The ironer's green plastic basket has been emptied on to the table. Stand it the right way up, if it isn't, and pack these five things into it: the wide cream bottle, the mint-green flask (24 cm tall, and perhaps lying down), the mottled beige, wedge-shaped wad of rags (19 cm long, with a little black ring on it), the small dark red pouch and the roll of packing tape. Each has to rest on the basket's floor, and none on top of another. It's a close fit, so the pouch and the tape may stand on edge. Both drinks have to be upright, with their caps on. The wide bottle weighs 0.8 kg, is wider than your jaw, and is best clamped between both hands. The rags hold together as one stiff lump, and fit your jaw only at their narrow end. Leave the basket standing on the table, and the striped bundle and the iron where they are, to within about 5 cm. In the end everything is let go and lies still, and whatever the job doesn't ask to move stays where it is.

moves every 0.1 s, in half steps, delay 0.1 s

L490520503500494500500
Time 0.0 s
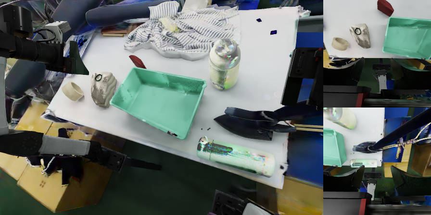C561 R551596290513591540596499470087 L390595348515588545594501466087

L481538505503490500500
L468560508506482499500
L460560515511476499500
L458554521517474498500
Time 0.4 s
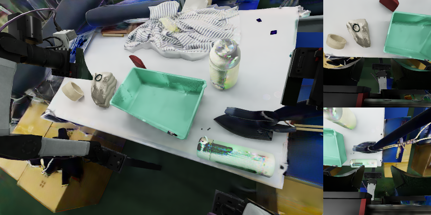C561 R551596290513591540596499470087 L387605347513590541595500470087

L459554529520474498500
L458556531520474498500
L461556530520474498500
L460556532520472498500
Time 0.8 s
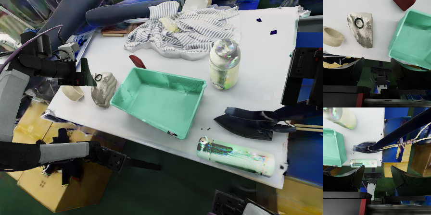C561 R551596290513591540596499470087 L380618348508590544598500482087

L457556532521472499500
L457554532521472499500
L457554532521472499500
L458548533521474499500
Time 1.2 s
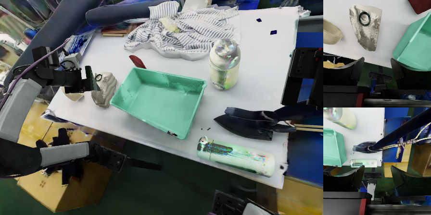C561 R551596290513591540596499470087 L374631349502588547600500494087

L462542532520476500500
L468528531520478500500
L472520529517482501500
L475514526516484500500
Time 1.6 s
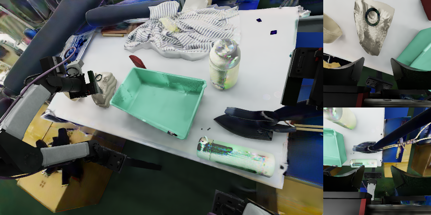C561 R551596290513591540596499470087 L369640351497587550600500505087

L478514521513486500500
L482514516510488500500
L484514513507488501500
L484512513507488501500
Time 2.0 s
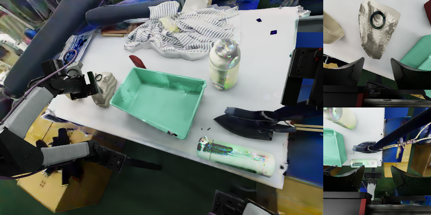C561 R551596290513591540596499470087 L367643353495585553600500509087

L484514510506490499500
L484518510506490499500
L485516509503490500500
L491510508503492500500
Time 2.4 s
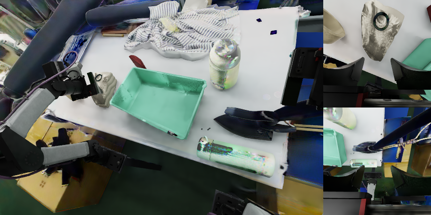C561 R551596290513591540596499470087 L365645354493584554599500512087

L492504507503494500500
L493502505503494500500
L495504503
L495504503
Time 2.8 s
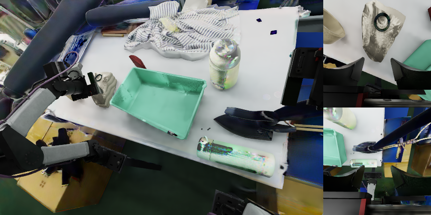C561 R551596290513591540596499470087 L365646354492583555599500513087

L495504503
L496502502
hold
hold
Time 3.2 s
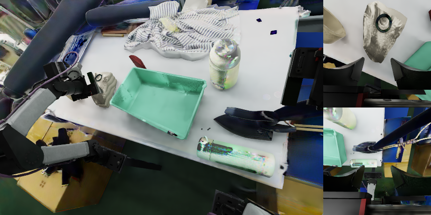C561 R551596290513591540596499470087 L364646355491583555599500516087

hold
hold
L498518496
L498534493500504500500
L496558492
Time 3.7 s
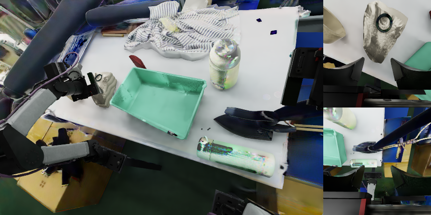C561 R551596290513591540596499470087 L364648354491583555599500516087

L498562499
L499544507503506502500
L499532514506506502500
L498524519508506503500
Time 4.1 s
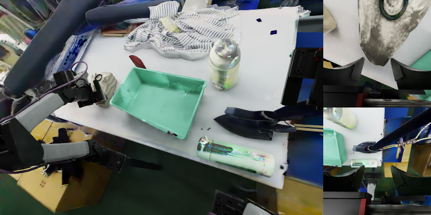C561 R551596290513591540596499470087 L363658351491585552598500518087

L500526516508508503500
L501524511505506504500
L501518511505508504500
L501512511506508502500
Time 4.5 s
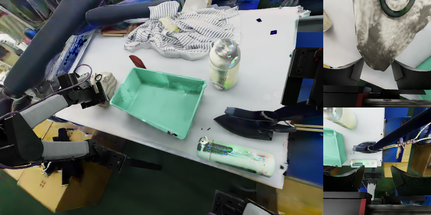C561 R551596290513591540596499470087 L363663352491584553598500518087

L503514510504508501500
L502514507503508502500
L502516507502506501500
L501512506502506501500
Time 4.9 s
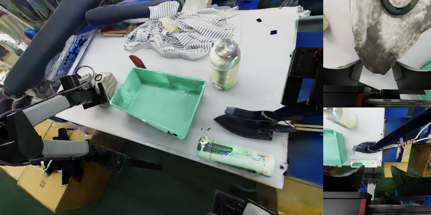C561 R551596290513591540596499470087 L363666353490584554598500517087

L501508506502506501500
L502502504502506501500
L502500504500506503500
L502500504500506503500
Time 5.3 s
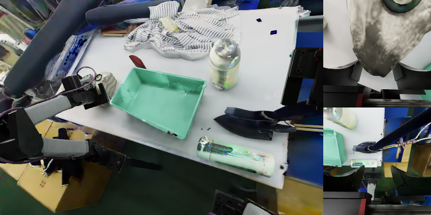C561 R551596290513591540596499470087 L363667353490583554598500517087

L502500504500506503500
L503498502502506501500
L503498502502506501500
L502498501500504500460
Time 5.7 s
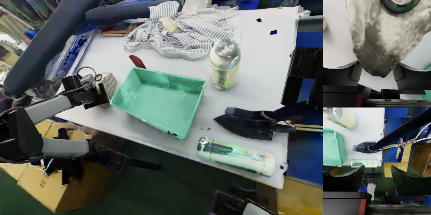C561 R551596290513591540596499470087 L363667353490583555599501516087

L503498500500504500460
L503500500500502500460
L503500500500502500460
L503500500500502500460
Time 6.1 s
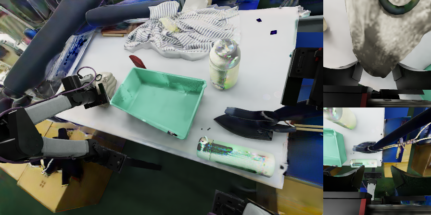C561 R551596290513591540596499470087 L363667353490583555599501515083

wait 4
L503478500500508497490
L503456500500516497490
L504414501500532500490
L502374504501542498490
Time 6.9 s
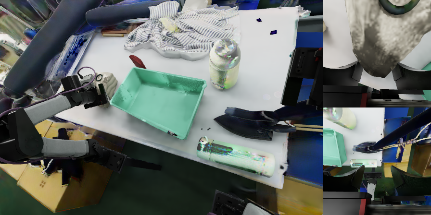C561 R551596290513591540596499470087 L363666352494584554599501510083

L508350509506550499490
L516350502504554498490
L541372484497558498490
L558390469494560495490
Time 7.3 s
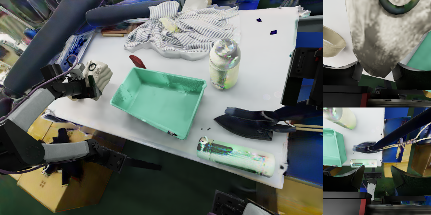C561 R551596290513591540596499470087 L363645356505582557599503488083

L577400464494560495490
L592404463495560496490
L604414465497556495490
L601424465499550494490
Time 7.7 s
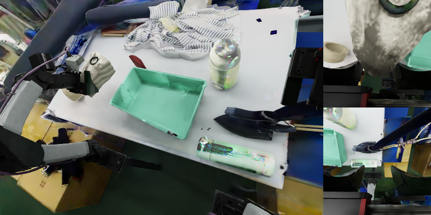C561 R551596290513591540596499470087 L373632354520584551592502460082

L586436466499540494490
L587442467499538494490
L589444471501538496490
L585448473501534496490
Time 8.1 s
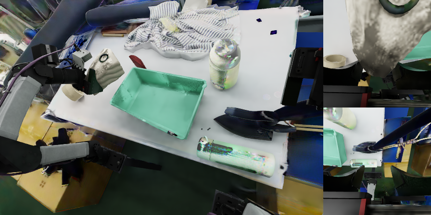C561 R551596290513591540596499470087 L386626351532584544580501440082

L587460474501536496490
L587470474499536494490
L577478477499532494490
L579490481499534494490
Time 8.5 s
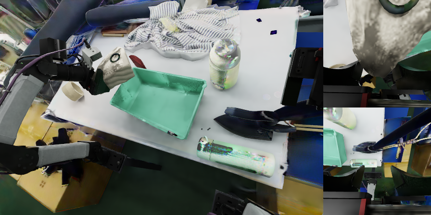C561 R551596290513591540596499470087 L400623347540584537567501425082

L582498483499536494490
L575500485499534494490
L575508488501534493490
L577516492503536492490
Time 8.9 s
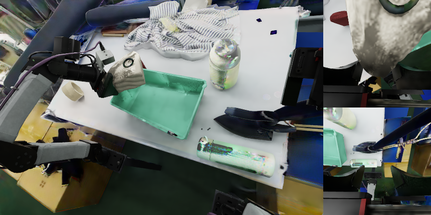C561 R551596290513591540596499470087 L411625344545585527552500415082

L576520494503534492490
L579534491502536494490
L577542492502534494490
L575542492502534491490
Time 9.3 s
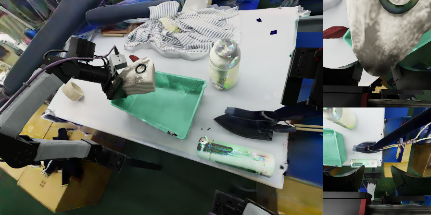C561 R551596290513591540596499470087 L421630342549585519536500407082

L577544492502536491490
L579546493503536490490
L580546492503536490490
L580550489502538491490
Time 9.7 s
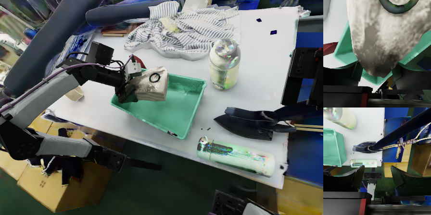C561 R551596290513591540596499470087 L431639340552585509519499402082

L576544491502536491490
L570540492502532491490
L557530492502526491490
L549524493500522490490
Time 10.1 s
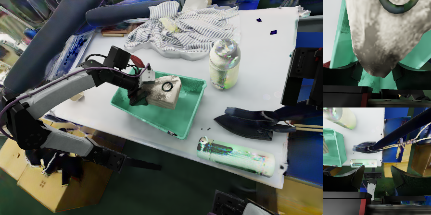C561 R551596290513591540596499470087 L440648339553585500502499400082

L543518491499520492490
L539516490498518493490
L535514487497516495490
L533508490498512493490
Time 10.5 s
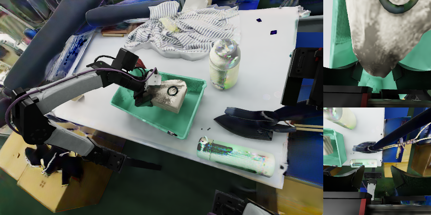C561 R551596290513591540596499470087 L444652338553585496493500400082

L532504492498510493490
L532502492498510493490
L532504492496512492490
L529502492495510493490
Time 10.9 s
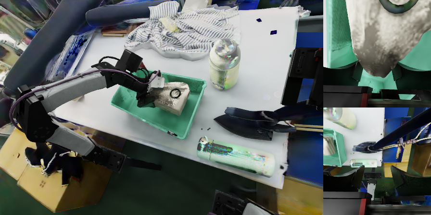C561 R551596290513591540596499470087 L446655338553585494489500401082

L525496494496508492490
L522490494498506493490
L524486496498504493490
L522486494498504493490
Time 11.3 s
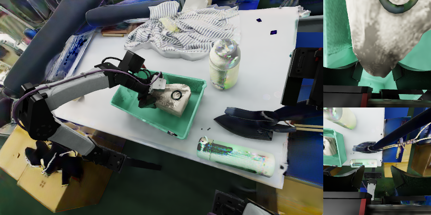C561 R551596290513591540596499470087 L447656337553585493486500401082

L522486494498504493490
L520486498498502493490
L513490500
L507494501
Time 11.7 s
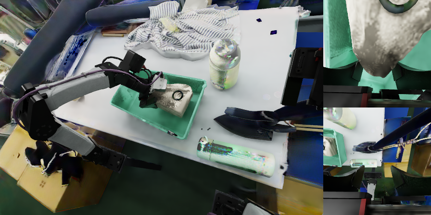C561 R551596290513591540596499470087 L449655337555583491484500401082

hold
hold
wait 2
L506508505
L514518508
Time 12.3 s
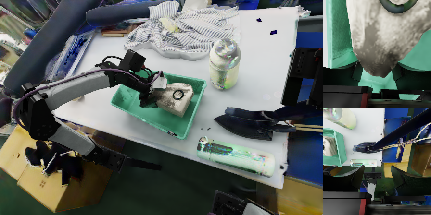C561 R551596290513591540596499470087 L450655337555583491484500401082

L522530514499498502490
L525534517
L525530517
L520522516501496498490
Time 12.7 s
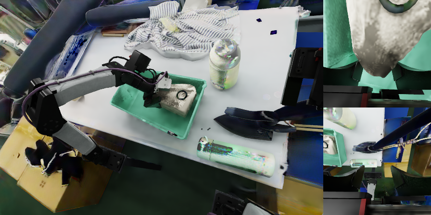C561 R551596290513591540596499470087 L453660338554583489484497401082

L513518513
L509516512
L504516508
L501520506
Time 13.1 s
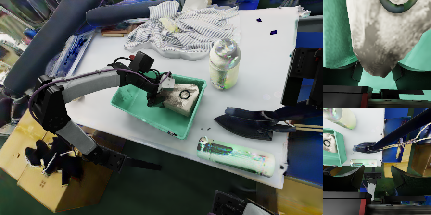C561 R551596290513591540596499470087 L455663340555583490485498401082

L499522502
L497526500
L494524498
L492520497
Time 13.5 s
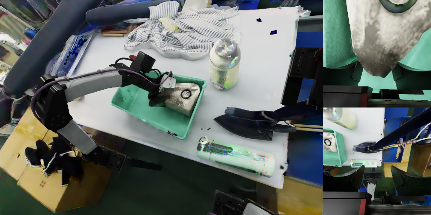C561 R551596290513591540596499470087 L456664341556582490485499401082

L491516495
L491516495
L491516495
L491516495
L491514495
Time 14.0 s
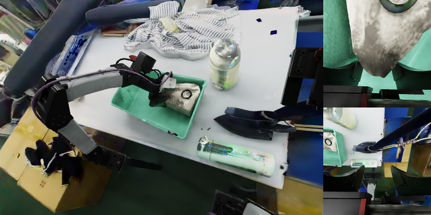C561 R551596290513591540596499470087 L456665341556582490485499401082

L491510495
L492506497
L494504498
L494502501
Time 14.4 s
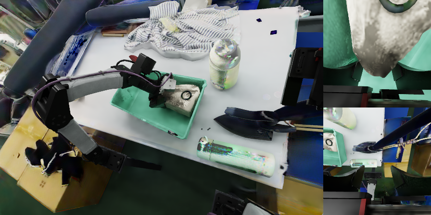C561 R551596290513591540596499470087 L456666340556582490485498401082

L494502501
L497502500
L497502500
L497502500
L497502500
L497502500
L497502500
L497502500
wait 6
L497502500500500503514
L497502500500500503505
L497502500500500503505
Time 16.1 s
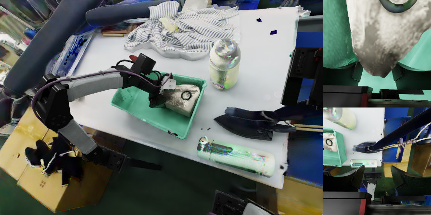C561 R551596290513591540596499470087 L456666340556583491486499401084

hold
L501498496
L501498496
L498488499497494498500
L496476499497486498500
L489458501497470498500
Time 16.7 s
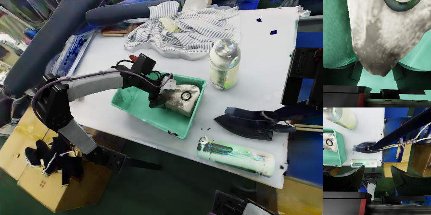C561 R551596290513591540596499470087 L455667341555583492487499401086

L481438505497456498500
L474420507499446494500
L473412509499442494500
L470418512497440495500
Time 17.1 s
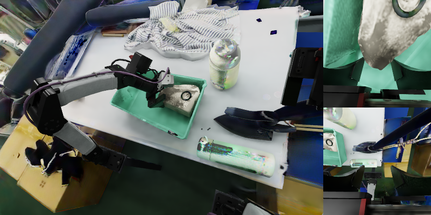C561 R551596290513591540596499470087 L453660341555583500505496400086

L468428515495440496500
L464436520494438498500
L462436526497436498500
L462432536498436496495
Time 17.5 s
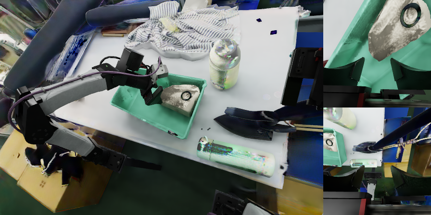C561 R551596290513591540596499470087 L450652342554584512531494405086

L464428546499436494495
L467426555502436494492
L467424561503436492495
L466426562505436494493
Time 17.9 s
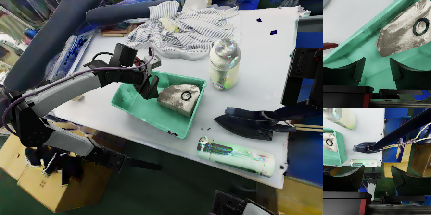C561 R551596290513591540596499470087 L445646347547585524557492418079

L463426563505436494495
L464430566505436494492
L462436567505436494495
L461446569502436494493
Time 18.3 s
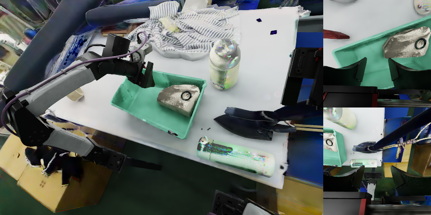C561 R551596290513591540596499470087 L441639355540585536577490437070

L461458569501436496495
L461470569500436497493
L458476566498436499500
L457476568498436499495
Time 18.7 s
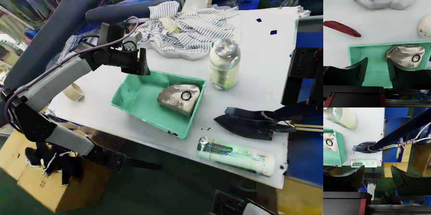C561 R551596290513591540596499470087 L437634364529585545591489461062

L456476569501436498500
L454480571501436498500
L454486568501436498500
L454490568501436498500
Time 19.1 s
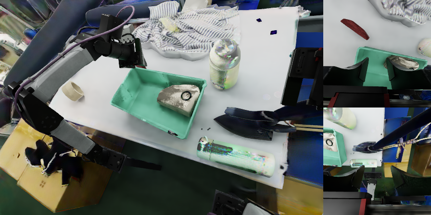C561 R551596290513591540596499470087 L433632373516586549599488488058

L452494567501436498500
L451498569500436500500
L450500567500436500500
L448504566500436500500
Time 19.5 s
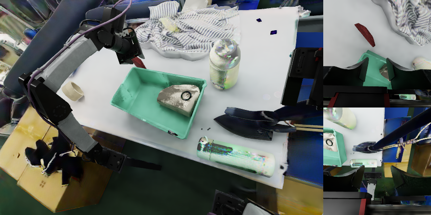C561 R551596290513591540596499470087 L428633383502587550598488516058

L447506560500438500500
L455502544502452501500
L458502538502456501500
L460500535500460503500
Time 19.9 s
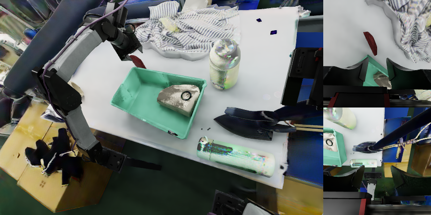C561 R551596290513591540596499470087 L424636391491588547591488540058

L462498539503460502500
L461500533502466504500
L461502523502470504500
L466498521502474504500
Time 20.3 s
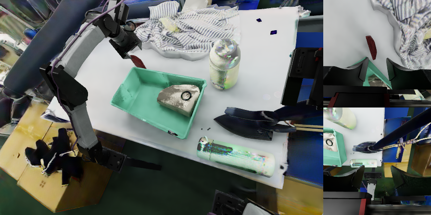C561 R551596290513591540596499470087 L422637395484588545584488553058

L467498522502474504500
L467498525502476504500
L466500524502476504500
L465500518501478506500
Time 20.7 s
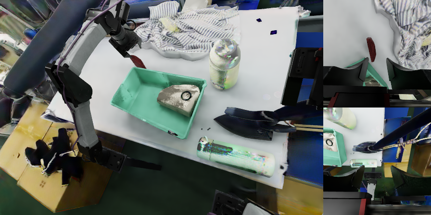C561 R551596290513591540596499470087 L421637398481588544579487560058

L467498512501484506500
L471496508501488506500
L472494506502490504500
L473494509502492504500
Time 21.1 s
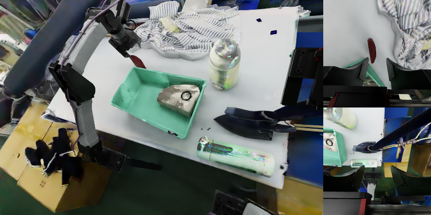C561 R551596290513591540596499470087 L420638399479588542576488564058

L474492510503492505500
L480494510505494504500
L488498506
L496500502
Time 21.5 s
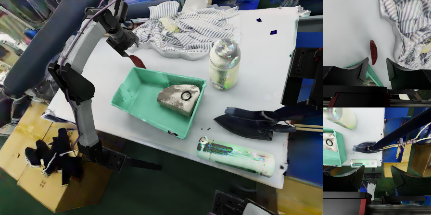C561 R551596290513591540596499470087 L417637400476588542574489566058

hold
hold
hold
hold
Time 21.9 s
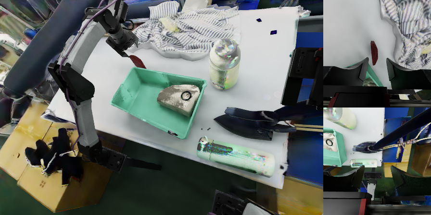C561 R551596290513591540596499470087 L416637400475587542574490566058

L502496501
L502494504
L502492504
L502492504
L502492504
L503494502
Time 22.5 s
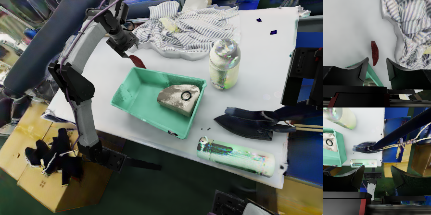C561 R551596290513591540596499470087 L416638399475588541574490566058

L502494501
L502494501
L500492500
L500492500
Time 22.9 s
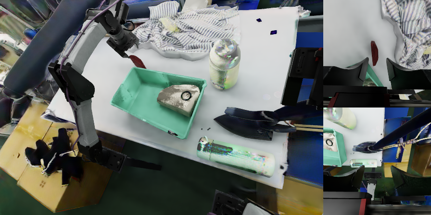C561 R551596290513591540596499470087 L416638400475588541574490566058

L500492500
L500492500
L500492500
L500492500
L501494498
L500494500
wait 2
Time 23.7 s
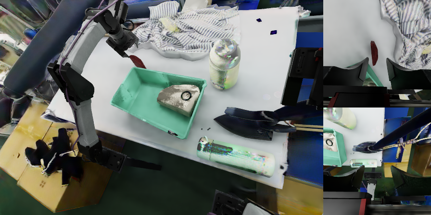C561 R551596290513591540596499470087 L416638400475587542574489566058

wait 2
L499516494493496502500
L497532490488492503500
L496550489483492505500
L496574486478492506500
L494596485474492507500
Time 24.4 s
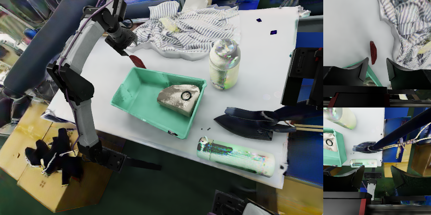C561 R551596290513591540596499470087 L417636400476587543573487567058

L494598485475494509500
L496578486479496507500
L497570488482496506500
L497572488481496508500
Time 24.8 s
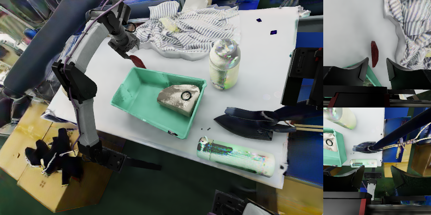C561 R551596290513591540596499470087 L416641400474588538572491569058

L497578488479498507500
L496580486479498507500
L497572488482498506500
L497570488482498506500
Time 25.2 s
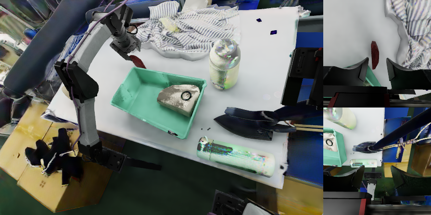C561 R551596290513591540596499470087 L416645400473589536571494570058

L498572486482498506500
L498570486482498506500
L497566488483498505500
L498562486483498505500
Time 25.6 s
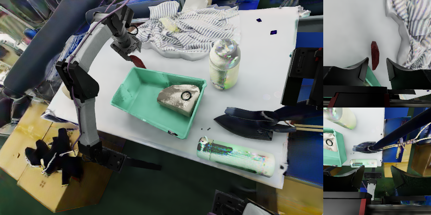C561 R551596290513591540596499470087 L416646400472589535571494570058

L497562488483498505500
L497562485483498505500
L497554488486498504500
L499534489490498503500
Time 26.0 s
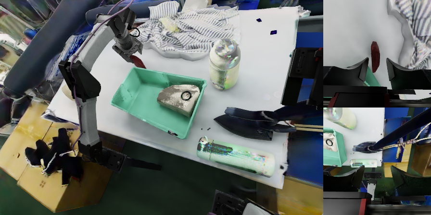C561 R551596290513591540596499470087 L416651399471590532571498570058

L499512494
hold
L500498497
L500498497
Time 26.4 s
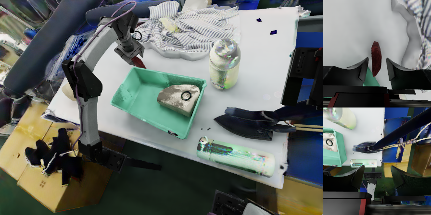C561 R551596290513591540596499470087 L416654398470591529571501571058

L500498497
L500498497
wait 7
L500498500500502500460
L500498500500502500460
L500498500500502500460
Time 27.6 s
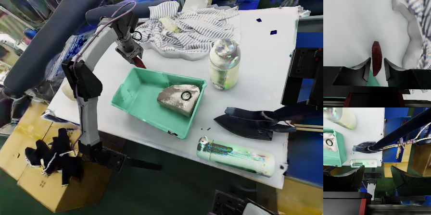C561 R551596290513591540596499470087 L416654398470591529571501571034

L500498500500502500476
L500498500500502500478
L500498500500500500479
L500498500500500500479
L500476500507500498490
L500456500512498494490
L502416501523494490490
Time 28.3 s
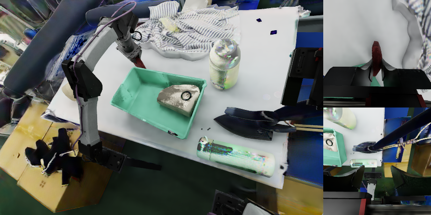C561 R551596290513591540596499470087 L416654398470591529571501571022

L504374508535492484490
L508336516547488479490
L510358520543490481490
L512360520545488482490
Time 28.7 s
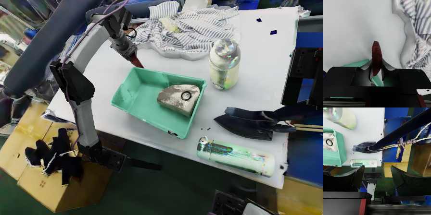C561 R551596290513591540596499470087 L415642395473590535569493572022

L516374505539488482490
L522366492538486481490
L530364462532484482490
L542366434525484484490
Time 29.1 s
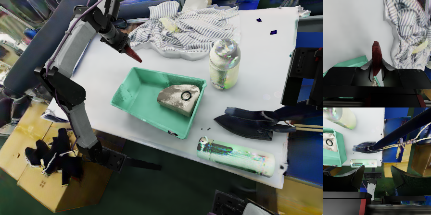C561 R551596290513591540596499470087 L415627395477586545564479574022

L547398415513486490490
L544428412505486494490
L529454421501484498490
L521480428499484502490
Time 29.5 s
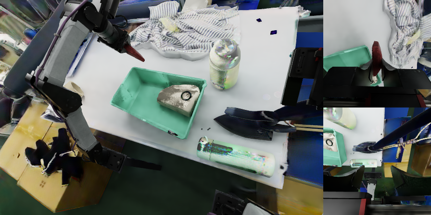C561 R551596290513591540596499470087 L424617382479587545560475576022

L517490437498484503490
L513496441498486503490
L509496453500488503490
L505496461502488504490
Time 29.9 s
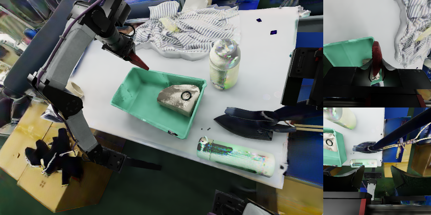C561 R551596290513591540596499470087 L428621372476590537557483580022

L505490468503490502490
L504484475506492502490
L503484477506494502490
L500486480506494502490
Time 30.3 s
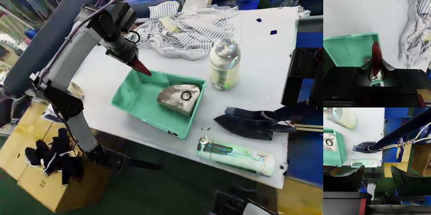C561 R551596290513591540596499470087 L429624367473591532554487583022

L502484481506496502490
L502482481506496502490
L502482481506496502490
L501482483506498502490
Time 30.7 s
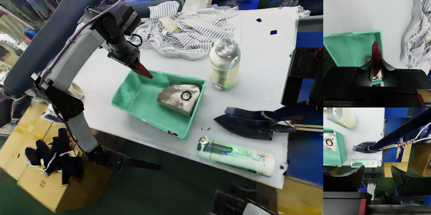C561 R551596290513591540596499470087 L430626365472591530553489584022

L500480487507498501490
L497476490507498501490
L498474493508498499490
L498472493508500499490
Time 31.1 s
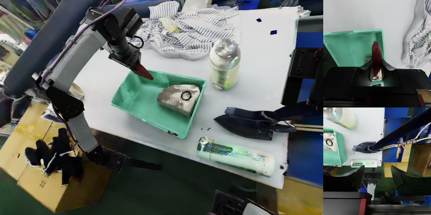C561 R551596290513591540596499470087 L430627364471591529553490584022

L498474493508500499490
L498476496507500501490
L497484498506500502490
L496494502
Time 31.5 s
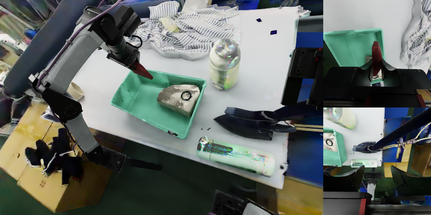C561 R551596290513591540596499470087 L430624363472591531553488584022

L499496504
L499496504
hold
L503498502
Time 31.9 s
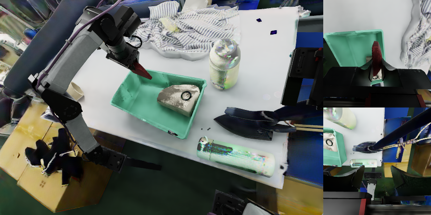C561 R551596290513591540596499470087 L430624363470590532553488584022

L503498502
L503498502
L503498502
hold
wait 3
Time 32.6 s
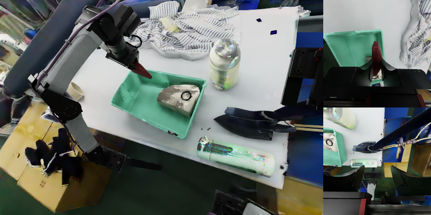C561 R551596290513591540596499470087 L430623363470590532553487584022

hold
L501516498498498506490
L501530496496498512490
L501558496494498518490
L498586496488498521490
L494614498484498520490
L496624502484498518490
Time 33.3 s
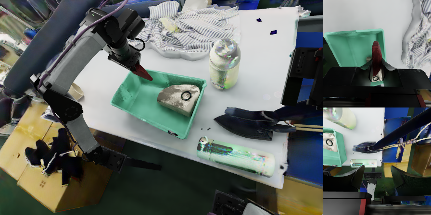C561 R551596290513591540596499470087 L430627362466589531553491584022

L501596508491498511490
L506584512495498506490
L506576512496498505490
L504580508495498506490
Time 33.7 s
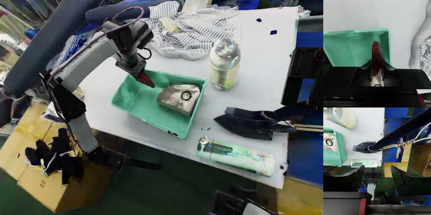C561 R551596290513591540596499470087 L430637361461588527553498585022

L502578507492500507490
L501572506492500507490
L499566504492500507490
L498562503492500507490
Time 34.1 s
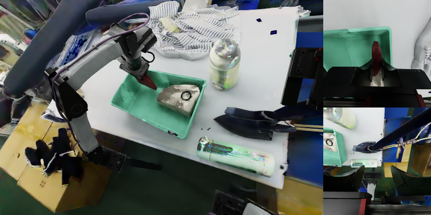C561 R551596290513591540596499470087 L430643362461588526553499585022

L497562500492500507490
L496560499492500507490
L494562498492500507490
L496558499492500507490
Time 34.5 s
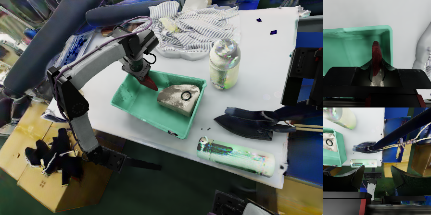C561 R551596290513591540596499470087 L430646362460588526553499585022

L496552499492500507490
L496548499492500507490
L494544498492500507490
L492542497492500507490
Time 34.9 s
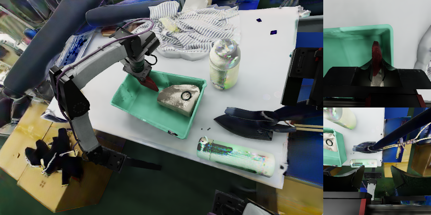C561 R551596290513591540596499470087 L431648363460588525553500585022

L492540497492500507490
L492540497492500507490
L492536497493500505490
L494524498
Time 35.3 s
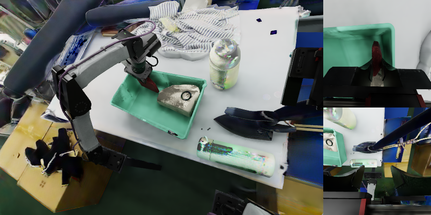C561 R551596290513591540596499470087 L430651362458588523553503585022

L497508500
L497506500
L497506500
L498506499499500502517
L500506500499500502517
L500506500499500502515
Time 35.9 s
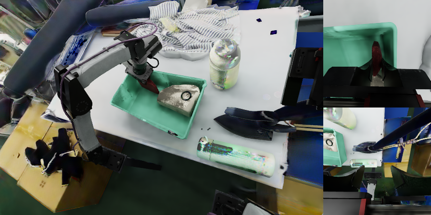C561 R551596290513591540596499470087 L430653362458588523553504585030

hold
L500492500
L500492500
L500492500
L500468500502502497500
L500444500505504494500
L492400501506508489500
L483358502510512485500
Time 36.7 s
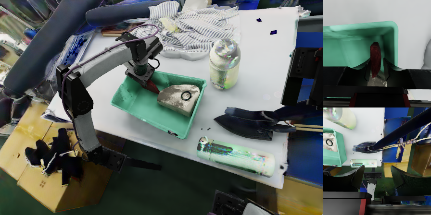C561 R551596290513591540596499470087 L430653362457588523553504584038

L456358501508514483505
L427380499504514485505
L409416492496516489500
L431456487492514494500
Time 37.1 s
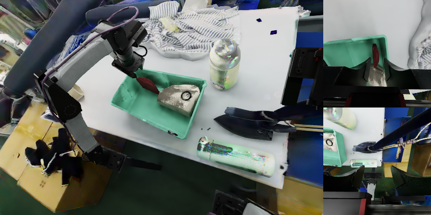C561 R551596290513591540596499470087 L424636365464588530557495582042

L439476487491516493505
L439478493495518491505
L430474498497518488500
L444466507503514487500
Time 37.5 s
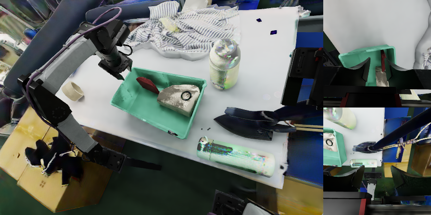C561 R551596290513591540596499470087 L411634364465590525560501580047

L449468510504516485505
L447476509503518487505
L434480509501518486500
L447478509504516488500
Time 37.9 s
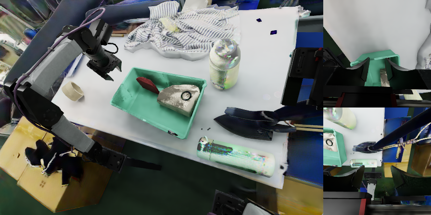C561 R551596290513591540596499470087 L399633365467592524563502578051

L449476510507518488505
L447478512506520487505
L435480512504520488500
L446480514506514489500
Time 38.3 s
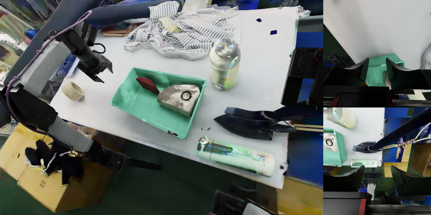C561 R551596290513591540596499470087 L387633365470593522565503576056

L449480513507516491505
L446480514509518489505
L435480515507520488500
L446480514509516489500
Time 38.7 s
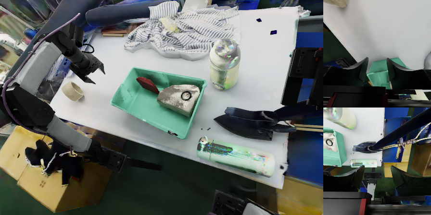C561 R551596290513591540596499470087 L375633366472594519567504574060

L449480516510518490505
L447480519510520490505
L433480524510520490500
L443480524509516492500
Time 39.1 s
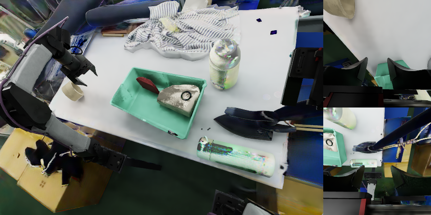C561 R551596290513591540596499470087 L364634366476595518570504571065

L444482532511518493505
L442488535509520492505
L430492534506520492500
L441490530508516493500
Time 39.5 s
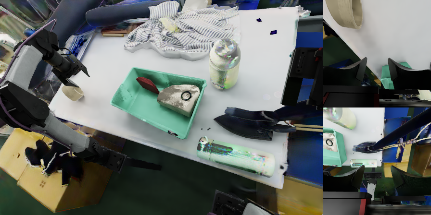C561 R551596290513591540596499470087 L352633367478596518573504569069

L442488528508516493500
L441486527508518493505
L428488530506518492500
L440490521505516494500
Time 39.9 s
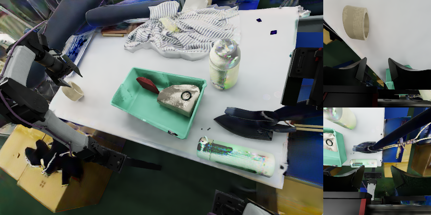C561 R551596290513591540596499470087 L340633369479596519575504566072

L442492515502516491500
L446492514502518491500
L441490517502518491500
L446494511502516491500
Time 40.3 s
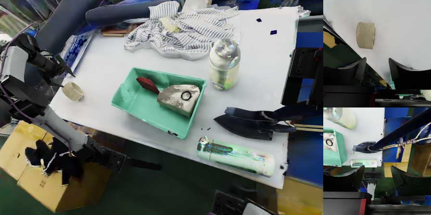C561 R551596290513591540596499470087 L328634372480596518577504563074

L458494508502514491508
L471494508502514491508
L478492508502514491505
L483492509503512492500
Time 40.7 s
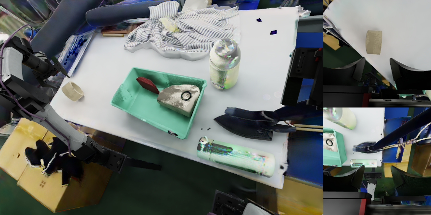C561 R551596290513591540596499470087 L319634372482597517579504561081

L488494506503510492500
L491494505503508492500
L489494507503508492500
L487494510505508494500
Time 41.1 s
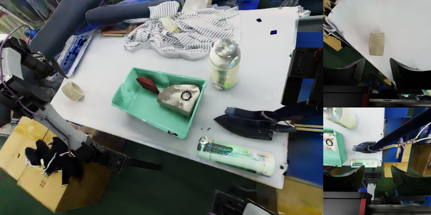C561 R551596290513591540596499470087 L316634372483597516581504559081

L488494509506506492500
L495494506506506492500
L501494506506506492500
L505494507505506494500
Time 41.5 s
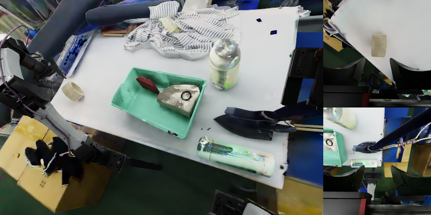C561 R551596290513591540596499470087 L314634373483597516581504558081

L505494509505506494500
L505494509507504495500
L504494511507504495500
L504494508507504495500
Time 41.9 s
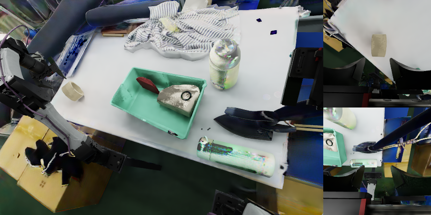C561 R551596290513591540596499470087 L314634373484597516582504557081

L502494507505502497500
L500496503
hold
hold
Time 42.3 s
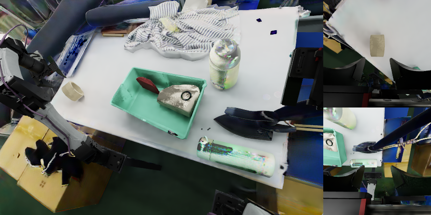C561 R551596290513591540596499470087 L314633374486597519583501556081

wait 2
L501520496496500499500
L503540492491500495500
L503558492491500495500
L503568492492500497500
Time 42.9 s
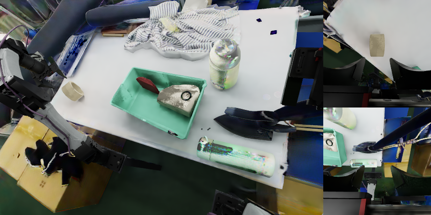C561 R551596290513591540596499470087 L315635373488598517583500556081

L498564499
L492546507
L489518514508500506500
L489510514509500507500
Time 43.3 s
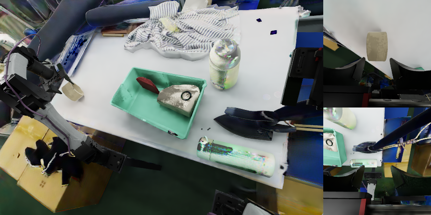C561 R551596290513591540596499470087 L316646370492599511583500556081

L490508513508500506500
L494514508506500505500
L495512506506500505500
L495514506506500505500
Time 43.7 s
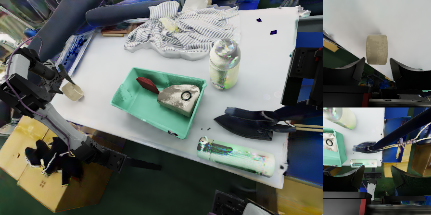C561 R551596290513591540596499470087 L316649371491599512583500556081

L495512506506500505500
L494504508506500505500
L495498506506500505500
L493494505506500505500
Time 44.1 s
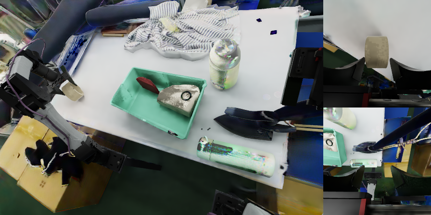C561 R551596290513591540596499470087 L316651371492599512583500556081

L496494505506500505500
L495494503506500505500
L498494503505500504500
L498490503505500504500
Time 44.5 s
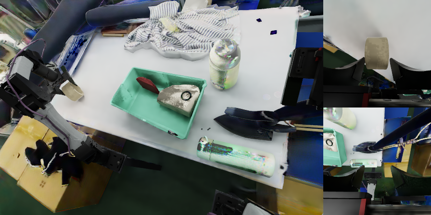C561 R551596290513591540596499470087 L316652371491599512583500556081

L496484505506500505500
L498484503505500504500
L497484500
L499490502
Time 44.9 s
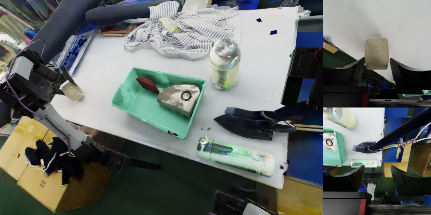C561 R551596290513591540596499470087 L315652372490599514583500556081

L499496502
hold
hold
hold
L500500500500500500460
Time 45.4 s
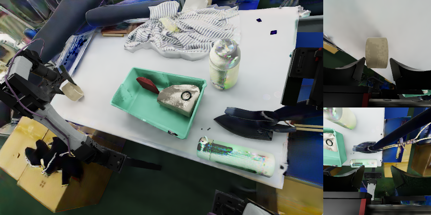C561 R551596290513591540596499470087 L315651372490598514583500556081

L498500499500500500460
L500500500500500500460
L500500500500500500460
L500500500500500500460
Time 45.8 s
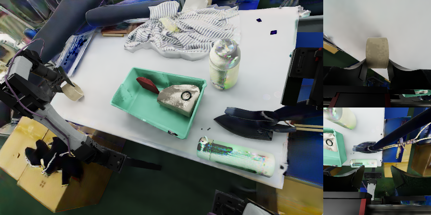C561 R551596290513591540596499470087 L315651372490598514583500556057

L500500500500500500460
L500478500502508501490
L500456500503516502490
L517426495505530504490
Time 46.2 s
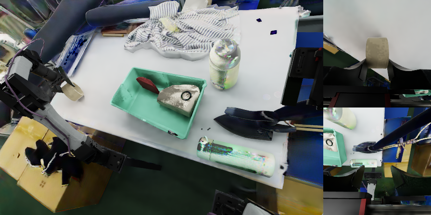C561 R551596290513591540596499470087 L315650372489598515584501555058

L537402486505542504490
L565406472503548500490
L581416465501550498490
L589440468500546497490
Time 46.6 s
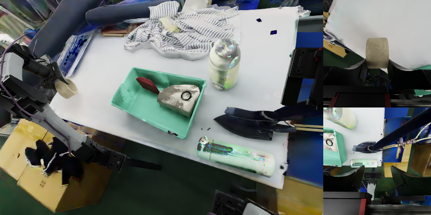C561 R551596290513591540596499470087 L317638371488597521591502541058

L598466463495546493490
L598480463492544494490
L594482462492542494490
L595476463494542495490
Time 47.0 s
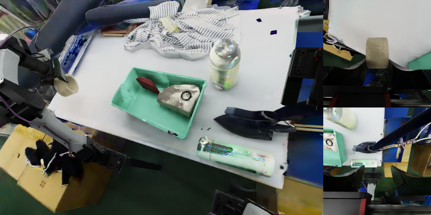C561 R551596290513591540596499470087 L329629366492597524598503521058

L598472463497542495490
L598474460495540496490
L599478458494540495490
L597480457494540495490
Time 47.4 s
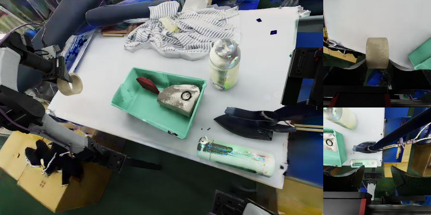C561 R551596290513591540596499470087 L342624362496596527600504501058

L597482454492540494490
L598484453492540494490
L598484453492540494490
L597486451491540495490
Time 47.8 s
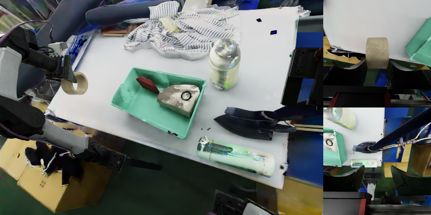C561 R551596290513591540596499470087 L356619358501596528598505482058

L597486451491538495490
L596488449492538497490
L595490447491538495490
L593492446491538495490
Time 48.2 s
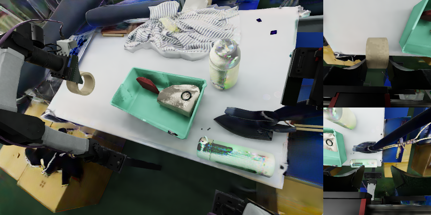C561 R551596290513591540596499470087 L370615353506596528593506462058

L591492449490538497490
L591494449490536497490
L591496449491536498490
L589496448491536498490
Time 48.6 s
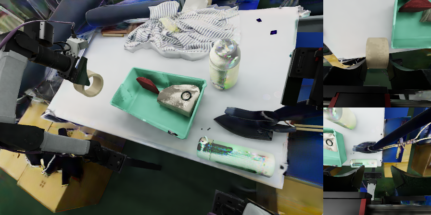C561 R551596290513591540596499470087 L384611347512596527583506444058

L588494447491534498490
L585496447491532498490
L585496447493530499490
L584494451494530498490
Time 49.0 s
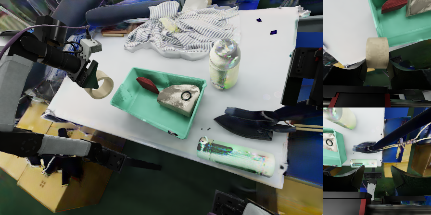C561 R551596290513591540596499470087 L399610341517596524569506428058

L584492451496528499490
L583490453496528499490
L583490456498526499490
L583492459498526499490
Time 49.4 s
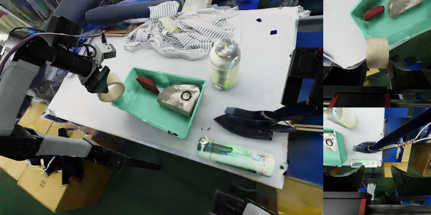C561 R551596290513591540596499470087 L413608334523595520553505415058

L584498461497526500490
L584502467498526503490
L586506468496526505490
L586510468496528505490
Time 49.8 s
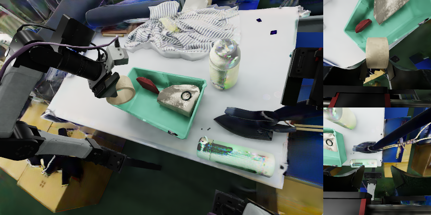C561 R551596290513591540596499470087 L426606327528594517536506407058

L586510468499528504490
L586510468500528503490
L590512469500530503490
L588512475502530501490
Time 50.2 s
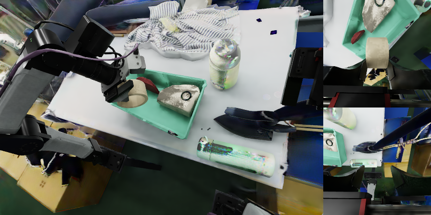C561 R551596290513591540596499470087 L439607321531595511519505402058

L591516475503532502490
L592520473503536502490
L588520475503534502490
L588528475502538504490
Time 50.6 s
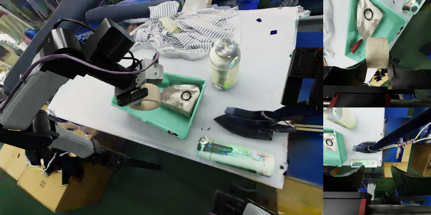C561 R551596290513591540596499470087 L451608316531595507502506400058

L589536474501542506490
L577534477499538504490
L557550479497538510490
L540560481496534512490
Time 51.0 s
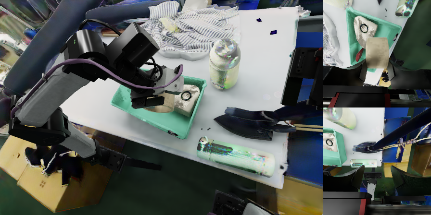C561 R551596290513591540596499470087 L462611313530595502484507402058

L535562484496534512490
L531556483494528511490
L524560486493524512490
L518560486493520512490
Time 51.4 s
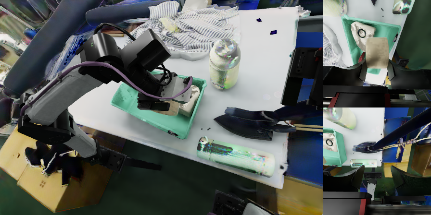C561 R551596290513591540596499470087 L465616312527596499471507404058

L517560485493518512490
L517556485493516512490
L517552485493514512490
L515552484493514512490
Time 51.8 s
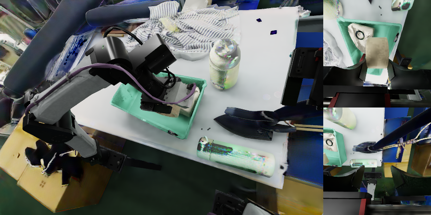C561 R551596290513591540596499470087 L465620312523597497465505406058

L512554484493514512490
L511552483491512511490
L511546483493510509490
L512540484493508509490
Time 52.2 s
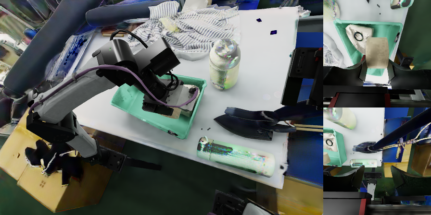C561 R551596290513591540596499470087 L465623312521598496462504408058

L512536484494506508490
L511534483494506508490
L511532483494506508490
L510532485494506508490
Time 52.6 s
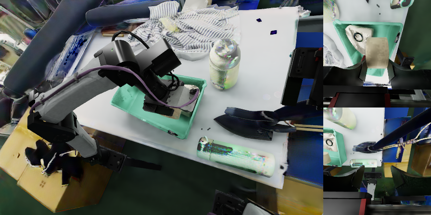C561 R551596290513591540596499470087 L466623312521598495461504408058

L508530486494504508490
L505520491495502506490
L501508496
hold
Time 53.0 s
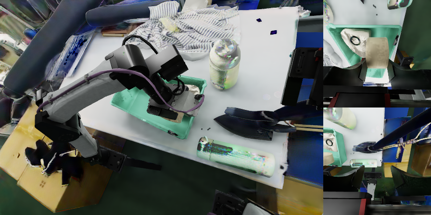C561 R551596290513591540596499470087 L467628310517598492459500409058

L498496499
L498496499
hold
hold
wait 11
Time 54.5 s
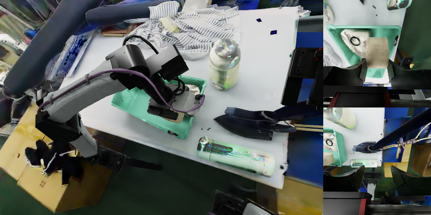C561 R551596290513591540596499470087 L467628310517598492458500409058

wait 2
L501512496498502499490
L502526491496504499490
L503554487
L503572487496504499490
L505554491498504496490
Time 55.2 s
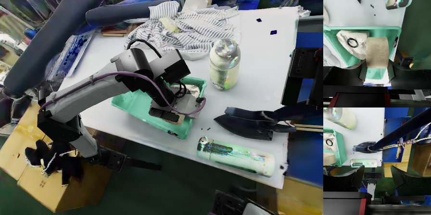C561 R551596290513591540596499470087 L467633309514598490458497409058

L510540497500502490490
L513532503503502487490
L507536501503502490490
L504526501502502491490
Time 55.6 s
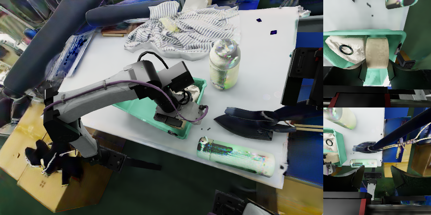C561 R551596290513591540596499470087 L467642308513598489457495410058

L507518501503502490490
L507512501503502490490
L503512500502502491490
L500510500501502493490
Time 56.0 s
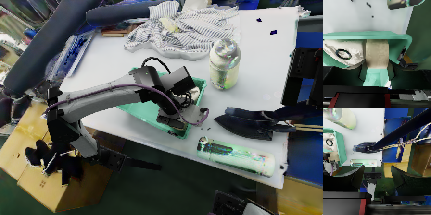C561 R551596290513591540596499470087 L468647308514598489457496410058

L500510500501502493490
L498510499502502494490
L498508499502502494490
hold
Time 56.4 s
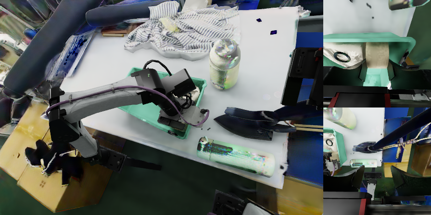C561 R551596290513591540596499470087 L468650308515598489457496410058

L498498499502502494490
L496498499
L496498499
L496498499
L496498499
L496496499
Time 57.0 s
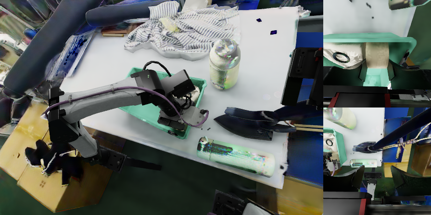C561 R551596290513591540596499470087 L468650308516598489457497410058

hold
hold
hold
hold
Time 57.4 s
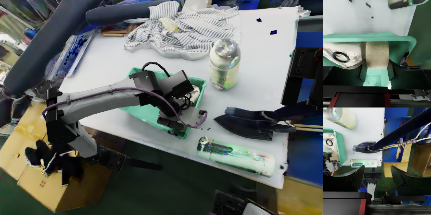C561 R551596290513591540596499470087 L467650308517598490456498410058

hold
hold
hold
hold
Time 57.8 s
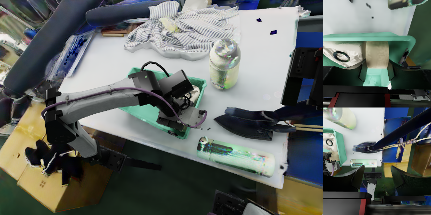C561 R551596290513591540596499470087 L467650308517598490456498410058

hold
R497508510504494501500 L500500500500500500514
R493516522509488502500 L500500500500500500512
R485530544518476506500 L503478500498496493511
R479534562528464507500 L503456500496492486500
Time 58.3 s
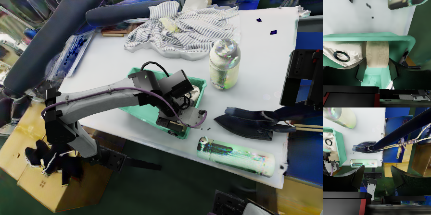C561 R551599291511591539596501472087 L467650308518598490456499410069

R477526571536460506500 L510432510493488477500
R478516577540458504500 L517418521491482470500
R481504569539464502500 L519426528491482473500
R482502568539464502500 L533436546491478470507
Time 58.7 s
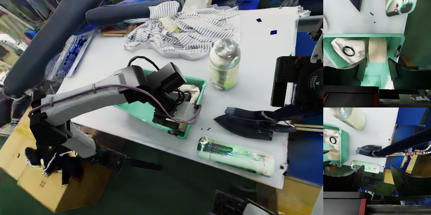C561 R548607298499588547599508487087 L469640309529595488458502409069

R479504565538464504500 L545446556489478469507
R479506562536466503500 L550454560488480470505
R479506562536466503500 L561458571490480467506
R479506562536464503500 L570468576490480467506
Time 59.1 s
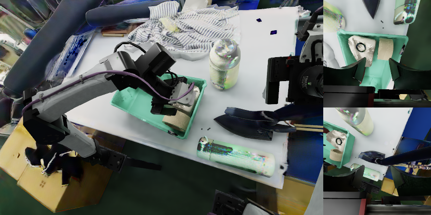C561 R546612306488582556599513502087 L472631316544589488466504406076

R479508562536464503500 L575484579488480467500
R479512565535464504500 L577502586486480469500
R479520565533464506500 L579512587485480468500
R481524566531464506500 L577512586488480467500
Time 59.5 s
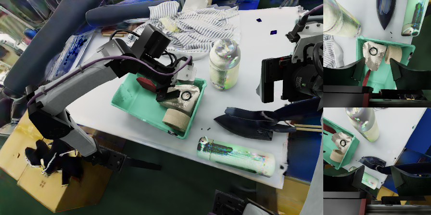C561 R544615312478574564598514517087 L480627327558581489474505403081

R479528565529464508500 L580516586490482464505
R479526565529462508500 L583520588490482461505
R479524562531464506500 L584524591490482461500
R477524561532464508500 L580536593488480463500
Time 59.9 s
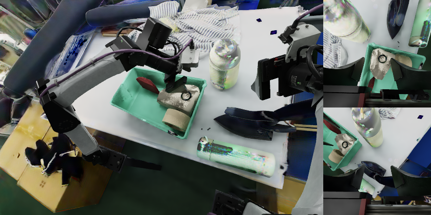C561 R542621320467566567594516531087 L489628337570571491483505402085

R474526559531464509500 L576544591488480463500
R473526557531462509500 L575550589488482463500
R475516544525470507500 L556544567489486471500
R471520546526466505500 L554548570491486473500
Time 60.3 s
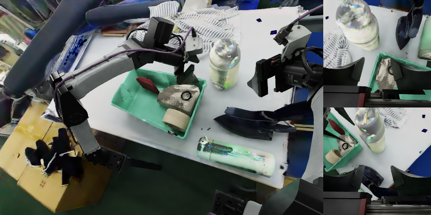C561 R541626328456558568588515544087 L498632348581558495491504400085

R468524551529462508500 L556548574489484471500
R469526549527464508500 L551546571491486473500
R471530556531462509500 L536542554491488483500
R469522562537458508500 L522526537494492488500
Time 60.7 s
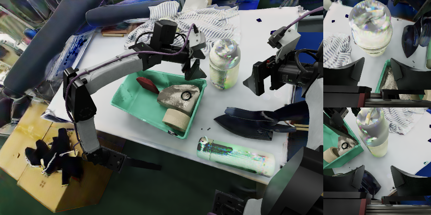C561 R539632333445551566581515556087 L504637356587549498497501400085

R474508553533464506500 L516514525496494489500
R474504553533466506500 L513516523496496492500
R476496547533468506500 L510522520495496496500
R477498548532468508500 L507526521494496498500
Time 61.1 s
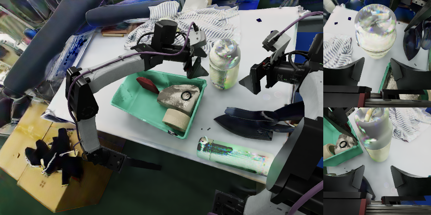C561 R536638340435543563573511568087 L505636357589546499498501400085

R476504540527470508500 L505526519496496499500
R477504533522474507500 L503518515
R477500525521476506500 L503502510
R478498521518478506500 L505490504
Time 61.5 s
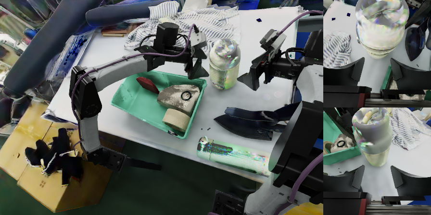C561 R535640346428536559565506576087 L505640359589546499500498400085

R481500518517480508500 L503488502
R479504514513482510500 L503490502
R477508510510482510500 L502492501
R477506510508484509500 L503494500
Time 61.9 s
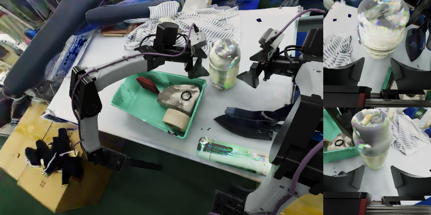C561 R535641349425532557561500579087 L506640360589545499500499400085

R479502507505486509500
R482500501503488510500
R483500499501490508500
R482500496500490510500
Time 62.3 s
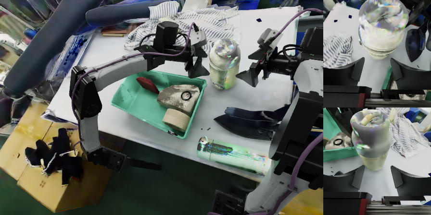C561 R534641351423530556558497581087 L506639360589545499500499400085

R484504495498492509500
R484502495497492510500
R485504496498494509500
R490502497499496507500
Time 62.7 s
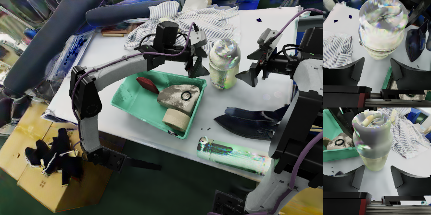C561 R533641351421529555557498582087 L506639360589545499500499400085

R494500498
hold
hold
hold
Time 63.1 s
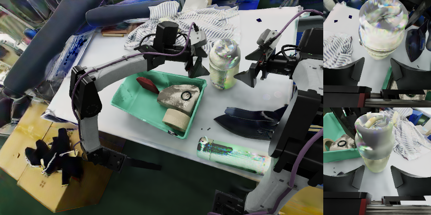C561 R532641351420527553555499583087 L506639360589545499500499400085

hold
hold
R500504500
hold
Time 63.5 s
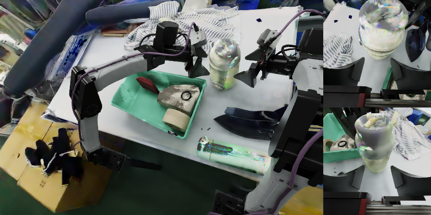C561 R532641350420527553555500583087 L506639360589545499500499400085

hold
hold
hold
hold
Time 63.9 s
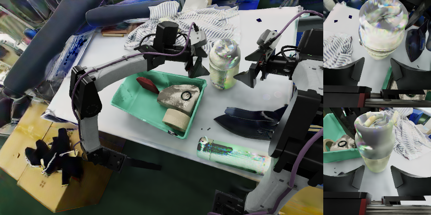C561 R532641350420527553555501583087 L506639360589545499500499400085

hold
R493500502 L504500498499500494500
R486500504 L509500495499500489500
R477498507 L519500489499500482500
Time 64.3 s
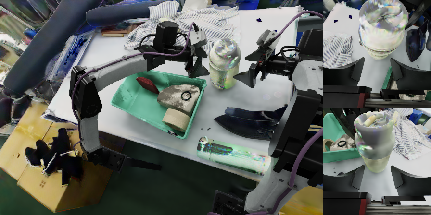C561 R532642350420526553555501583087 L506639360590544500500499400085

R474492510 L522504485499500476500
R483488509 L518502486499500479500
R495482509505502494500 L517492488499502482500
R504476508505504494500 L515486491501502486500
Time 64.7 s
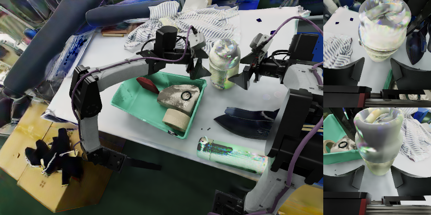C561 R527644351418526551554504584087 L507640360592538501501499400085

R504476508506504492500 L511492489500502490500
R504476508506504492500 L506500487499502494500
R503476505506502492500 L504506485
R505478504505502494500 L504504485
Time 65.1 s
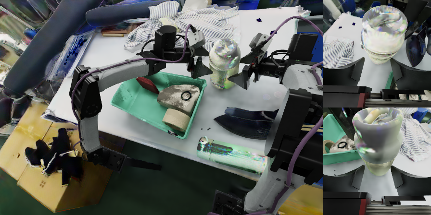C561 R527644351419526552554503584087 L509639360594534501501500400085

R499476507505502494500 L507498491
R493478509504502495500 L508494493499502494500
R487482510 L507496498
R489488511 L504498501
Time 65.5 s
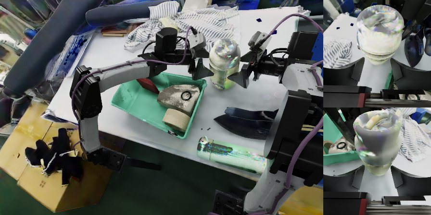C561 R527643352420528553555501583087 L510639358595533500500499400085

R492492507 L509502502499500494500
R493494505 L513506503499500492500
R493494505 L512508501501500493500
R493494505 L509512502
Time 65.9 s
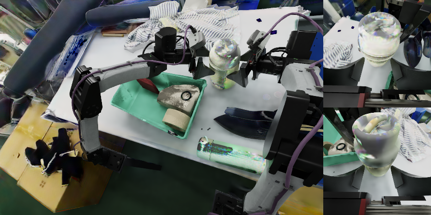C561 R526642352420528553556502583087 L511637358596529499500499400085

R493492505 L508514503
R493494505 L505514504
R495494503 L505516504
R495494503 L505516504
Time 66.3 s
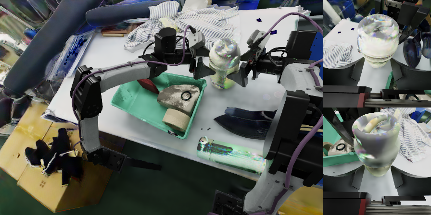C561 R526642353420528554556502583087 L511637358596527499499499400086

R496494502 L503516502
R494494501 L503516502
R494494501 L503516502
R494494501 L502516501
R497496500503496500495 L502508501499498502495
R502498501503496500495 L500500500499498502495
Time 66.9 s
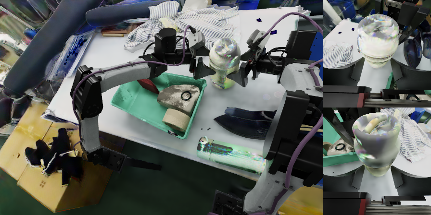C561 R526642353421528554557502582087 L511637359596527499499499400086

R500498500503498500495 L500500500499498502495
R500498500503498500507 L500502500499498502507
hold
hold
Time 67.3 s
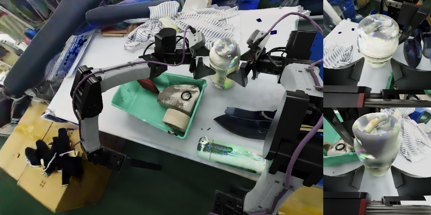C561 R526642353421528554557502582087 L511637359596527499499499400086

R500488500 L500492500
R500480500 L500484500
R500472500 L500474500
R500462500 L500466500
R500462500 L501466498
R500464500 L500466500
R500464500 L500466500
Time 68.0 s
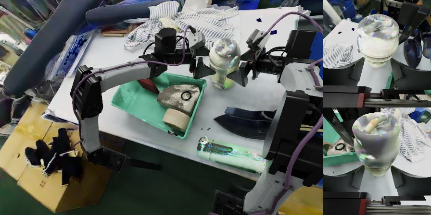C561 R526642353421529554557501582087 L511637359596527499499499400086

R500464500 L500466500
R500464500 L500466500
R500464500 L500466500
R500466500505496504500 L501468498
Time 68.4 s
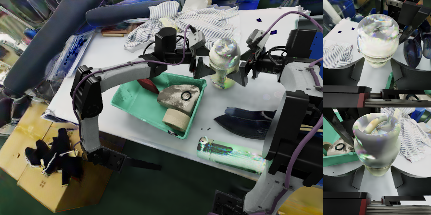C561 R526642353421530554557501582086 L511637359596528500500498400085

R500472500505496504500 L502470497
R500484497 L502470497
R498496496500498503507 L502472494
R498498496 L502472494504502495500
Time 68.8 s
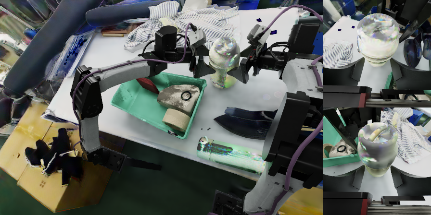C561 R527638354421529554556500583085 L511637359595530501502497400084

R498498496 L502472494504502495500
R498498496 L504474495504502495500
L502474497505504494500
L504476498505504494500
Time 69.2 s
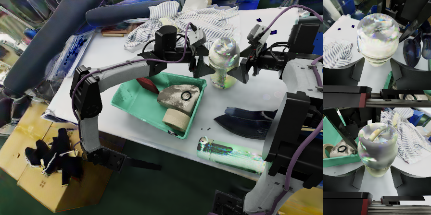C561 R526638353421529554556500583085 L511636359595531501502496400084

L506476499505502494500
L506476499505502494507
L506478499505502494500
L506478499505502494500
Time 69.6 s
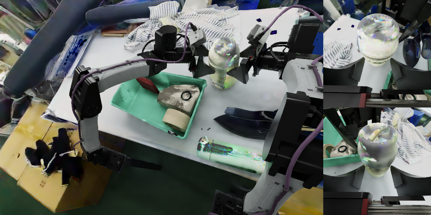C561 R526638353420529553556500583085 L510636359595531501502496400084

R477496494499492507500 L520466480507510488500
R450492489499484512500 L534456463510516485500
R453492489499484512500 L533456465510514485500
R455492490500484510500 L532458466510514485500
R455484490500484510500 L532450466510514485500
R455474490500484510500 L532442466510514485500
R455450490500486510500 L530420465508514486500
R456424491501486508500 L530396465510514485500
R457394494504486508500 L529370467510514485500
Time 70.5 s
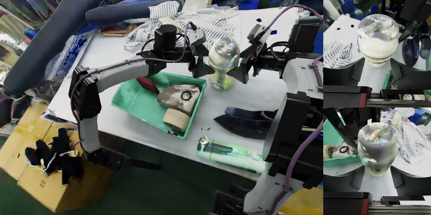C561 R526637353420529553556503583085 L510635358595532500502495400084

R458376495504484508500 L529356467510514485500
R457372494504484508500 L527356465508514486500
R455380490501484508500 L522366462506514489500
R443394485497484508500 L512384459502514494500
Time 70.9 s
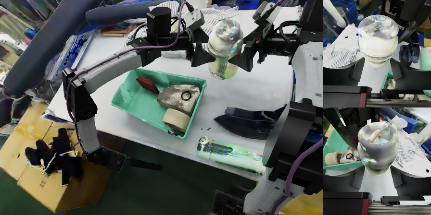C561 R527618354420527554556500583085 L511616360596529502502499400084

R434404484494484508500 L503396457498514496500
R411426481494484508500 L476420456498512499500
R389446479493482505500 L452442457497512500500
R398470484493484505500 L460468461497512500500
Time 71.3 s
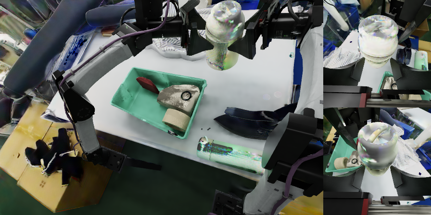C561 R524603353420527553555499584085 L509601358596528503503499400084

R395492488496484502500 L454492464497512500500
R393512490494486501500 L453514466498512499500
R384524493496486499507 L441532469497512500500
R378520496500488497500 L434528474500512497500
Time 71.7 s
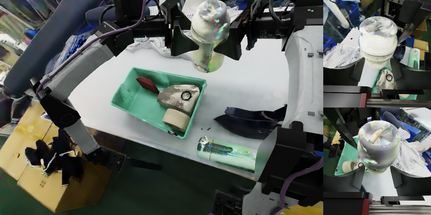C561 R513600349417528549551503586084 L497596355595531504506497400083

R408506501505490497500 L465514480505514494500
R410496501511492496500 L465504480507514491500
R406490503514492496500 L459500481509514489500
R409496502511492496500 L463506479506514492500
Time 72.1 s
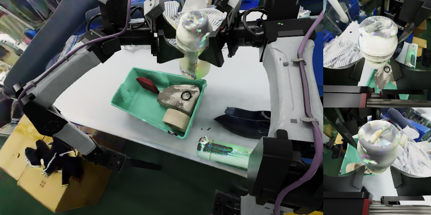C561 R502602347416530546549505587084 L486598352594533505508495400083

R404496503512492497500 L455506480505512494500
R402496505512492497500 L452510480505512494500
R408502504511494496500 L458516479502512494500
R402500505511494496500 L450516479499512494500
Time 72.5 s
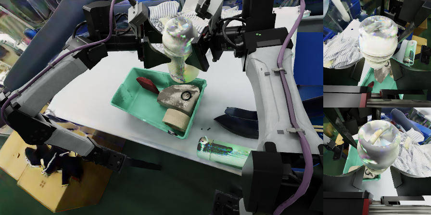C561 R491601345416531544547504588084 L475597350594533508510495401083

R401500503512494497500 L447518476498514496500
R409500505512494497500 L455520477498514496500
R404502506514494498500 L449522475497514498500
R399502505514496498500 L444524474497514498500
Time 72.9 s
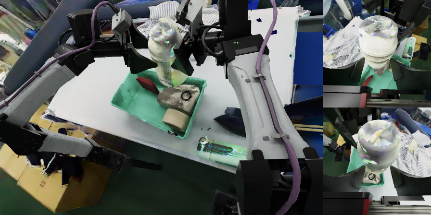C561 R480601344415531542545503589084 L464597348594533510512496401083

R411502506514496498500 L454526474495514496500
R404502506514496498500 L448526472494514498500
R400502508515496497500 L444526471492514497500
R410504511515498497500 L454528471492516497500
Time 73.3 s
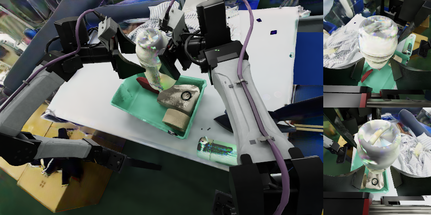C561 R469601342414532540543503590084 L453597346593534512514496401083

R405512511514498498500 L449530468491516495500
R399520515513498500500 L445530467488516496500
R407522518513500500500 L454532469487516494500
R399528522511500499500 L448532462484516495500
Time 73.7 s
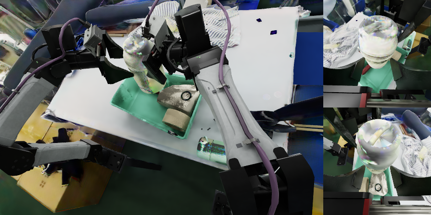C561 R459601340414533539541501591083 L442597343593534514516497401083

R392536524510498500500 L444536461481516492500
R402538530510500500500 L456536463479516494500
R401536532510500500500 L457532461479516491500
R403528533513500500500 L461526459479516488500
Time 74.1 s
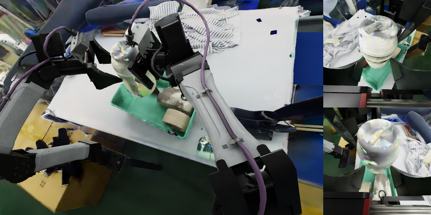C561 R448603338413534537539502592083 L432598341592535516518497402083

R414520534514502501500 L474520462478518486500
R416516536514502501500 L478512460478518483500
R420514534516502502500 L482508461476518481500
R422510535516502502500 L485502460476518479500
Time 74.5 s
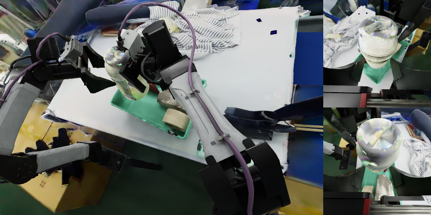C561 R441605337413535535538502592083 L424600340592536518520498402083

R426506533518502504500 L491498460475518477500
R432502535518504504500 L498494463476518476500
R436502536519504505500 L502494466473518473500
R439504536518504504500 L505496468471518472500
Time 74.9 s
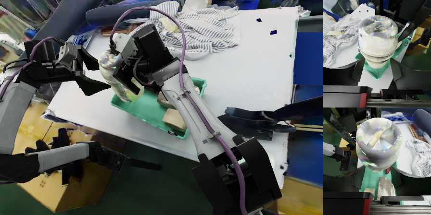C561 R436606336413536534537502593083 L419600339591537519521499402083

R440506537516504505500 L509496469468516472500
R440506537516504505507 L509500472467516471500
R439506536516504505500 L508500471465514470500
R440504537518504506500 L509500472463514469500
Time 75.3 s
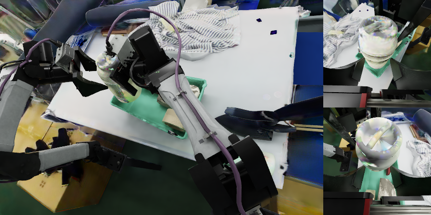C561 R433606336413536534537502593083 L417601339591538519520500402083

R446502536518504506500 L515498471465514470500
R450500537519504505500 L521496470465514470500
R452498539521504506500 L522494472466512468500
R452498539521504506500 L524494473466512468500
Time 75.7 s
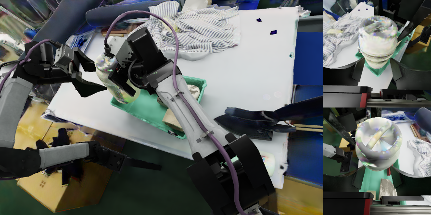C561 R432607336413537533537503593082 L415601338591538518519500402083

R453498537521504506500 L524494473466512468500
R453498537521504506500 L522494472463512469500
R453498537521504506500 L522494472463512469500
R453498537521504506500 L524494473465512470500
R453506537519502505500 L524502473465512467500
R453514537518502504500 L522510472465510467500
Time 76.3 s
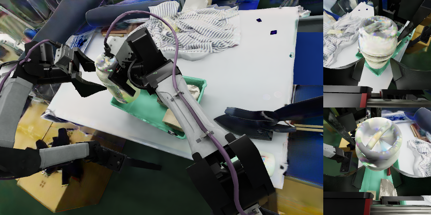C561 R432607336413537534537503593082 L415601338591538518519500402083

R450536537517502501500 L521530470463510463500
R450558537517502498500 L518548471462510460500
R449578536518502494500 L518568471461510459500
R448588533518502494500 L516578470461510456500
R450588534521500493500 L518580471462508458500
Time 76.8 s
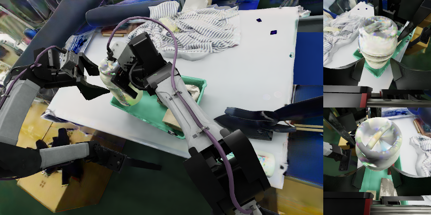C561 R432614336415541532537504593082 L415609339592535517520496402083

R448586538524500496500 L519578472463508456500
R450584537526500500500 L519576472467508458500
R450576537529500502500 L521568470467508458500
R452556536529500505500 L520546468468508460500
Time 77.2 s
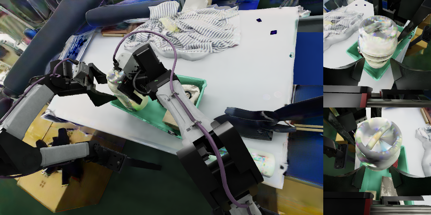C561 R431626335417547531537505593082 L414622338593532516519492402083

R450546534531500506500 L522536466468506462500
R451540533529498508500 L521530463468506462500
R451540530529498508500 L521532460466506463500
R449538529527498508500 L521530458464506464500
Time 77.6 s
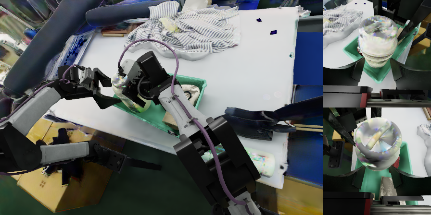C561 R431633336418547532537503593082 L414629339594530516519494402083

R451534527527498508500 L522526456462506465500
R452530526525498507500 L523522455462506465500
R452528526525498507500 L524520453460508463500
R451528523524498509500 L523522452460508463500
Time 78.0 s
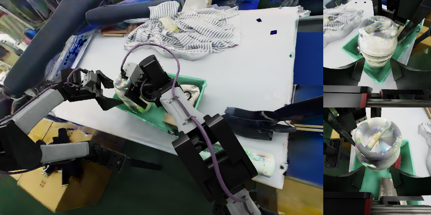C561 R431637336418547532537502593082 L414633339594530517519496402083

R451530523524498509500 L524522450457508464500
R453526521524498509500 L524518447457508464500
R451524520522498507500 L524516447456508465500
R452524519521498506500 L525516446456508465500
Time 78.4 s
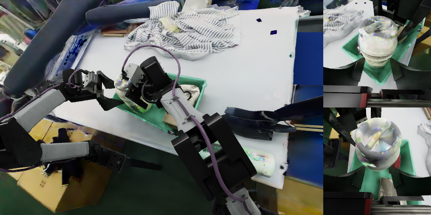C561 R431638337417546533537501593082 L414634340594529517518497402083

R452524519521498506500 L525516446455508467500
R452524519521498506500 L523516445455506467500
R452524519521498506500 L523514445455506467500
R452524519521498506500 L523514445456508468500
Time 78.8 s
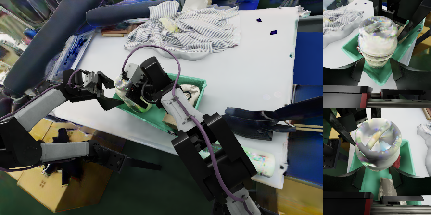C561 R431638337417545533538500593082 L414634340595528517518497402083

R452524519519498508500 L523514445455508470500
R452524519519498508500 L523514445455508470500
R451524517519496508500 L523514445455508470500
R467530512516498505514 L513518454461506472514
R482534506516498505506 L504524465464506474500
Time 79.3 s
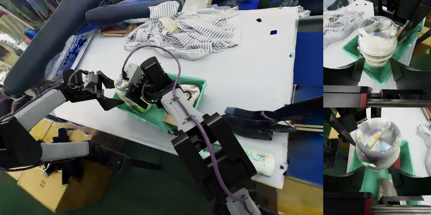C561 R431638337417545534538500593082 L414634340595528517518498402083

R504542498512498504500 L489530479470504479500
R530550491506500499500 L473536492474502487500
R529548489 L477536487475500490500
R524544499499506494500 L483534479473498492500
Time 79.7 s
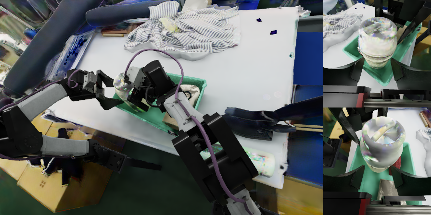C561 R431639335414540532533497594087 L413634342596524513514500401087

R526524513496512492500 L486530469474496497500
R532508515493514489500 L483524466474494500500
R534474514493514489500 L478488467478492503500
R533446516494516488500 L473454466478490506500
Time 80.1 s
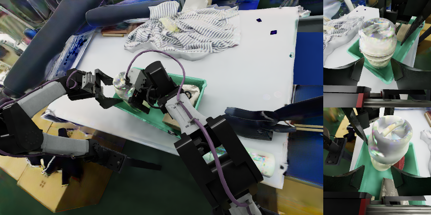C561 R432637331413540528530500595087 L412633343596524514513508401087

R531436525496516489500 L477432464472492503500
R530436526499516489500 L481432460463494499500
R530482526494518488500 L485482455451494494500
R530532526490520484500 L487528452441494494500
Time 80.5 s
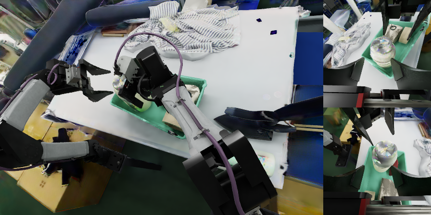C561 R432618331411537527528497596087 L410615344595525520514523404087

R529564528486520482500 L491552453439494493500
R528568532488520483500 L491552460444494494500
R526562535491520485500 L490550464448494495500
R524558537494520485500 L490550464448494495500
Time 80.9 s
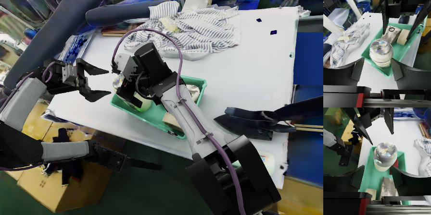C561 R433617329412539526528499596087 L409614343595525519514520403087

R523556536494520485500 L492550465451496494500
R520554533496518486500 L496546466455498495500
R513548528496514489500 L500532467464498497500
R511538521496510492500 L502514471476500499500
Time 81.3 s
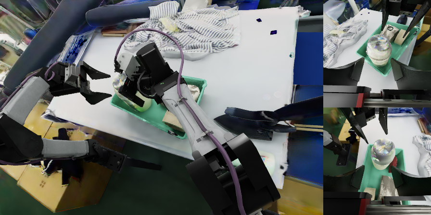C561 R435620332414542530532500595087 L408619342595526518517507402087

R507522513499508494500 L502504478483500499500
R503506505 L502500484486500499500
L500500490493500499500
hold
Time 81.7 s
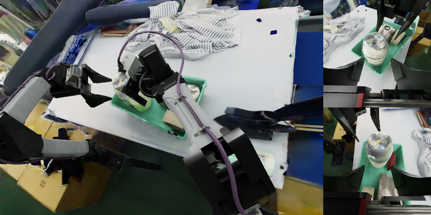C561 R436624334417545533537500593087 L408620339595527516516499401087

R498498496
R497498495
R497498495
R498498496 L499500504
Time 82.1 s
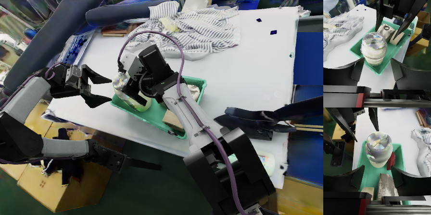C561 R436624334417545533537500593087 L408620338595527515517497401087

R498494499 L499500504
R498492499
R498492499
R498492499
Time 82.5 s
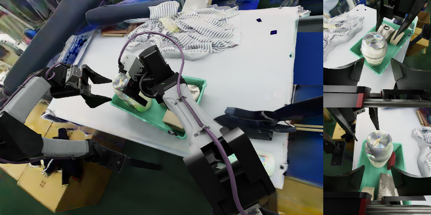C561 R436625334417546533537500593087 L408620338595527515516497401087

R500492500
R497492500
R497492500
R515490484498498496500
R535490469497498490500
R554490448492496484500
R570486430490498480500
R579482425489498476500
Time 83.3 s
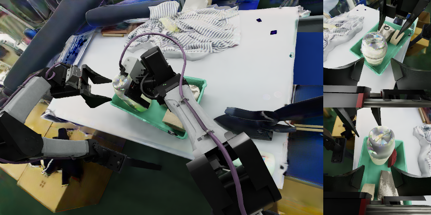C561 R440625331419549532536499593087 L408620338595527515516497401087

R561492439489498479500
R562504437487498477500
R569518432483498474500
R582518422482500471500
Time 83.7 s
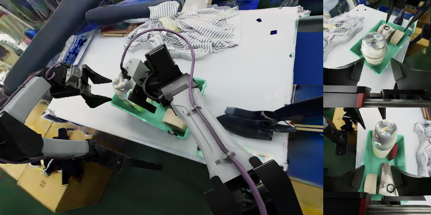C561 R448621323422556530534497594087 L408620338595527515516497401087

R568510436486500476500
R569512435487500474500
R572522432484500472500
R583532420482500468500
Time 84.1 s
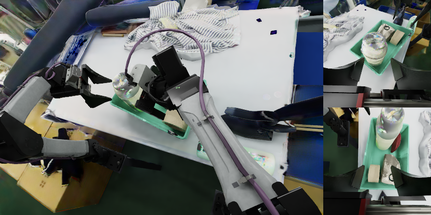C561 R457621316428563527533497594087 L408620338595527515516497401087

R569526435484502475500
R569528432485500473500
R571532429484500472500
R580540421482500468500
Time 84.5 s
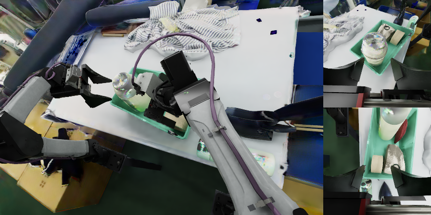C561 R465624308435572525532497595087 L408620338595527515516498401087

R568530434484500475500
R568534434484500475500
R570540430484500472500
R577550421481500470500
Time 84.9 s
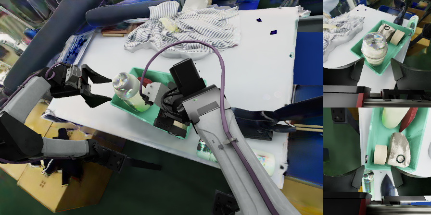C561 R474628301442579522531497595087 L408620338595527515516498401087

R563536433484500475500
R565536434484500475500
R565538434484498475500
R568542429483500474500
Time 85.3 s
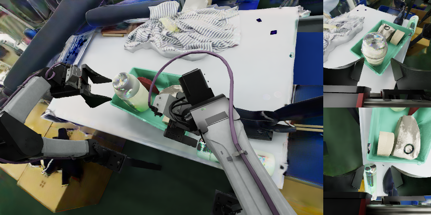C561 R482633294450585519530497595087 L408620338595527515516498401087

R563538433484500475500
R555530439485500478500
R549524444486500479500
R542522449486500482500
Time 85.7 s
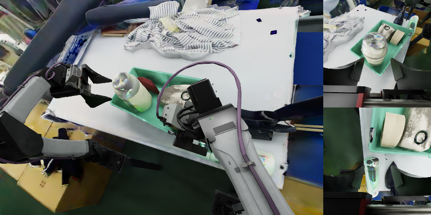C561 R489638288457589516530497595087 L408620338595527515516498401087

R538520451485500483500
R536516454486500486500
R533514458486500486500
R532514456487500487500
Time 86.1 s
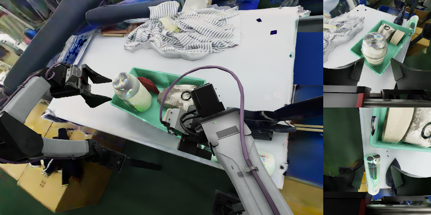C561 R492640286461591515529496596087 L408620338595527515516498401087

R532514456487500487500
R532512456486502489500
R527508460486502489500
R521506463486502492500
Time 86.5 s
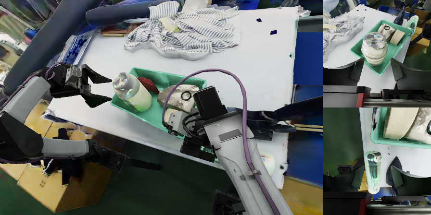C561 R494642284464592515529496596087 L408620338595527515516498401087

R518506464486502492500
R517506465486502492500
R517504465486502492500
R517504465486502492500
R515504468488500493500
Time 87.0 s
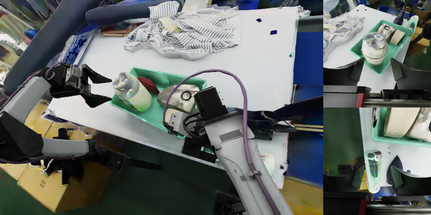C561 R495642283465593514529496596087 L408620338595527515516498401087

R513502474491500495500
R506502482492500497500
R503502490
R502502497
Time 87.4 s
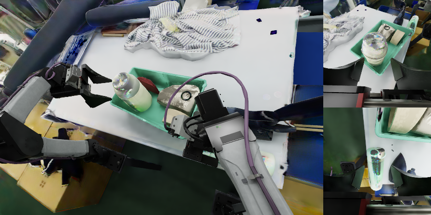C561 R496642280467594510529500596087 L408620338595527515516498401087

hold
hold
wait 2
R498520499
R497540495499500502500
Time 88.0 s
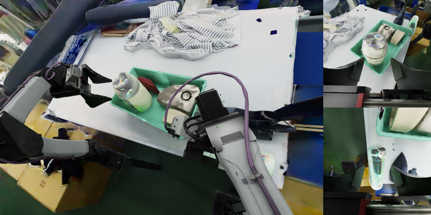C561 R497642279468594509529501596087 L408620338595527515516498401087

R495566496
R493570509505500504500
R488552521509500505500
R487544530511500506500
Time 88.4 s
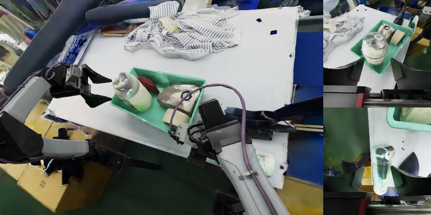C561 R498652275469595505529505596087 L408620338595527515516498401087

R487546520506500505500
R487550513503500505500
R489544507
R488538503498500506500
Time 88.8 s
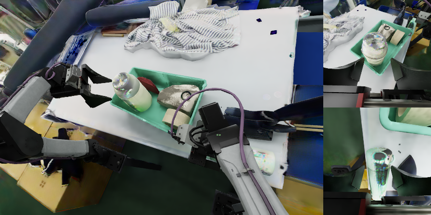C561 R498658278469595510528499596087 L408620338595527515516498401087

R488532503498500506500
R486528504498502506500
R486526504498502506500
R486526504498502506500
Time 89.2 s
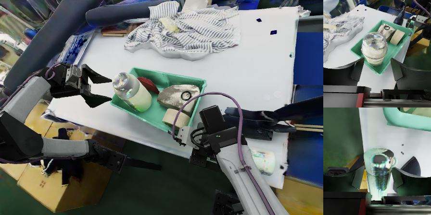C561 R498662278470595509528500596087 L408620338595527515516498401087

R486528504498502506500
R486520504499502507500
R485514506499502507500
R485508506499502507500
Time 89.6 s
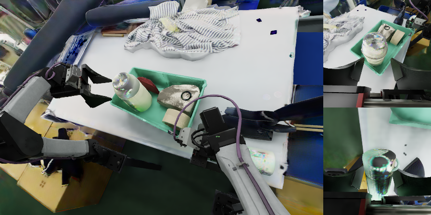C561 R498664277470595508528501596087 L408620338595527515516498401087

R485506506499502507500
R485506506499502507500
R485506506499502507500
R486506504499502507500
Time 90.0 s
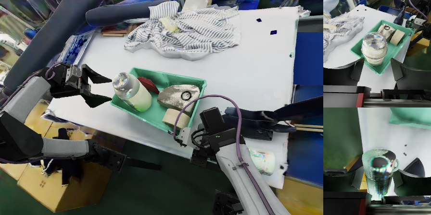C561 R498665277470595508528501596087 L408620338595527515516498401087

R491504505
R493500505
R496500502
hold
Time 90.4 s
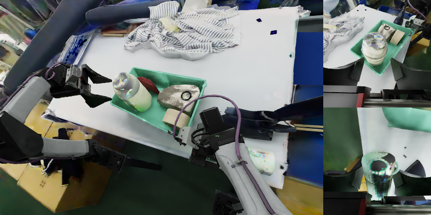C561 R497666278467594508529502596087 L408620338595527515516498401087

hold
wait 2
R501500498498500499495
R501500498500500500495
R501500498498500499490
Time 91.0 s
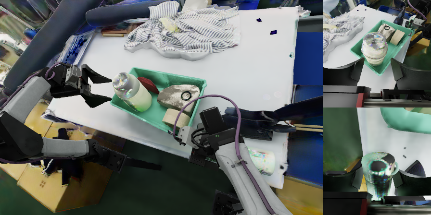C561 R496666278467594508529502596085 L408620338595527515516498401087

R501500498498500499490
R501500498498500499490
R501500498498500499490
R501500498498500499495
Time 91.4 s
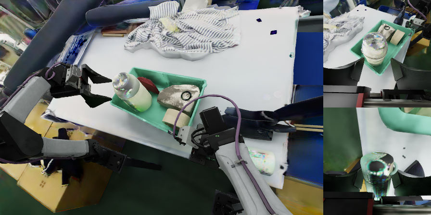C561 R496665278467594509529501596079 L408620338595527515516498401087

R501500498498500499495
R504490498501500498495
R507482498501500498505
R514458496
R522432492503498500500
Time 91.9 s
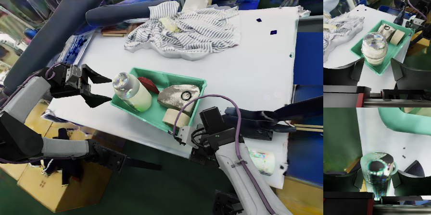C561 R496665278467594509529501596079 L408620338595527515516498401087

R531410489
R537396488505498504500
R544398483505496504500
R547404476503492502500
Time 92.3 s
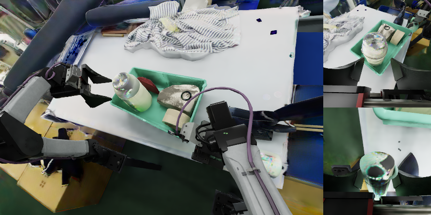C561 R501655278466593510532502595079 L408620338595527515516498401087

R542416472504490501500
R539426470503490500500
R524448476503490500500
R515462481503490500500
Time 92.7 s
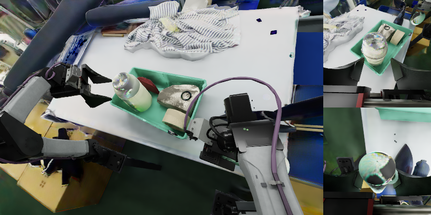C561 R507646277464593511533502595079 L408620338595527515516498401087

R504474485504490498500
R504476488504492498500
R505476491504496498500
R506476492504496498500
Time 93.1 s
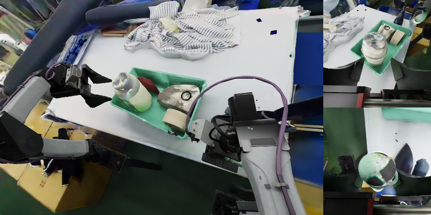C561 R508644275463592509530503595079 L408620338595527515516498401087

R504478495
R503484500
R500490503
R501496506
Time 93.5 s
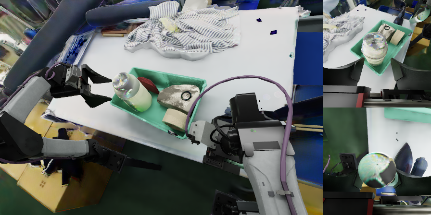C561 R508642274463593509528502596079 L408620338595527515516498401087

R501498506
R501500506
R501498506
R499500504
R499500504
R499500504
R499500504
R499500504
R501500506
R501500506
R501500506
R499500504
R499500504
R499500504
hold
R500500503501500498490
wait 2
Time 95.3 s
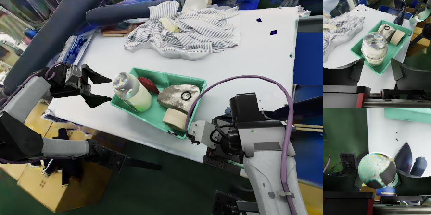C561 R509642274464593509528502596079 L408620338595527515516498401087

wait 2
R501494506503504502490
R499488507507506508490
R496472515511512519490
R491456521515516530490
R483444525519518540490
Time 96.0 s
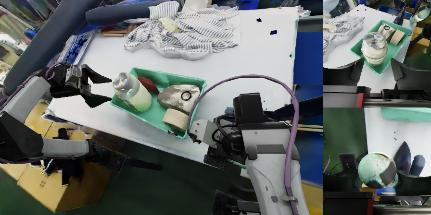C561 R510640275462592513533500594079 L408620338595527515516498401087

R475436526521516547490
R467434522522514550490
R463430524522514553490
R460422525522514556490
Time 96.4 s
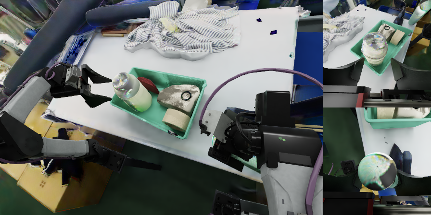C561 R510633279451583528545496589079 L408620338595527515516498401087

R459414526525516558490
R455390531528516555490
R450368532529514553490
R447344532530512549490
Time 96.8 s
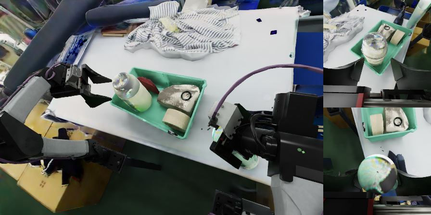C561 R508624282440569541555498583079 L408620338595527515516498401087

R450334532529512543490
R444334532528512542490
R437338535526510541490
R417354541526508538490
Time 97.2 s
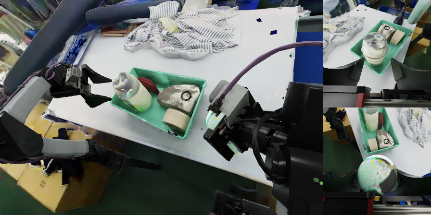C561 R503603286437554556565497576079 L408620338595527515516498401087

R405364553524510534490
R408394562523514526490
R418412573524518521490
R430426582525522517490
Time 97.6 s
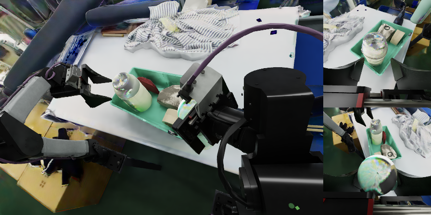C561 R487591289431545557565503576079 L408620338595527515516498401087

R432442589524524514490
R429450594526522513490
R427450593527522514490
R426448592529520515490
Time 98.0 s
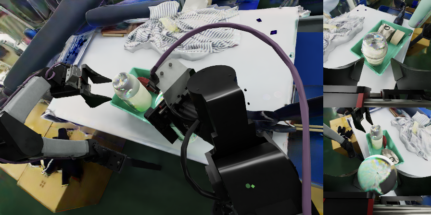C561 R475591296434545560568503573079 L408620338595527515516498401087

R421446591529520515490
R420442589530518516490
R416434587532518518490
R422420583535516520490
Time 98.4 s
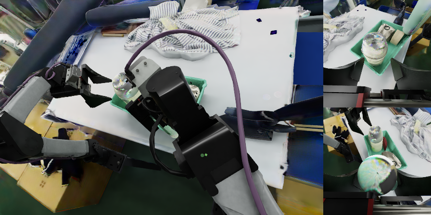C561 R463596303438548562572502570079 L408620338595527515516498401087

R428416578535516523490
R437420570533514523490
R453422560531512522490
R456424552530510521490
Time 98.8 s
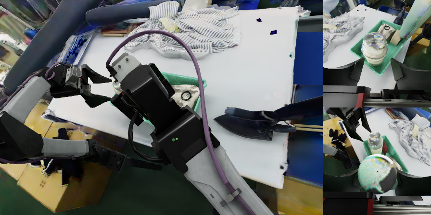C561 R454596309441546566574499567079 L408620338595527515516498401087

R459426549528508522490
R457426548528508522490
R459428546527506521490
R459428542527506521490
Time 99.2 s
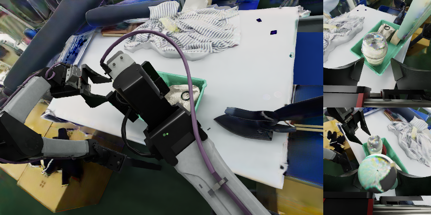C561 R451596312442545568576498565079 L408620338595527515516498401087

R461428540527506521490
R461430540527506521490
R461430540524506521490
R466430537524504521490
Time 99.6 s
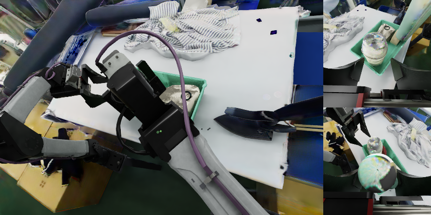C561 R449596314443544569576497564079 L408620338595527515516498401087

R470430532524504521490
R475430529524504521490
R475430529524502521490
R475430529524502521490
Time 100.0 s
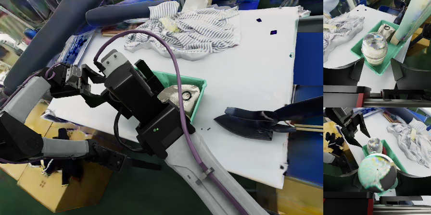C561 R448596315444544570577497564079 L408620338595527515516498401087

R475430529524502521490
R476430527524502521490
R480434522524502519490
R485438519522502517490
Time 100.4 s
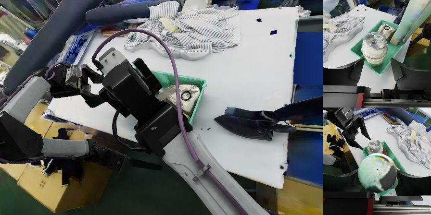C561 R446595316443541571577498564079 L408620338595527515516498401087

R489450517517502514490
R493462512514502511490
R495474509509500507490
R498484506506500505490
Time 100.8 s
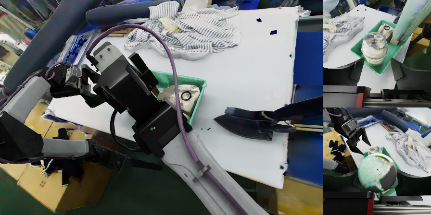C561 R445589318442534574578498563079 L408620338595527515516498401087

R499492502
hold
hold
hold
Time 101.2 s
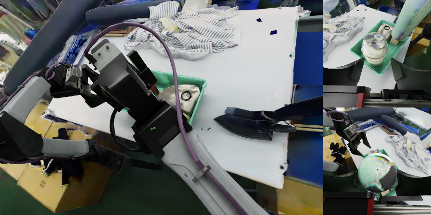C561 R444588318441531575578498563079 L408620338595527515516498401087

hold
R493508509
R483514522497500498490
R467524542492500497490
R454530558491498495490
R460550550490498497490
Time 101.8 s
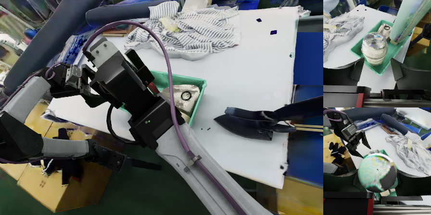C561 R441590323441533574578498563079 L408620338595527515516498401087

R472568536491498498490
R486584514494498498490
R493596505
R498612499
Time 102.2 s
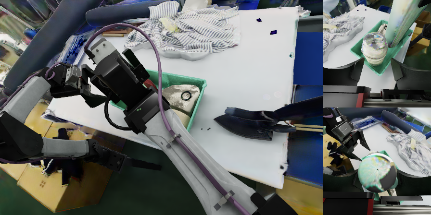C561 R436597328442534574578499562079 L408620338595527515516498401087

R500610497494498498490
R500584497
R497566500
R498554499
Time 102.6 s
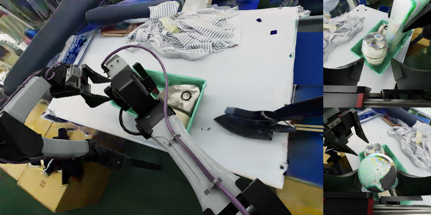C561 R436611328442537573578499563079 L408620338595527515516498401087

R500554497
R501558496
R501556496494498498490
R502556494492498497490
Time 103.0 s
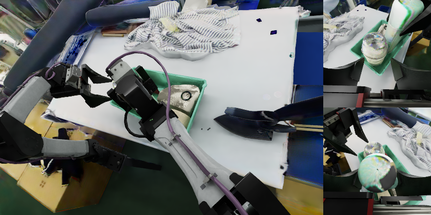C561 R436614329441533574578499562079 L408620338595527515516498401087

R503554492492498497490
R503554492492498497490
R505558491494498495490
R505560491494498495490
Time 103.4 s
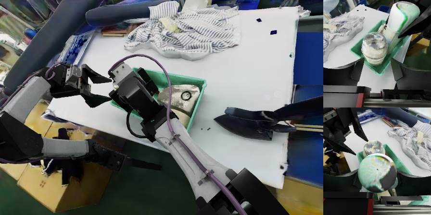C561 R435616329441533574578499562079 L408620338595527515516498401087

R506556492494498495490
R506548492492498494490
R505540494494498495490
R506536492494498495490
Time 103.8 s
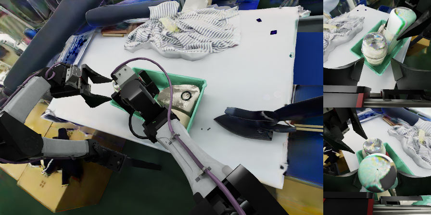C561 R435619329441533574578499562079 L408620338595527515516498401087

R506536492494498495490
R506538492494498495490
R505536491492498494490
R503528492494498495490
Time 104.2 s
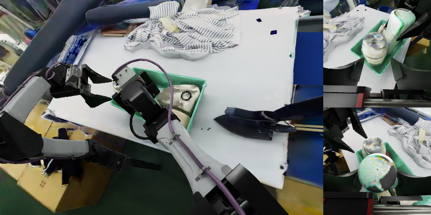C561 R436621329442534574578499562079 L408620338595527515516498401087

R501514496
R501508496
R500504497
R501504498
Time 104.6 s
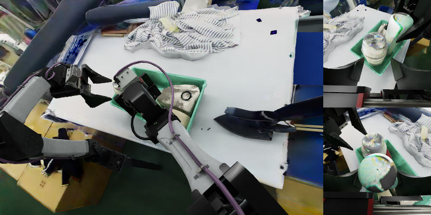C561 R436623328442535573578499563079 L408620338595527515516498401087

R501504498
R501504498
R503508500
R503512500
R503516500
R503516500
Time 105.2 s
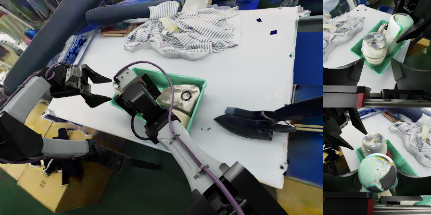C561 R436623328441536573577499563079 L408620338595527515516498401087

R503514500498500499514
R503514500498500499509
R503514500498500499508
R505532494492500494500
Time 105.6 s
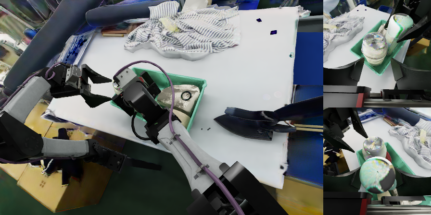C561 R435620329440530574577499563086 L408620338595527515516498401087

R510542490487500490500
R510546490486500489500
R519546479486500489500
R526544467487500490500
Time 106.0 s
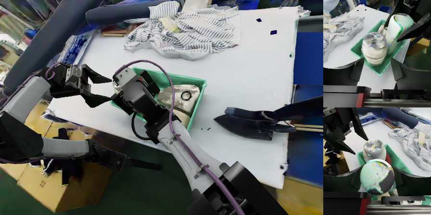C561 R435620329440529574577499563087 L408620338595527515516498401087

R542538447487500490500
R553512432494500495500
R558474426
R557454428
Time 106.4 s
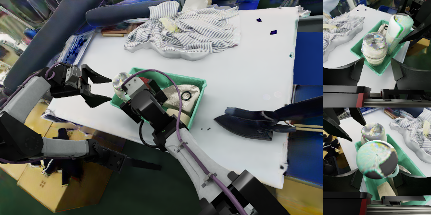C561 R441627322441536572577499563087 L408620338595527515516498401087

R541464448
R537452453495500496500
R537444453491500493500
R540432450489500491500
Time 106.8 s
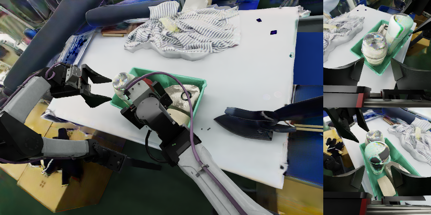C561 R447617314440532574577499563087 L408620338595527515516498401087

R537408453494500495500
R526432467
R519472476494500495500
R512506484491500493500
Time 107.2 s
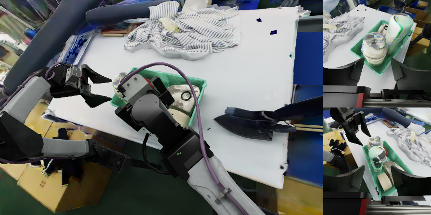C561 R451604309440531574577499563087 L408620338595527515516498401087

R509512489491500493500
R507504491494500495500
R505500491
R505494494
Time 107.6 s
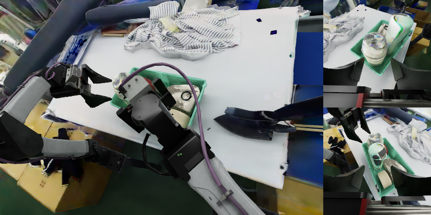C561 R452606308441535573577499563087 L408620338595527515516498401087

R502488497
R500484497
R501486498
R500490500
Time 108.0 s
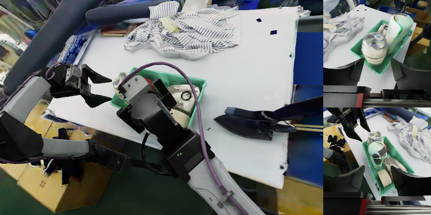C561 R452606308441537572577499563087 L408620338595527515516498401087

R500494500
hold
hold
hold
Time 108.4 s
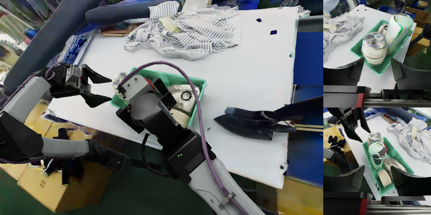C561 R452605308441536572577499563087 L408620338595527515516498401087

hold
hold
hold
hold
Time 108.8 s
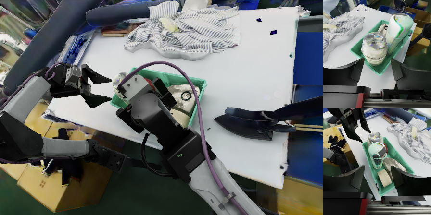C561 R452605308441536572577499563087 L408620338595527515516498401087

hold
hold
hold
hold
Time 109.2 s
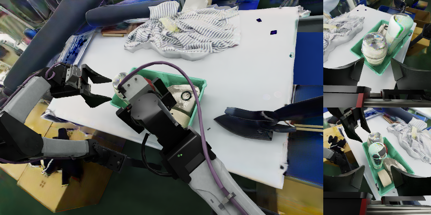C561 R452605308441536572577499563087 L408620338595527515516498401087

hold
hold
hold
hold
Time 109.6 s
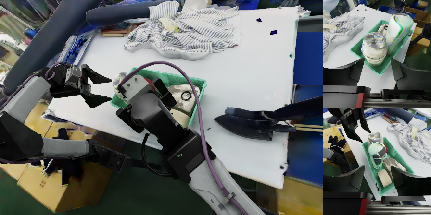C561 R452605308441536572577499563087 L408620338595527515516498401087

done
